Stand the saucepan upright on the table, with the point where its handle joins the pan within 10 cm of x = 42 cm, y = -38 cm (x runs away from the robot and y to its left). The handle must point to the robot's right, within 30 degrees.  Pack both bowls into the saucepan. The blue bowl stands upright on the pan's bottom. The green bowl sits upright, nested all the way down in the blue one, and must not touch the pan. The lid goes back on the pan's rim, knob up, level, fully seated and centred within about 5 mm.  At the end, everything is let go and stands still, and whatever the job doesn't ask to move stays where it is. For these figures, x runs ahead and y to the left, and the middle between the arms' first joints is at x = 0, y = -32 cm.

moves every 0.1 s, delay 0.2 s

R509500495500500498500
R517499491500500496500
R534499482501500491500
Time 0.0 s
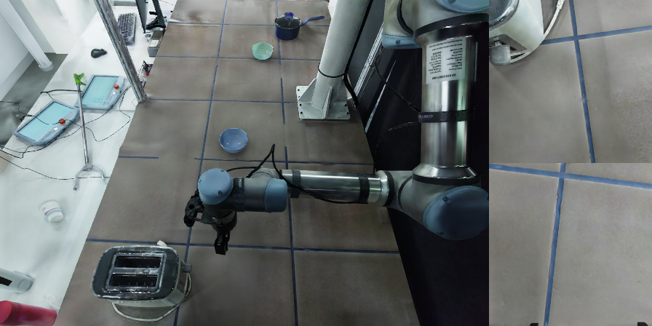C557 R501711733510599504491497600088 L483703314503600499517501599088

R548498474501499488500
R565497466501499484500
R577496459501499481500
R586496455501499478500
R591495452501499477500
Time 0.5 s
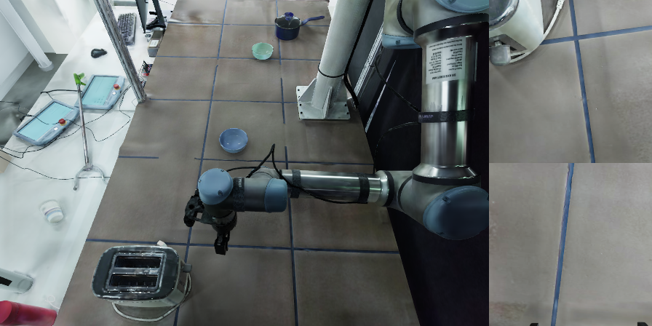C557 R512711727519598504490497599088 L483703314503600499517501599088

R593495451502499476494
R594494450502498476494
R594494450502498476493
R593494451501499477490
R584495456501499479500
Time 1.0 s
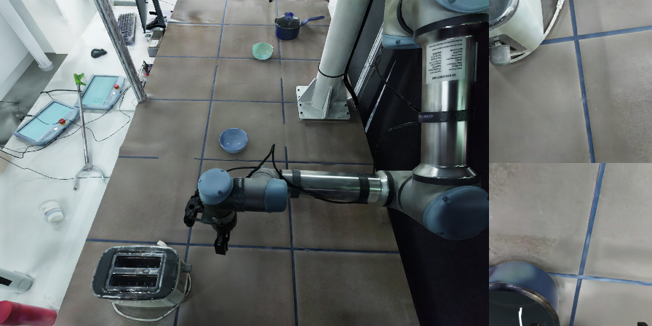C557 R539710713542591506488498599085 L483703314503600499517501599088

R575495461501499481500
R559496469501499485500
R545496476501500489500
R529497485501500493500
R518498491500500496500
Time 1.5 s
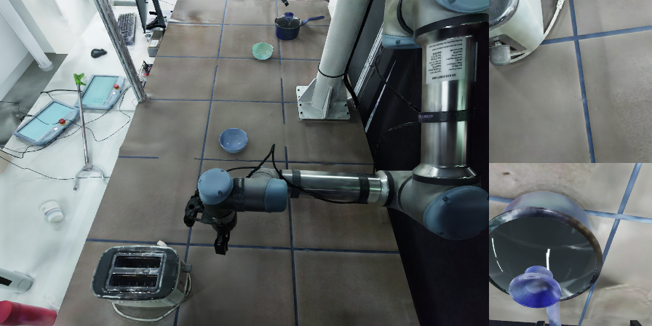C557 R563709700560580508487500599078 L483703314503600499517501599088

R509499495
R505499497
R502499498
R501499499
hold
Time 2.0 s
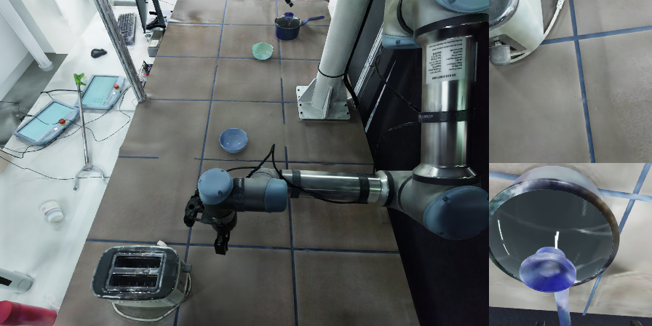C557 R568708698563577508487500599078 L483703314503600499517501599088

hold
R499506491
R497512482
R495522472
R493530466
R494536470
R495539476
R497537484
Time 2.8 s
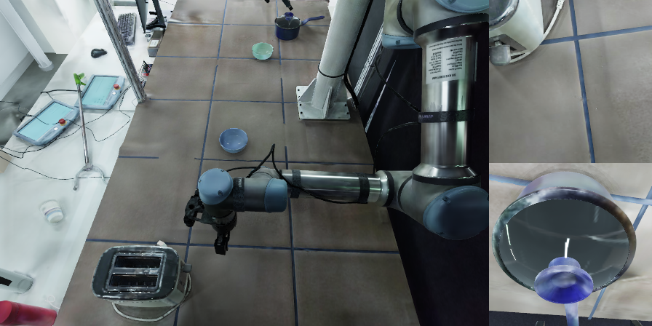C557 R567712692564577508487500599078 L483703314503600499517501599088

R498534491
R499524495
R499516497
R500509499
R500505499
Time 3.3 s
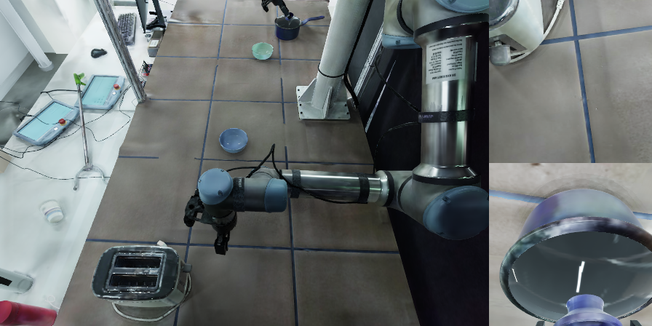C557 R566722687564577508487500599078 L483703314503600499517501599088

R500502499
hold
hold
hold
R499500500500500500460
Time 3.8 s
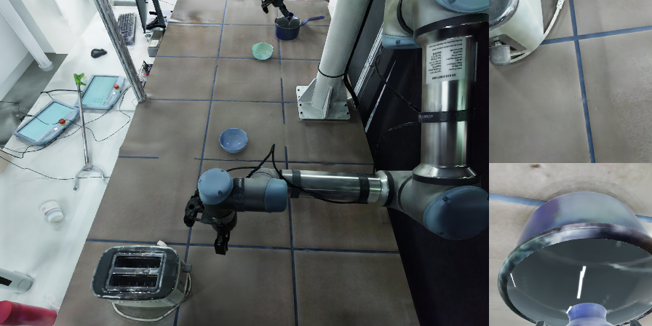C557 R566724687564577508487500599078 L483703314503600499517501599088

R499500500500500500460
R499500500500500500460
hold
R500500500500500500460
R500500500500500500460
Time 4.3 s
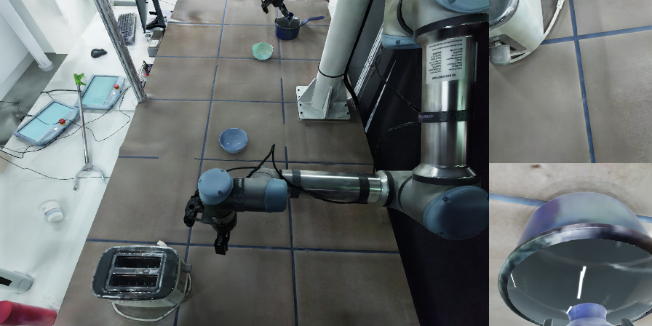C557 R566724687564577508487500599064 L483703314503600499517501599088

R500490500500500500460
R500479500500500500460
R501462490
R502448480
R506453454
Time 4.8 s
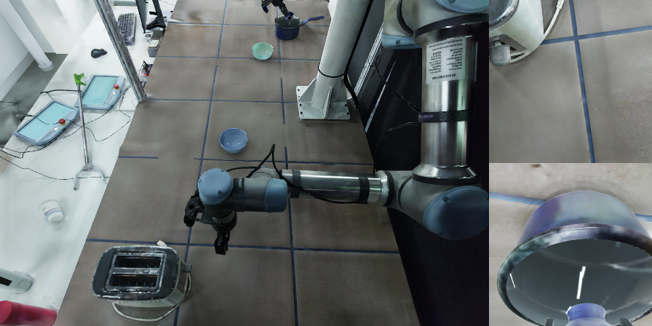C557 R566722687564577508487500599063 L483703314503600499517501599088

R508463431
R510477412
R512487399
R513493393
R514496389
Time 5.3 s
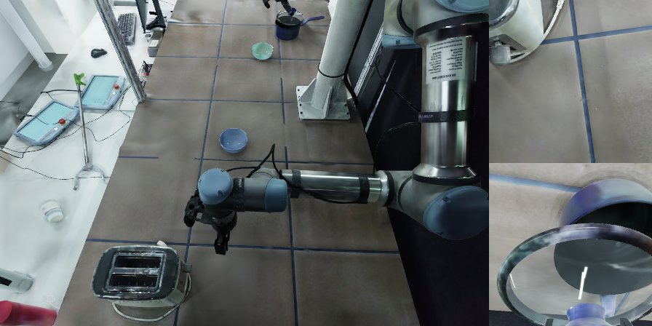C557 R568710672564577509487500599063 L483703314503600499517501599088

R514498387
R515498386
R515499386
R515499386
R515499387
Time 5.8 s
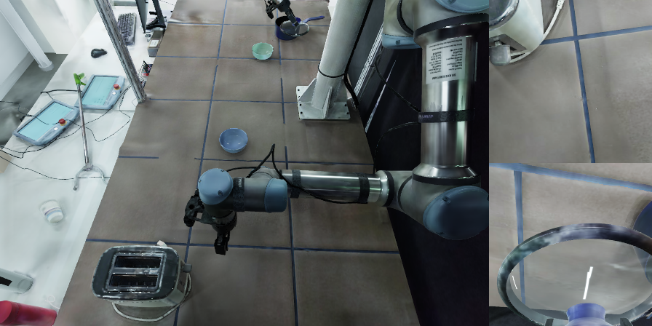C557 R571710640564577509487500599063 L483703314503600499517501599088

R515499387
R514515395
R513532404
R510555430
R507573453
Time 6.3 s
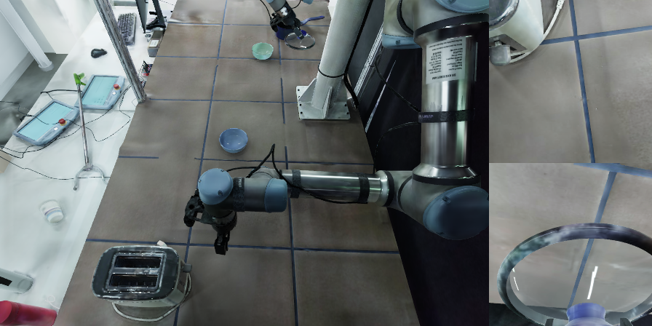C557 R575711606564577508487500599063 L483703314503600499517501599088

R505576473
R503574486
R502563494
R502554497
R501542499
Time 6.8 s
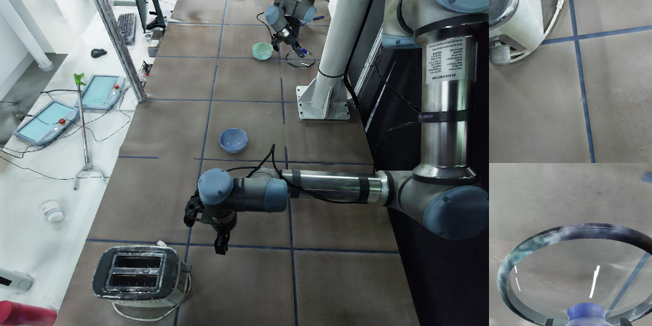C557 R577730592564577508487500599063 L483703314503600499517501599088

R501532500
R501521500
R501513500
R501507500
R501504500
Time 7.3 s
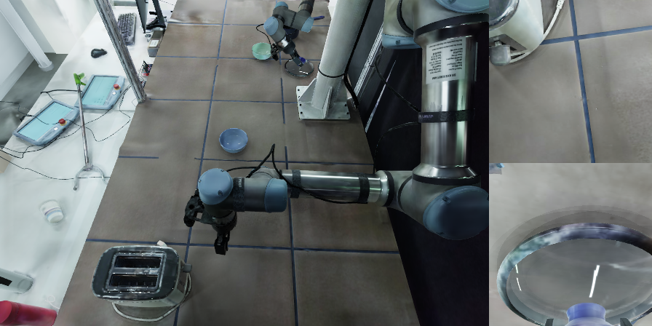C557 R577742592564577508487500599063 L483703314503600499517501599088

hold
hold
hold
hold
hold
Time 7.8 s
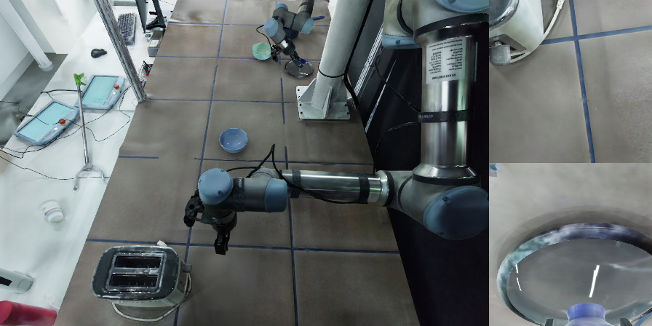C557 R578744592564577508487500599063 L483703314503600499517501599088

hold
hold
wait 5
R500500500500500500525
R500500500500500500525
R500490500500500500525
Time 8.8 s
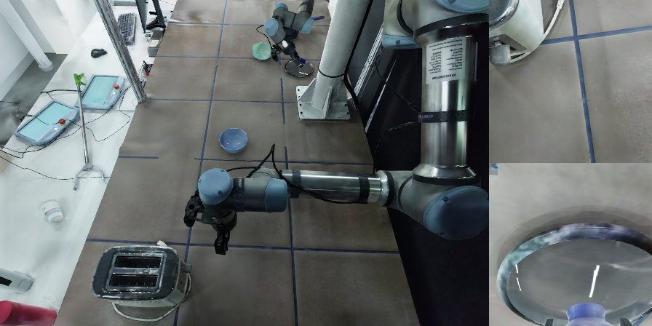C557 R578743592564577508487500599063 L483703314503600499517501599088

R500481500500500500525
R498466512501502503519
R497455523501503506500
R495457548501506512489
R493462568501508517489
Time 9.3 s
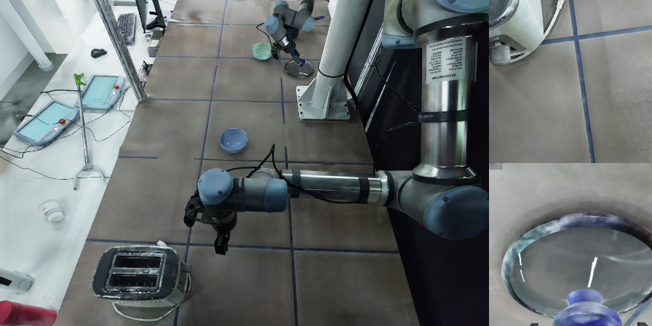C557 R578739592563577508487500599088 L483703314503600499517501599088

R491469585501510522484
R490474594501512524485
R489476599501513526483
R488477601501513526485
R489478602501513527483
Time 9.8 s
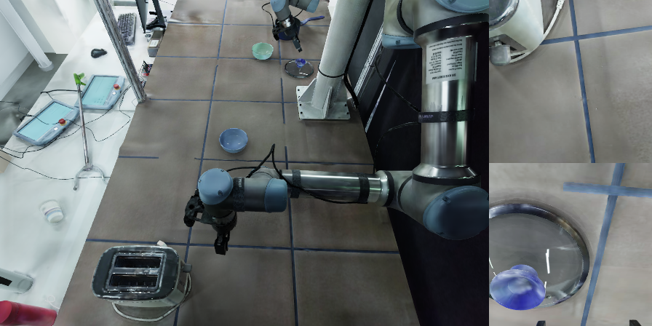C557 R576729613549587505495497600073 L483703314503600499517501599088

R489478603501513527485
R489478602501513527484
R489478602501513526485
R489479592501512524487
R490481584501511521488
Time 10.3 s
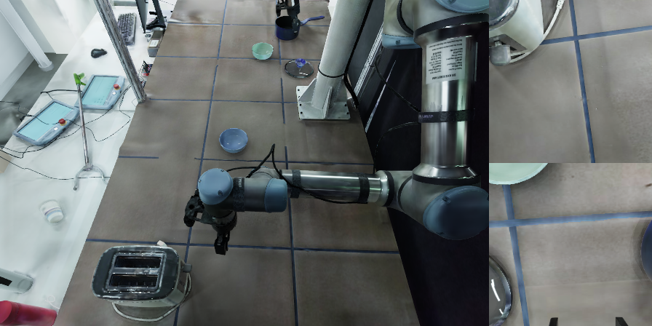C557 R572724644523597501510497599054 L483703314503600499517501599088

R491484566500508517492
R493487551500506513494
R494491533500504508500
R496494519500502505500
R497497510
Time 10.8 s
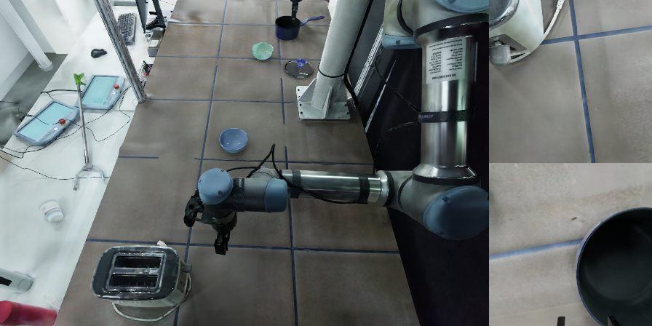C557 R570719667503600501520499598041 L483703314503600499517501599088

R498499505
R499500503
R499500502
hold
hold
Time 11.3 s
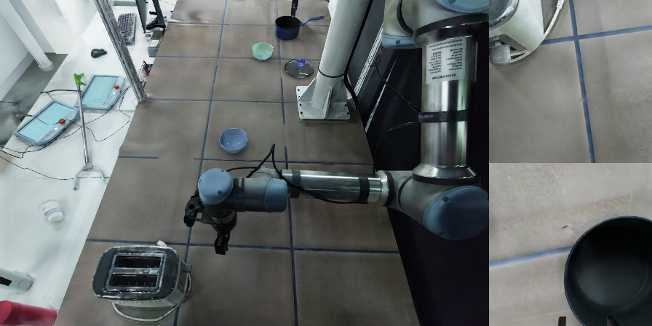C557 R569718671500600500521500598040 L483703314503600499517501599088

hold
R493507498
R486514494
R478526490
R472534486
R474538487
R478540489
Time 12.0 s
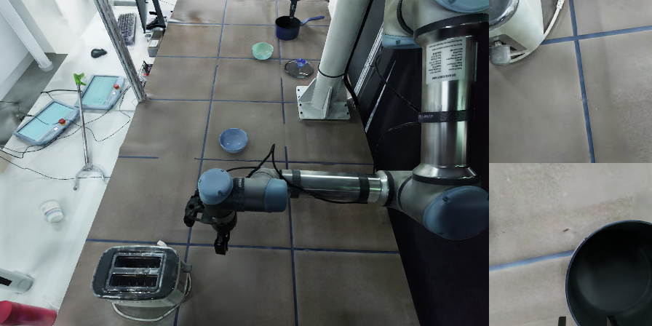C557 R566721670500600501521499598040 L483703314503600499517501599088

R485540492
R491540495
R496537497
R498534498
R499525498
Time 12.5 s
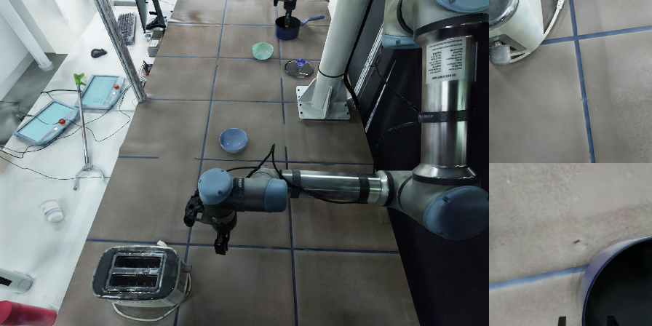C557 R561732667500600501521499598040 L483703314503600499517501599088

R500516498
R500509498
R500505498
R500503498
R500502498
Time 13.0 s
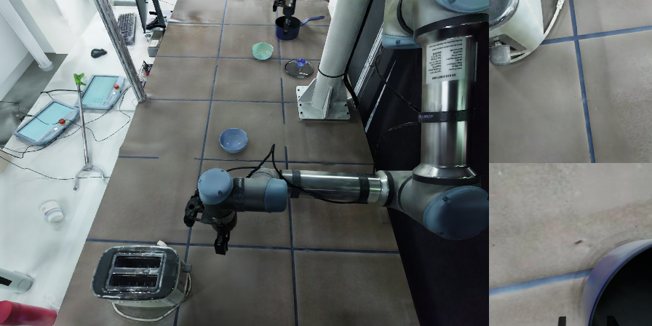C557 R560739667500600501521499598040 L483703314503600499517501599088

hold
hold
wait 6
R500499501499500500460
R500499501499500500460
R500499501500500500460
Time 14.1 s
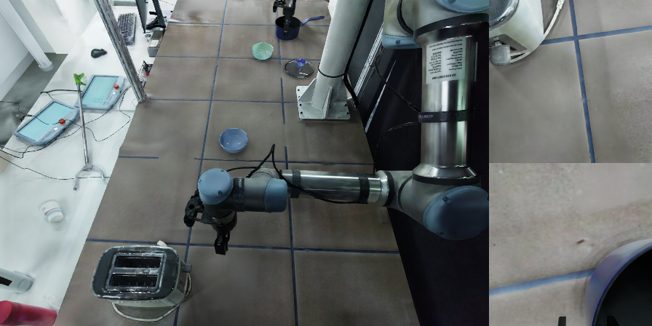C557 R560740666500600501521500598040 L483703314503600499517501599088

hold
R500499502500500500473
R500499502500500500488
hold
hold
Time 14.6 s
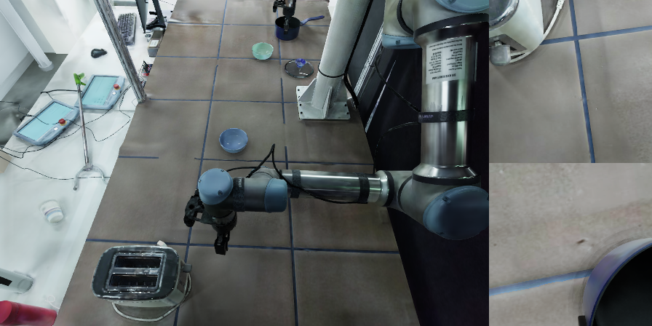C557 R560740666500600500521500598004 L483703314503600499517501599088

R500489501
R500478501
R498457494500499500496
R496440487501497499496
R489440463501492499496
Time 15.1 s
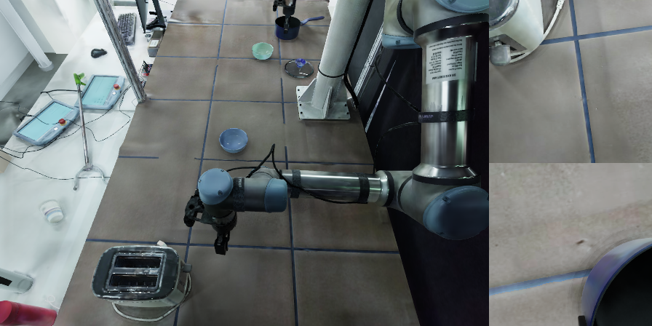C557 R560737666500600500521501598004 L483703314503600499517501599088

R482445441501486499496
R475461420500481500496
R470475405500477500496
R467485397500475500496
R466492393500475500496
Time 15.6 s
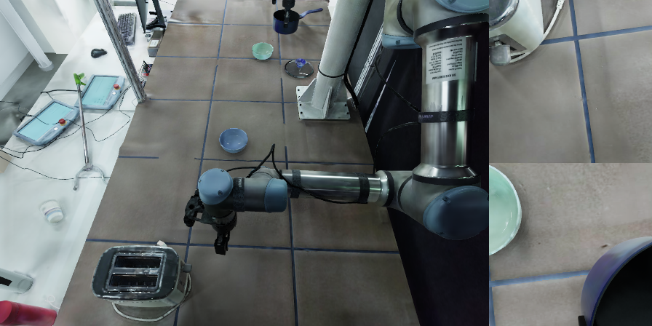C557 R556722654500600500511500599004 L483703314503600499517501599088

R466494391500474500496
R466496390500474500496
R466496389500474500496
R466496389500474500496
R466496389500474500496
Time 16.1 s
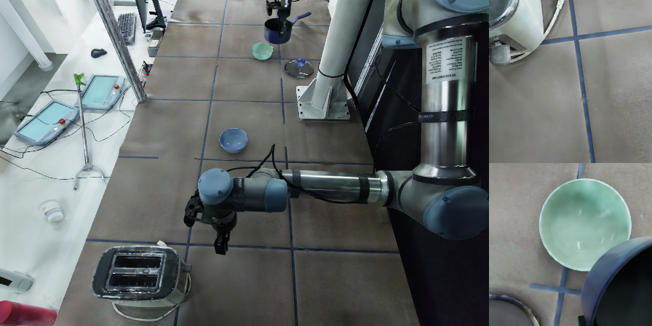C557 R546720622500600500485500599004 L483703314503600499517501599088

R465497390500474500496
R465497389500474500496
R465497389500474500496
R465497389500474500496
R465497389500473500496
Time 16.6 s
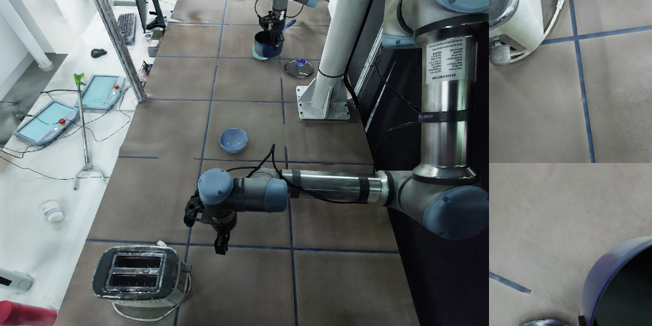C557 R536720589500600500459500591004 L483703314503600499517501599088

R465497389501473500496
R465497389501473500496
R466497389501474500496
R466497389500474500496
R466497389500474500496
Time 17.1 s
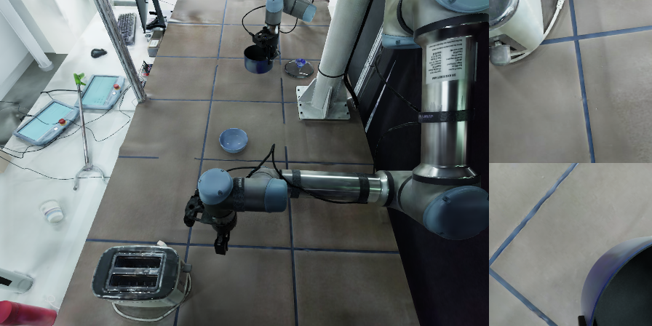C557 R526720555500600500435500576004 L483703314503600499517501599088

R465497389500474500496
R467504395500475500496
R468511400500476500496
R477526426500483500496
R485540450500488500496
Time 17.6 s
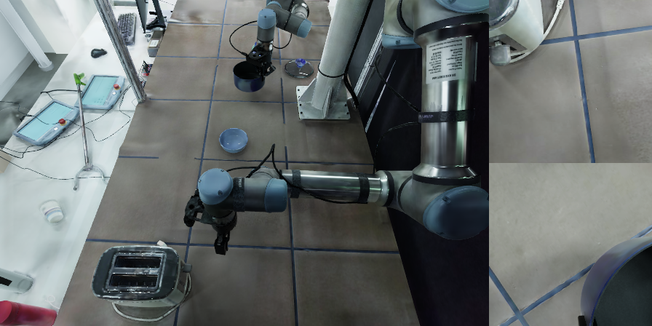C557 R516720522500600500417500556004 L483703314503600499517501599088

R492545472500493500496
R497546485500497500496
R499539493
R500531496
R501521498
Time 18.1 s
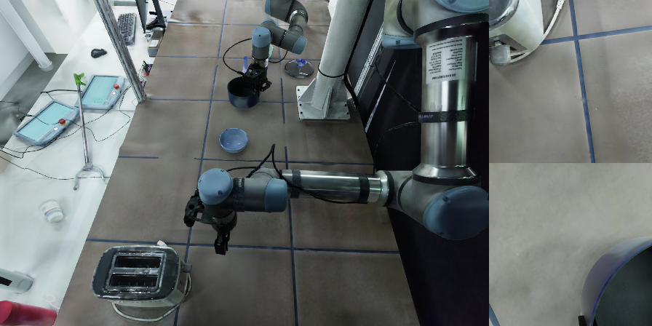C557 R511731508500600500411500545004 L483703314503600499517501599088

R501514500
R501507500
R501504500
R501502501
hold
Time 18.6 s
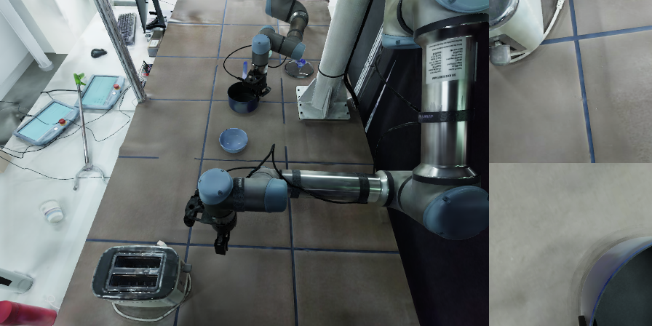C557 R511737507500600499411500545004 L483703314503600499517501599088

hold
hold
R501500501501500500526 L501501510
R501499501501500500526 L502503520
R501499501501500500526 L504506540498500501495
R500499501500500500526 L506509557497501501495
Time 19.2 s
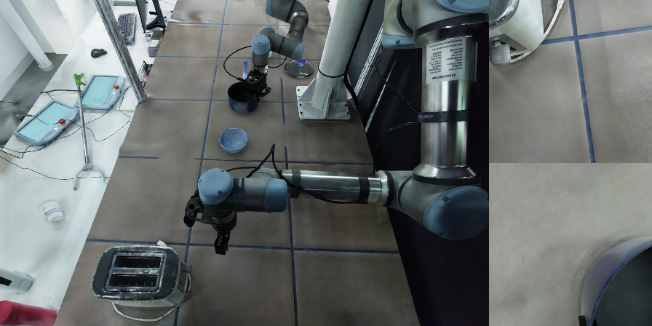C557 R511738507500600499411500545004 L483703315503600499517501599088

R500488499500500500515 L508511575496501501490
R500477499 L509513589495501502490
R501459508 L510514598495501502488
R501444517499501499500 L511515604495501502490
R503449542498504498500 L512516606495501502488
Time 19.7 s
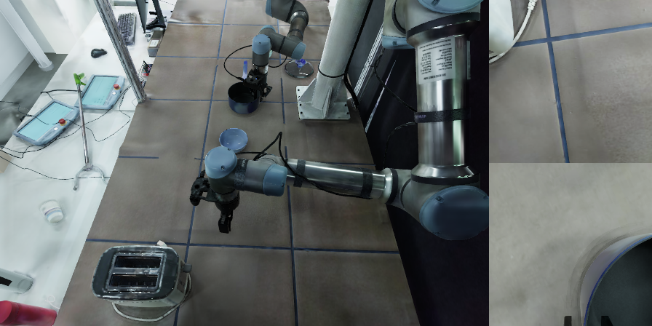C557 R511736507500600500411500545030 L484706332503600496517504598082

R505460567497506497500 L512516608496501502490
R506475588497508496500 L512516609496501502488
R507485601496510496500 L512516609496502502490
R508491608496510496500 L512516609495501502489
R508494611496511496500 L512516609495501502491
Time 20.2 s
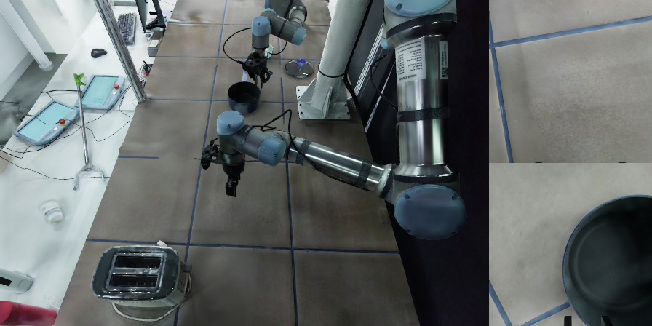C557 R512724521502600498413503549030 L487711364501600491518509598069

R508495612496511496500 L512515609495501502489
R509496612496511495500 L512515609495501502491
R509496612496511495500 L513515609495501502489
R509496612496511495500 L513515609495501502490
R509496611496510495500 L513516609495501502488
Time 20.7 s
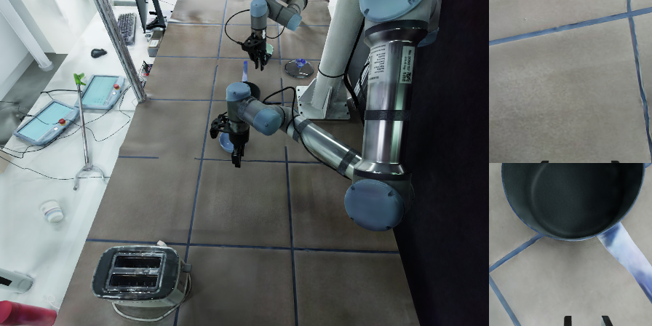C557 R514723555506600494419508558030 L490716397499599486519514597057

R509496611496510496500 L513516609495502502490
R509496611496510496500 L512516608495502502488
R509496611496511496500 L512516606495501502490
R509497612496511496500 L511514597496501502491
R509497612495511496500 L510513588496501502492
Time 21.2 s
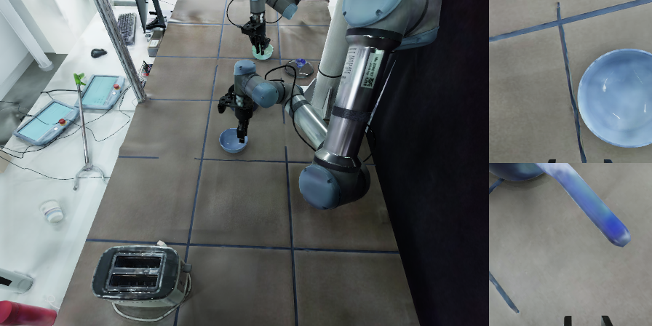C557 R516723589510599490426514566030 L493721429497598481520520596045

R509497611495511496505 L508510569497501502494
R509497610495510496505 L506508553
R509498601496509496505 L504505534
R508499592497508496505 L503503520
R506504569498506497500 L502502511
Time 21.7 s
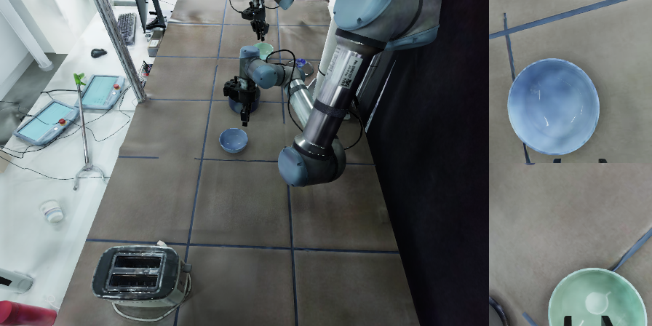C557 R518723623513598484435520573032 L495724454495597477521523595036

R505509549498505498500 L501501505
R503509529499503499500 L500501502
R502507515
R501504507
R500502503
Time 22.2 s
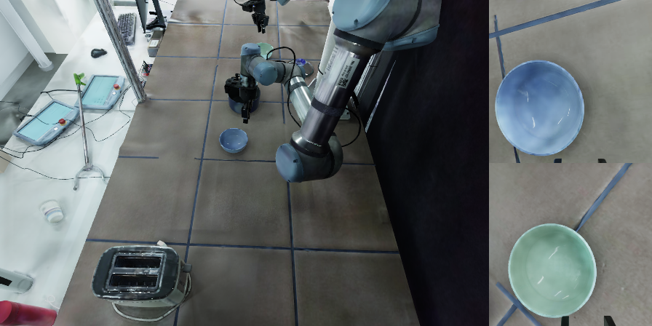C557 R519724643515597481441524577035 L496725457495597477521524595036

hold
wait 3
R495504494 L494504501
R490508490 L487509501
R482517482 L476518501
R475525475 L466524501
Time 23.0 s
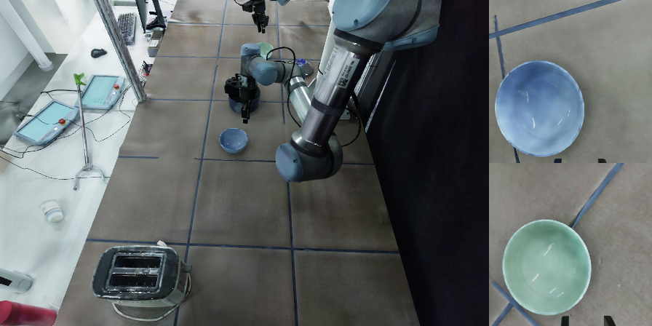C557 R519725644515597481441524577035 L496725457495597477521524595036

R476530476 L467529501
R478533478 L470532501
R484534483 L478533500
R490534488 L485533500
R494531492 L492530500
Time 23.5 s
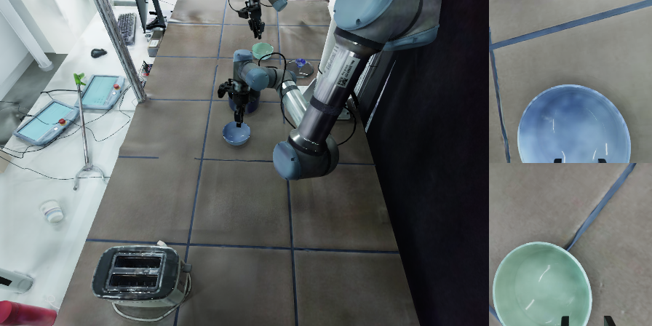C557 R513733638515597481441524577035 L487733457494597476521524595036

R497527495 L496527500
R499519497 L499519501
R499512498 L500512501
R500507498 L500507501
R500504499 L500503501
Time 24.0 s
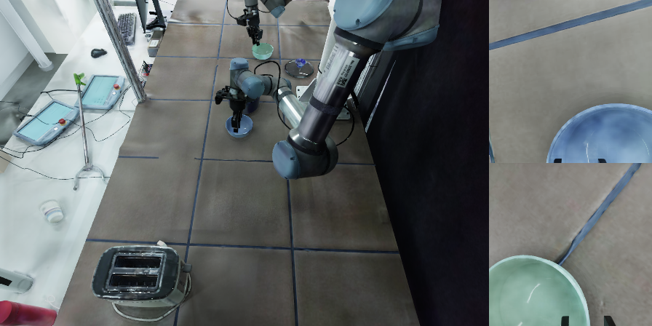C557 R511741636515597481441524577035 L484741457494597476521524595036

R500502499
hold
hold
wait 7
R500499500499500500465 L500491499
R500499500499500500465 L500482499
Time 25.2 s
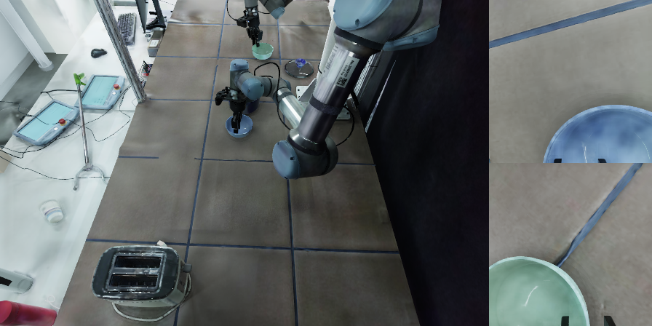C557 R511743636515597481441524577035 L484742458494597477521524595036

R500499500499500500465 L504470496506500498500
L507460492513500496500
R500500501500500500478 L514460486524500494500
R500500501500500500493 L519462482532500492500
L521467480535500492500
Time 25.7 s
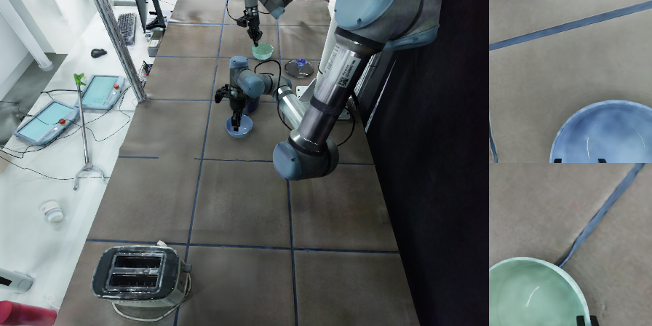C557 R511742636514597480441524577005 L485737457496598481521520596036

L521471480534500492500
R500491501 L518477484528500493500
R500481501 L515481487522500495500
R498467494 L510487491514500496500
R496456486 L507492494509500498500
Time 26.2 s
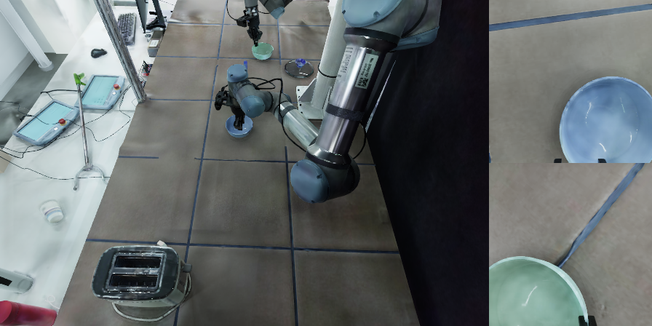C557 R511742636514597480441525577003 L490728452503599514521486597036

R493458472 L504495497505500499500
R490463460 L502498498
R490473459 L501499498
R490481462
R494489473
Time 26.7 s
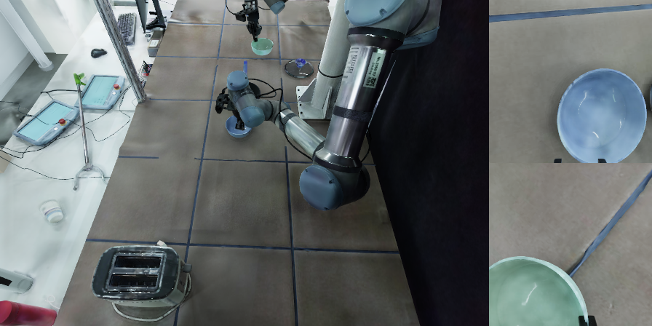C557 R510731631515597480441524577003 L492725450505597523521476595036

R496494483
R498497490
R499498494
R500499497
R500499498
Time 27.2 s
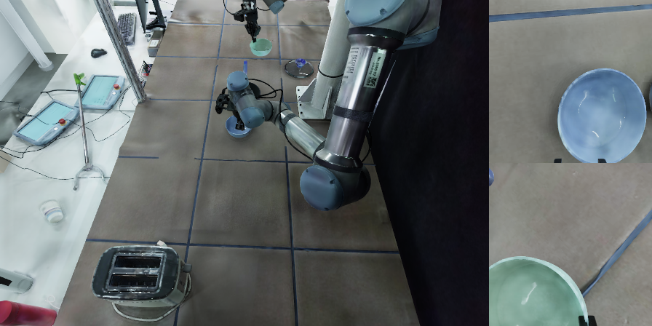C557 R508728623515597480441525577003 L492725450505597524521476595036

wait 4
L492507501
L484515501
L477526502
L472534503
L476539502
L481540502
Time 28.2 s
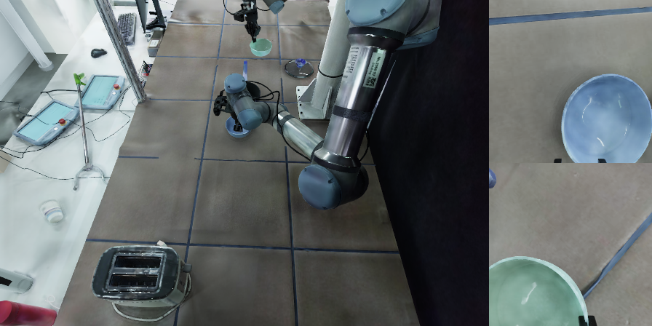C557 R508727623515597480441524577003 L489729450505597524520476595036

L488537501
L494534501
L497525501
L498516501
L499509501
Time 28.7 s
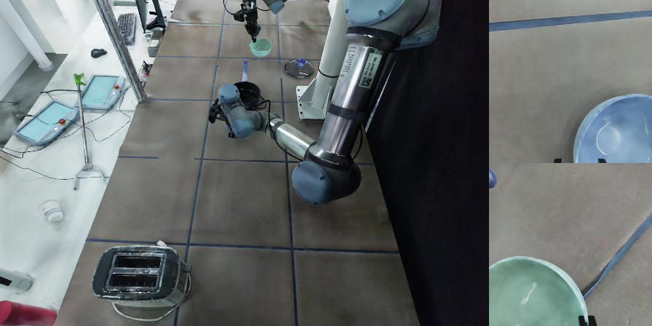C557 R508727622515597480441524577003 L484740450505597524520476595036

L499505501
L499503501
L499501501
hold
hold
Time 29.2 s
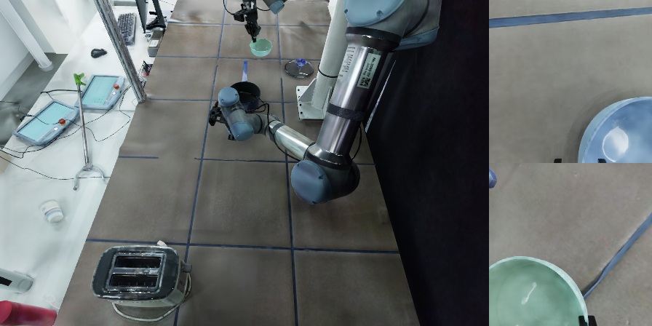C557 R508727622515597480441524577003 L484743450505597524520476595036

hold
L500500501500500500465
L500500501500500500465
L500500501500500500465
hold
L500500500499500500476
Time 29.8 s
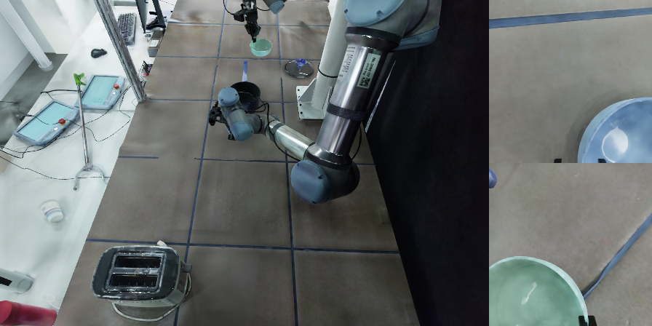C557 R508727622514597480441524577003 L484743450505597524520476595030

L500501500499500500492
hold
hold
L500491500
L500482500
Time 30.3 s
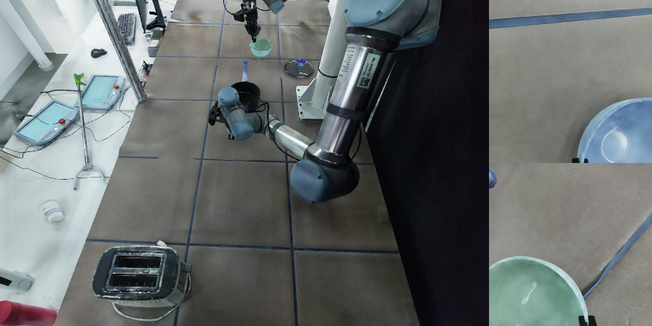C557 R508727622515597480441524577003 L484743450505597523520476595003

L501463502
L501446503
L505431514499500500498
L509421525498500500498
L516427545496501501498
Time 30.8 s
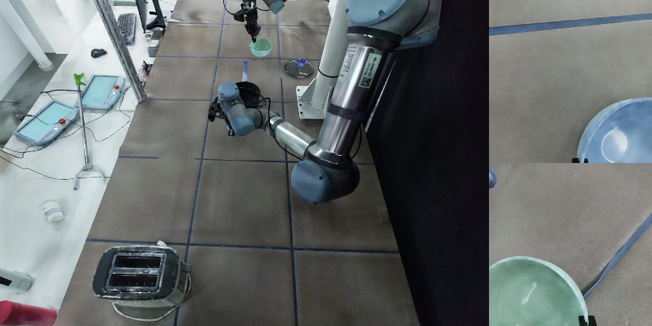C557 R508727623515597480441524577003 L484736451505597523520477595003

L522435562494501501498
L527453577493501502498
L530468587491501502498
L532480591491500503498
L532486593490500503498
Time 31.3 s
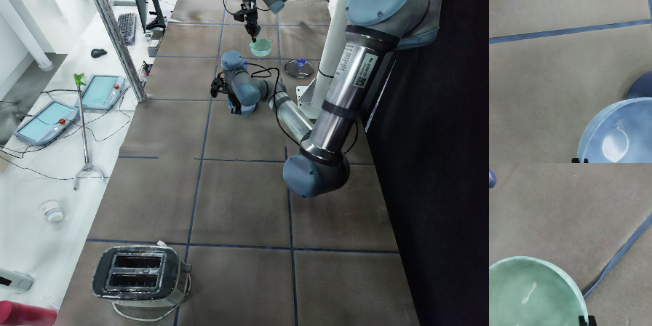C557 R508727623515597480441524577003 L488716465505598518521481596003

L530490586491500503498
L527493578492500502498
L521496561494500501498
L516497546495500501498
L511498530497500501498
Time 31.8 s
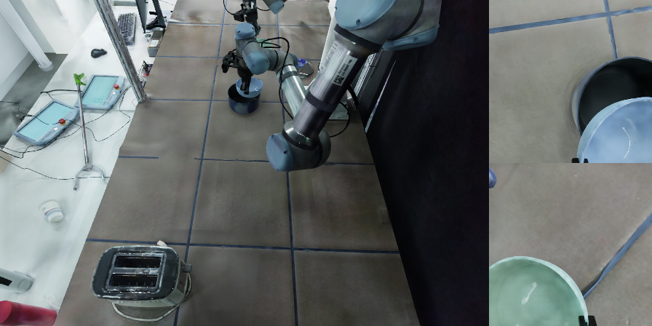C557 R508727623515597480441524577003 L497712492502600509521491597003

L506499518
L503499509
L502500504
hold
hold
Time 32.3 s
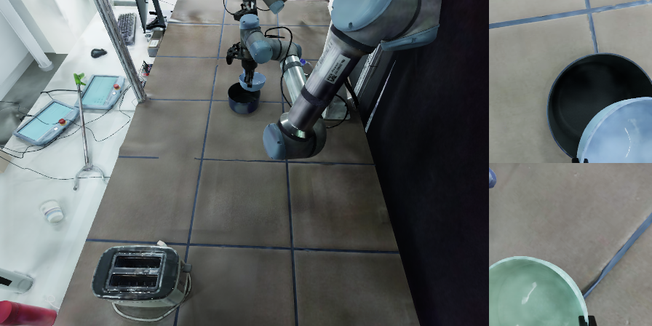C557 R508727623515597480441524577003 L500711501501600506521494598003

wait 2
L492505500
L485510499
L476517499
L469522498
L472528498
L475533498
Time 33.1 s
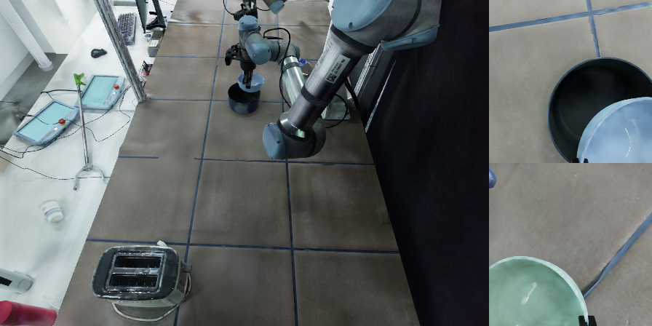C557 R508727623515597480441524577003 L497713501501600505521495598003

L483536499
L489539499
L494540499
L498542499
L499538499
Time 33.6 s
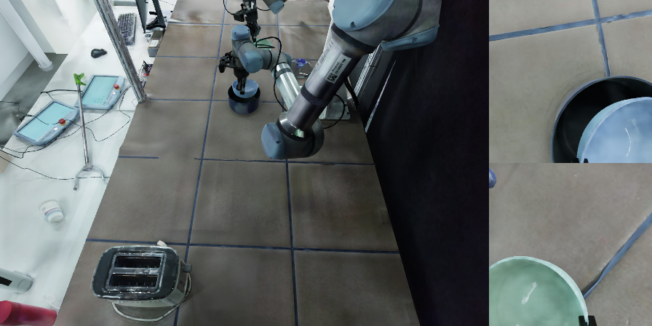C557 R508727623515597480441524577003 L490723501501600505521495598003

L499533499
L500527499
L500523499
L500516499
L500511499
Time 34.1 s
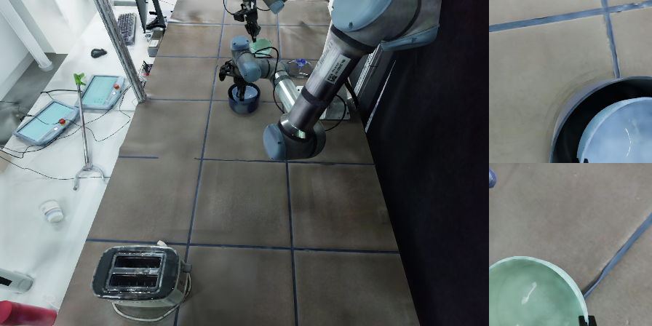C557 R508727623515597480441524577003 L490734501501600505521494598003

L500506499
L500504499
L500502499
hold
hold
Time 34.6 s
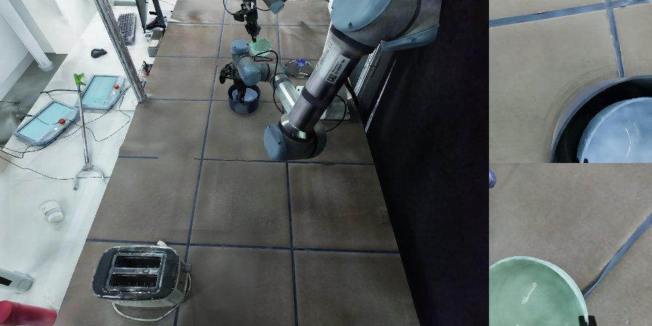C557 R508727623515597480441524577003 L490737501501600505521494598003

hold
hold
R500490499 L499499499500500500514
R500480499 L499499500500500500509
R498462490 L499499500500500500509
R496448482 L500499500500500500509
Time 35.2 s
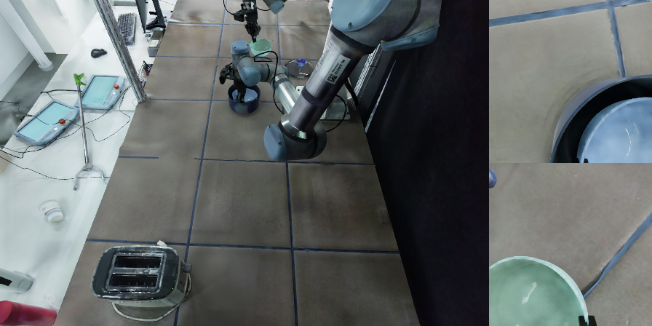C557 R508727622515597480441524577003 L490737500501600505521495598003

R492447459 L500488500
R488451438 L500477500
R485464419 L498463489500500500505
R482477407 L496453478500500500505
R481487399 L493455453500500499517
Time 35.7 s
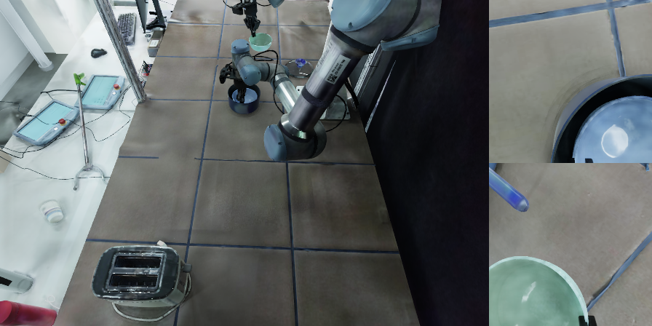C557 R506714614515597480441524577003 L490735500501600505521495598012

R481493395 L490461430500500499517
R480497393 L487467412500500499526
R480499392 L486471400501500500524
R480499392 L486473394501500500529
R480500392 L486474391501500500524
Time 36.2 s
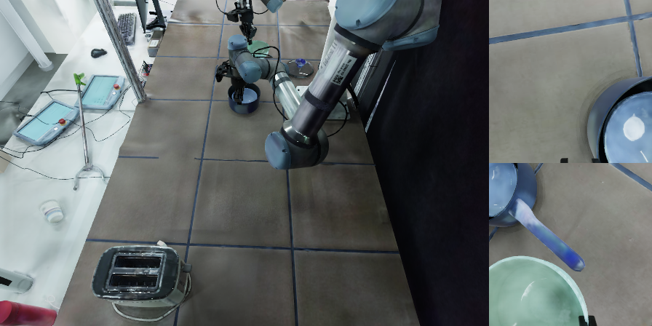C557 R500709585514597480441524577003 L488724485501600505521495598026

R481500392 L485474390501500500529
R481500393 L485474389500500500524
R483501403 L485475389500500500529
R485502413 L486475390500500500524
R489508436 L487477399501500500525
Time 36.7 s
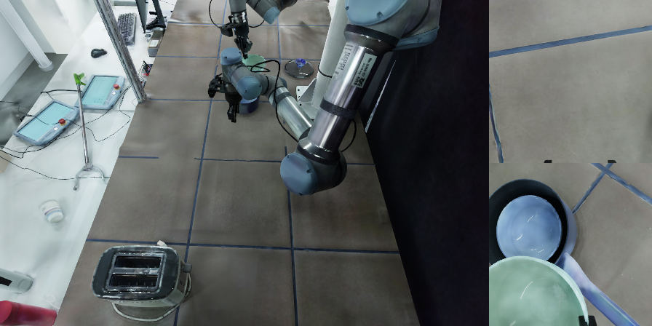C557 R494710553514597480441524577003 L483716452501600505521495598057

R493513456 L488478408501500500520
R496512473 L491482428501501499516
R498509485 L493486445501501499511
R500506492 L496490465501501500506
R500503496 L498494480
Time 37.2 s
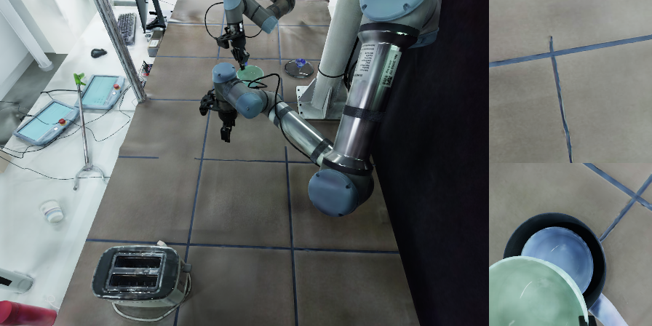C557 R491712535515597481441524577003 L479710422501600505521495598084

R500501497 L499496490
R500501498 L500497496
L500498499
L500498500
L500498501
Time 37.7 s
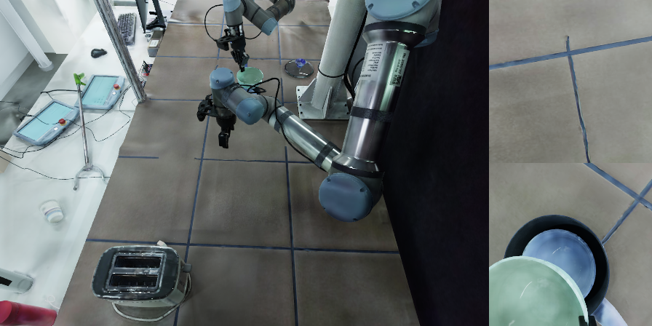C557 R491713533515597481441524577003 L478709415501600505522495597088

L501498501
L501498501
L501499501
L500499501
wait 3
R494505495
R488511490499500499497
R482520484
R478527480
R480533483
R484537486
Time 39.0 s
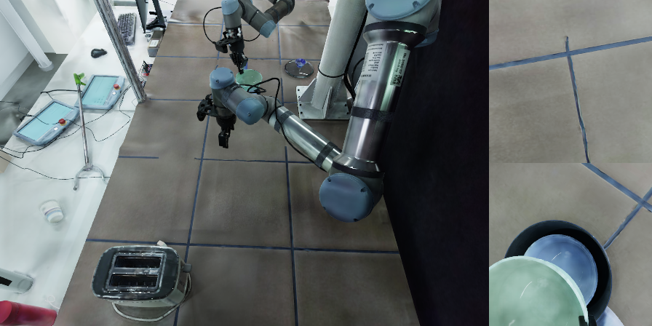C557 R489716531515597480441525577003 L478708415501600506522494597088

R490541491
R494543495
R497540498
R499536499
R500530500
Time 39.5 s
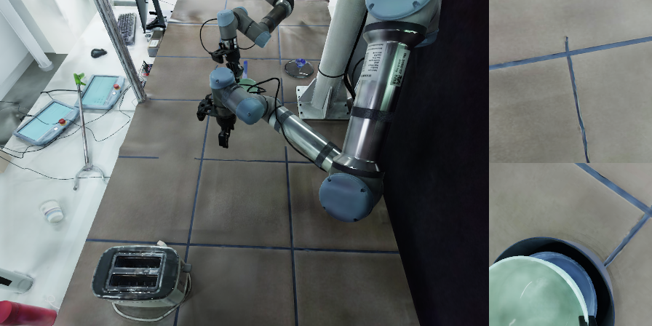C557 R484727527515597480441526577003 L478708415501600506522494597088

R500525501
R500518501
R500512502
R500507502
R500504502
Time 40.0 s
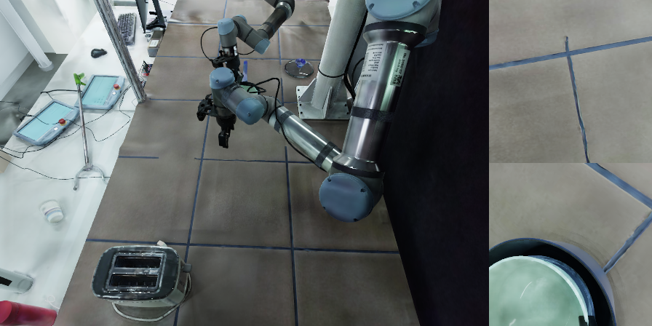C557 R484735526515597479441526576003 L478708415501600506522494597088

R500503502
R500502502
R500502502
R500501501
R501501501
R501501501499500500514
R501500501499500500506
R500500501499500500506
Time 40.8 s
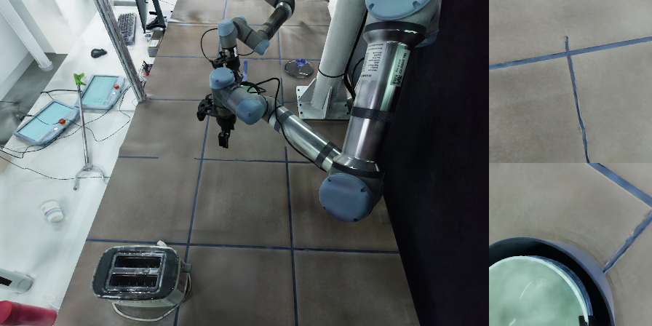C557 R484736527515597479441526577003 L478708415501600506522494597088

R500499500499500500506
R500489500
R500478500
R504458504
R508441508501500500500
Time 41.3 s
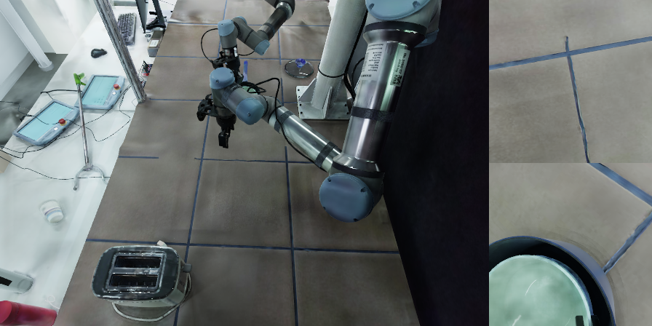C557 R484736526515596479441526576009 L478708415501600506522494597088

R529439522503500500509
R547441535505500500509
R566457547507500500517
R579472556508500501518
R588484561509499500519
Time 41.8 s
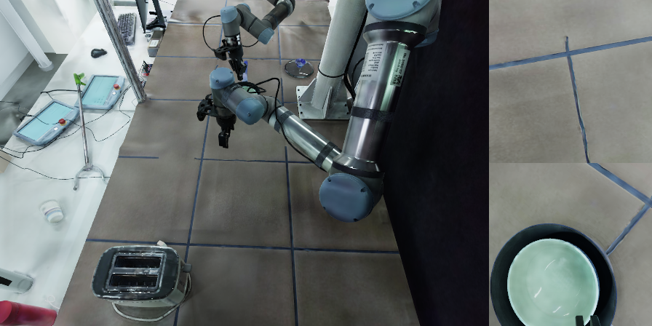C557 R490721530515597480441525577013 L478708415501600506522494597088

R591491564509499500517
R593495565509499500519
R593497566509499500517
R594497566509500501518
R594497566509500501517
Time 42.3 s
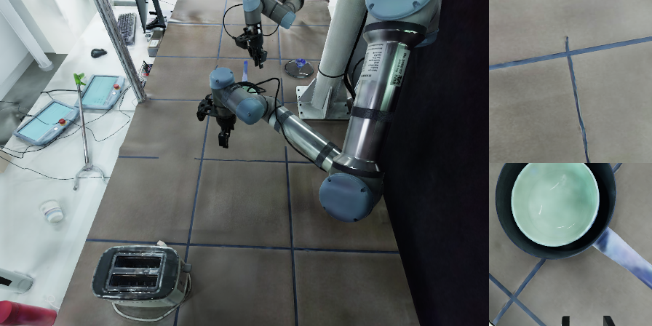C557 R515716548515598489440518578035 L478708415501600506522494597088

R594497566509500501518
R593497566509499500517
R593497566509499500519
R593497565509499500517
R592500565509499500518
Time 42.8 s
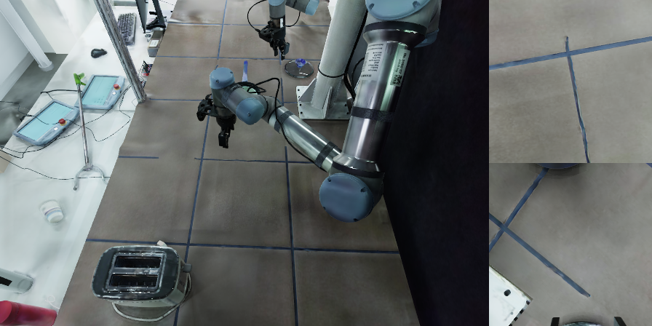C557 R544716568515599499440510579055 L478708415501600506522494597088

R590503564509499500517
R575517553507499501512
R560530542506500501511
R539534528504500501505
R524534517
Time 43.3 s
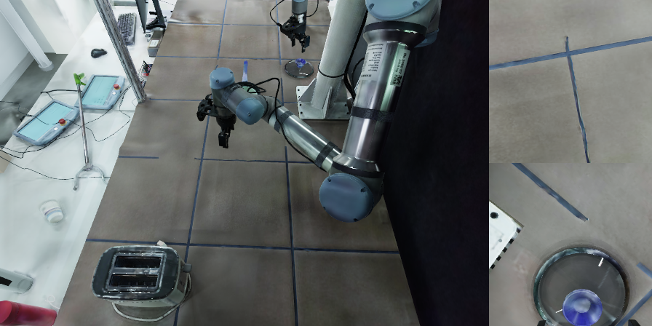C557 R571718587514599508439503579076 L478708415501600506522494597088

R513526510
R506517506
R503509503
R501504502
R500502501
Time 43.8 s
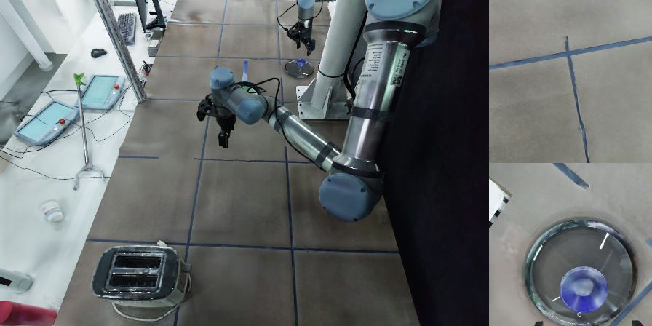C557 R578727593514598510439500579080 L478708415501600506522494597088

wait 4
R498509499
R496518497
R494529496
R494536494
R495539495
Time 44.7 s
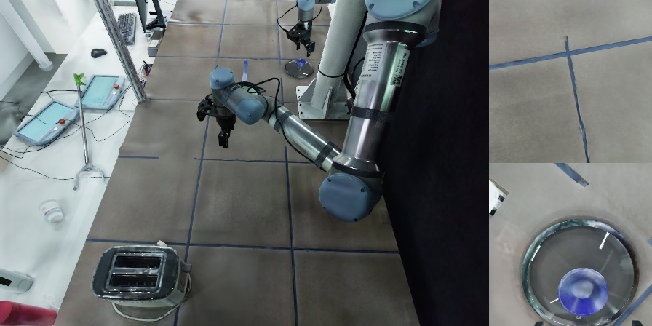C557 R578729593514598511439500579080 L478708415501600506522494597088

R496540496
R498536497
R499531498
R499522499
R500514499
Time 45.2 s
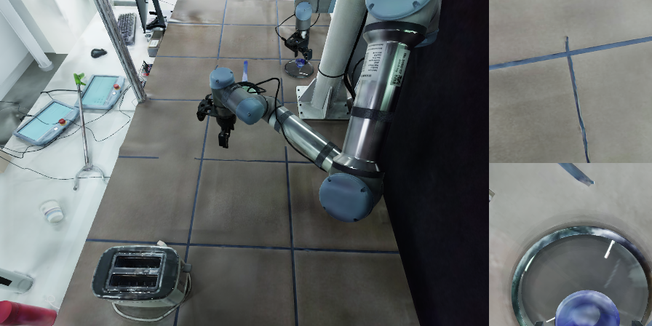C557 R577741592514598511439500579080 L478708415501600506522494597088

R500507499
R500503499
hold
hold
hold
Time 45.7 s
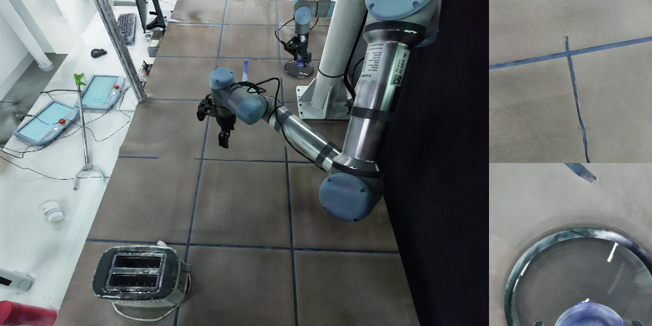C557 R577745592514598511439500579080 L478708415501600506522494597088

hold
R500500499500500499460
R500500499500500500460
R500500500500500500460
hold
R500500500500500500460
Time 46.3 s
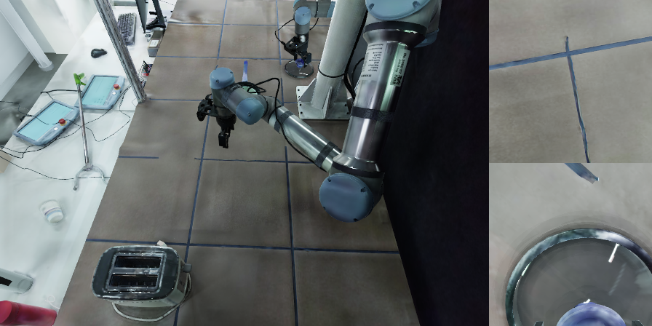C557 R577745591514598511439500579074 L478708415501600506522494597088

R500500500500500500460
R500489500500500500460
R500479500500500500460
R498457499
R496438498
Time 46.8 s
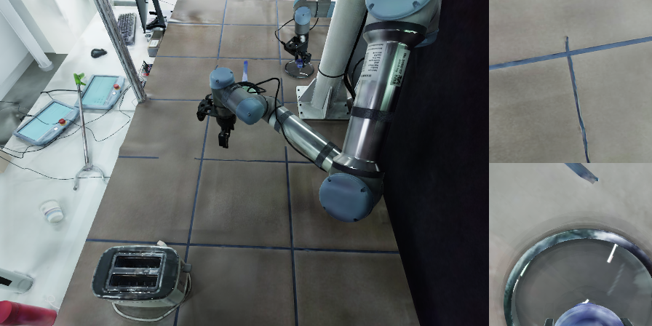C557 R577744591514598511439500579063 L478708415501600506522494597088

R483425487
R472417477
R454429460
R440442447
R429461437
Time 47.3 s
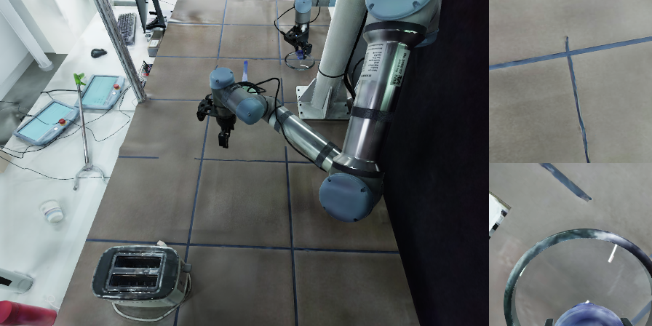C557 R573727588514598511439500579063 L478708415501600506522494597088

R423474431
R419484427
R416489425
R415492424
R414493424
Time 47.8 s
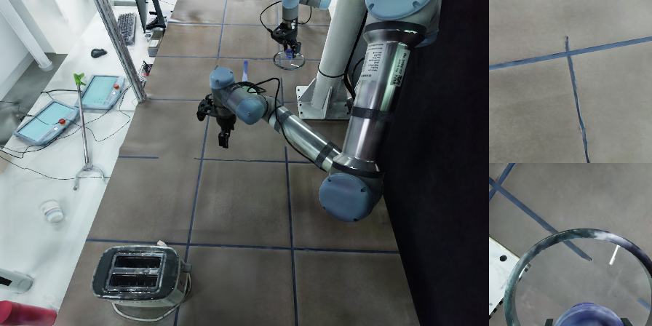C557 R553716569514598511439500579063 L478708415501600506522494597088

R414494423
R415494423
R415494424
R416495424
R423495430
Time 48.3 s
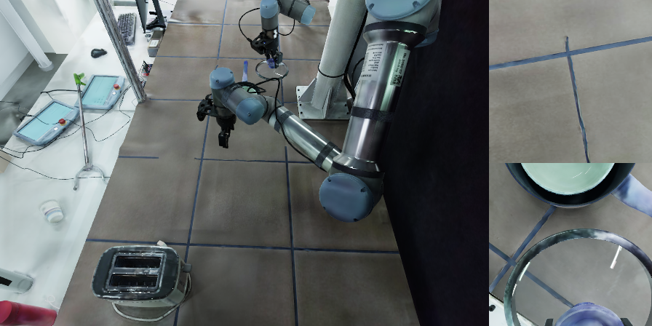C557 R528714546514598511439500579063 L478708415501600506522494597088

R429495436
R444496450
R457496462
R472497475
R483498485
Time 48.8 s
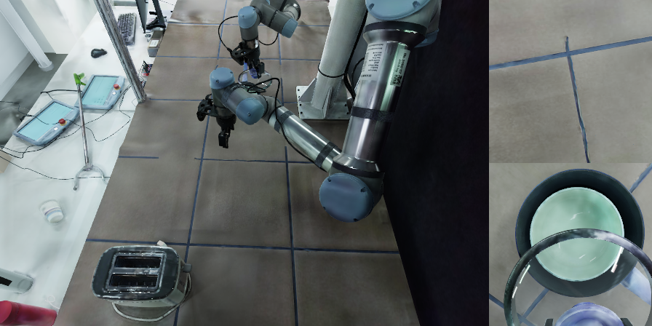C557 R506713526514598511439500579063 L478708415501600506522494597088

R491499492
R495499496
R498499498
hold
hold
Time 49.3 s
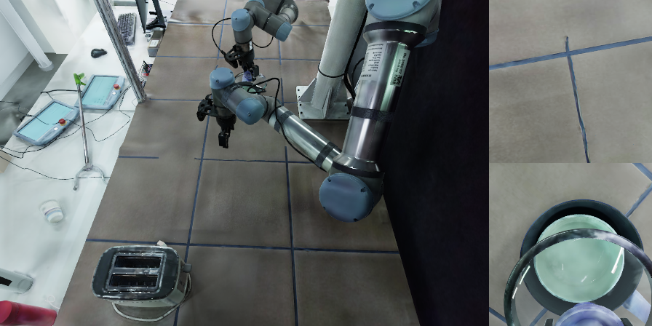C557 R501713521514598511439500579063 L478708415501600506522494597088

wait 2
R494504496
R487509491
R481514487499500501490
R477519484
R480520486
R484519489
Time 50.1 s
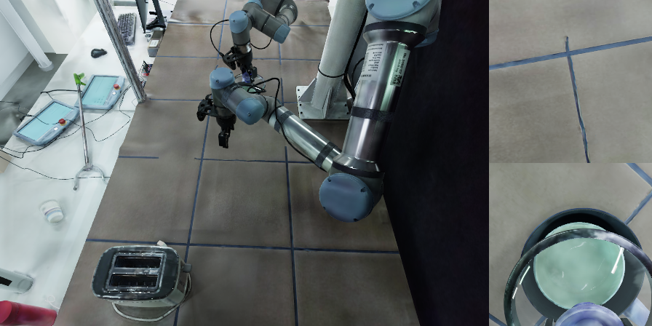C557 R498715519514598510439500579063 L478708415501600506522494597088

R490518493
R494518496
R497517498
R499517499
R500513499
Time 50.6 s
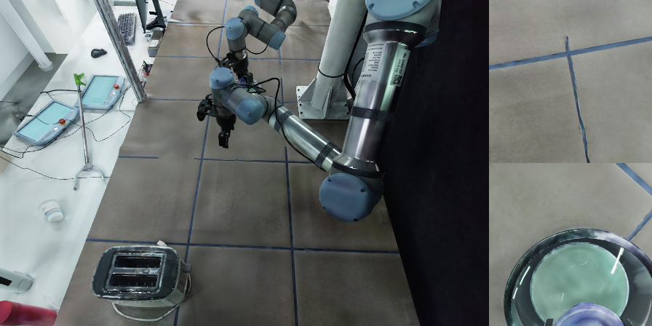C557 R493720516513599510439500579063 L478708415501600506522494597088

R501510500
R501507501
R502505502
R502504502
R502503502
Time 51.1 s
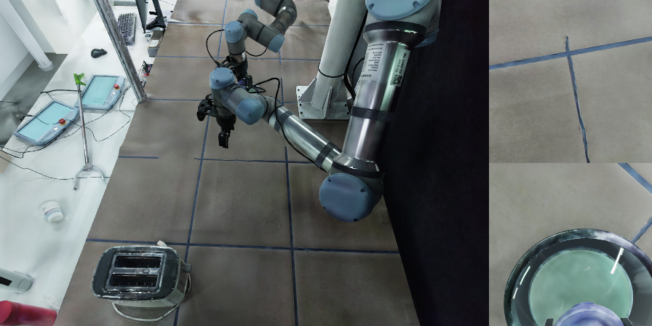C557 R493723515513599509439500579063 L478708415501600506522494597088

R501502501
hold
hold
hold
R501501501500500500525
R501500501500500500525
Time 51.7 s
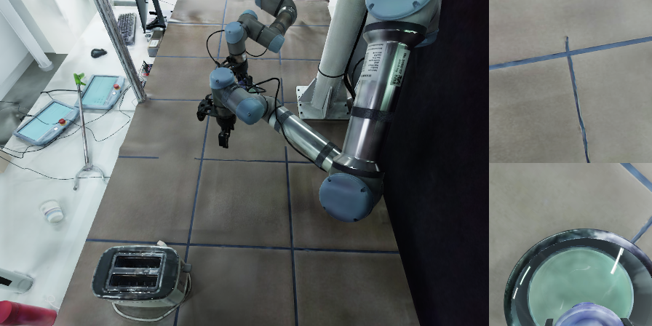C557 R493724515513599510439500579063 L478708415501600506522494597088

R501492501500500500525
R500484500500500500525
R502470501500500500523
R503458503500500501506
R507445506
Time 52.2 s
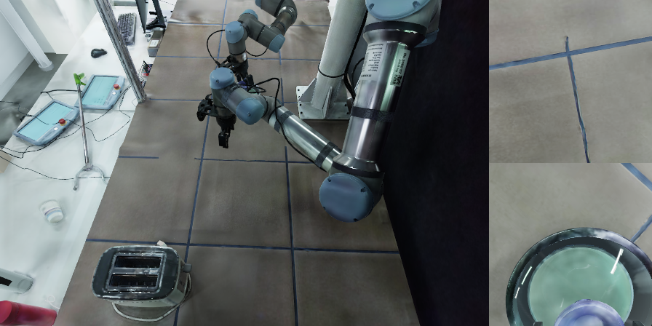C557 R494723516513599510439500579085 L478708415501600506522494597088

R512437510
R514437511
R515440512
R513452510
R511462508
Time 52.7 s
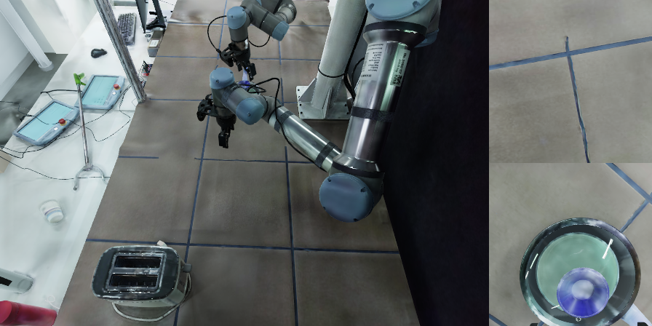C557 R496708518513599510439500579088 L478708415501600506522494597088

R507474505
R504484503
R502490501
R501494501
R500496500
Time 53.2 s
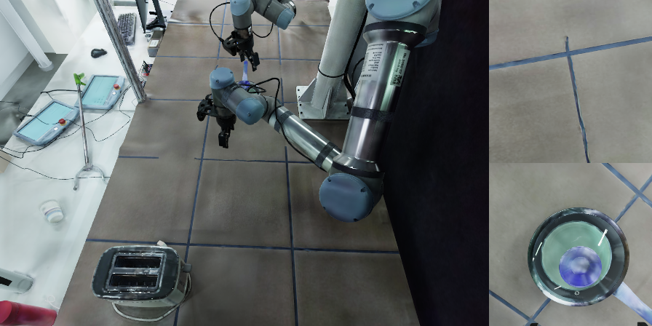C557 R499698520512599510439500579088 L478708415501600506522494597088

R500497500
R499497500
R499497500
R499498500
R499498500
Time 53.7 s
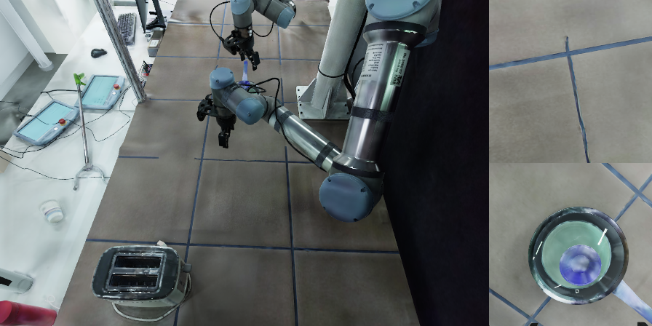C557 R499697520512599510439500579088 L478708415501600506522494597088

R499498500
R500498499
R500498500
R500498499
R500498499
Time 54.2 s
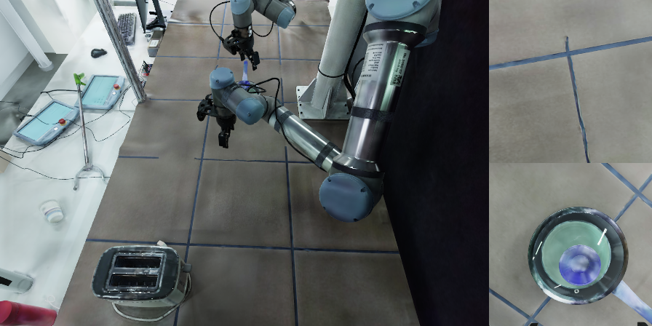C557 R499697520512599510439500579088 L478708415501600506522494597088

R500498500
R500498500
hold
hold
hold
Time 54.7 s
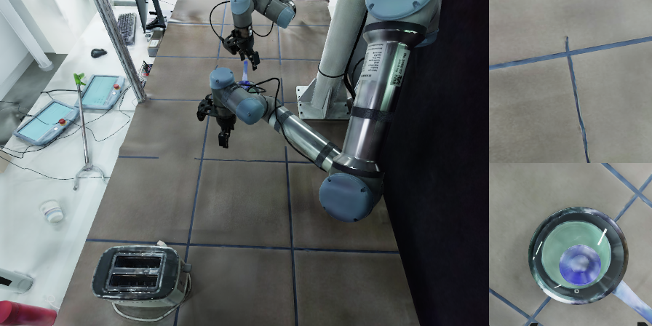C557 R499697520512599510439500579088 L478708415501600506522494597088

done
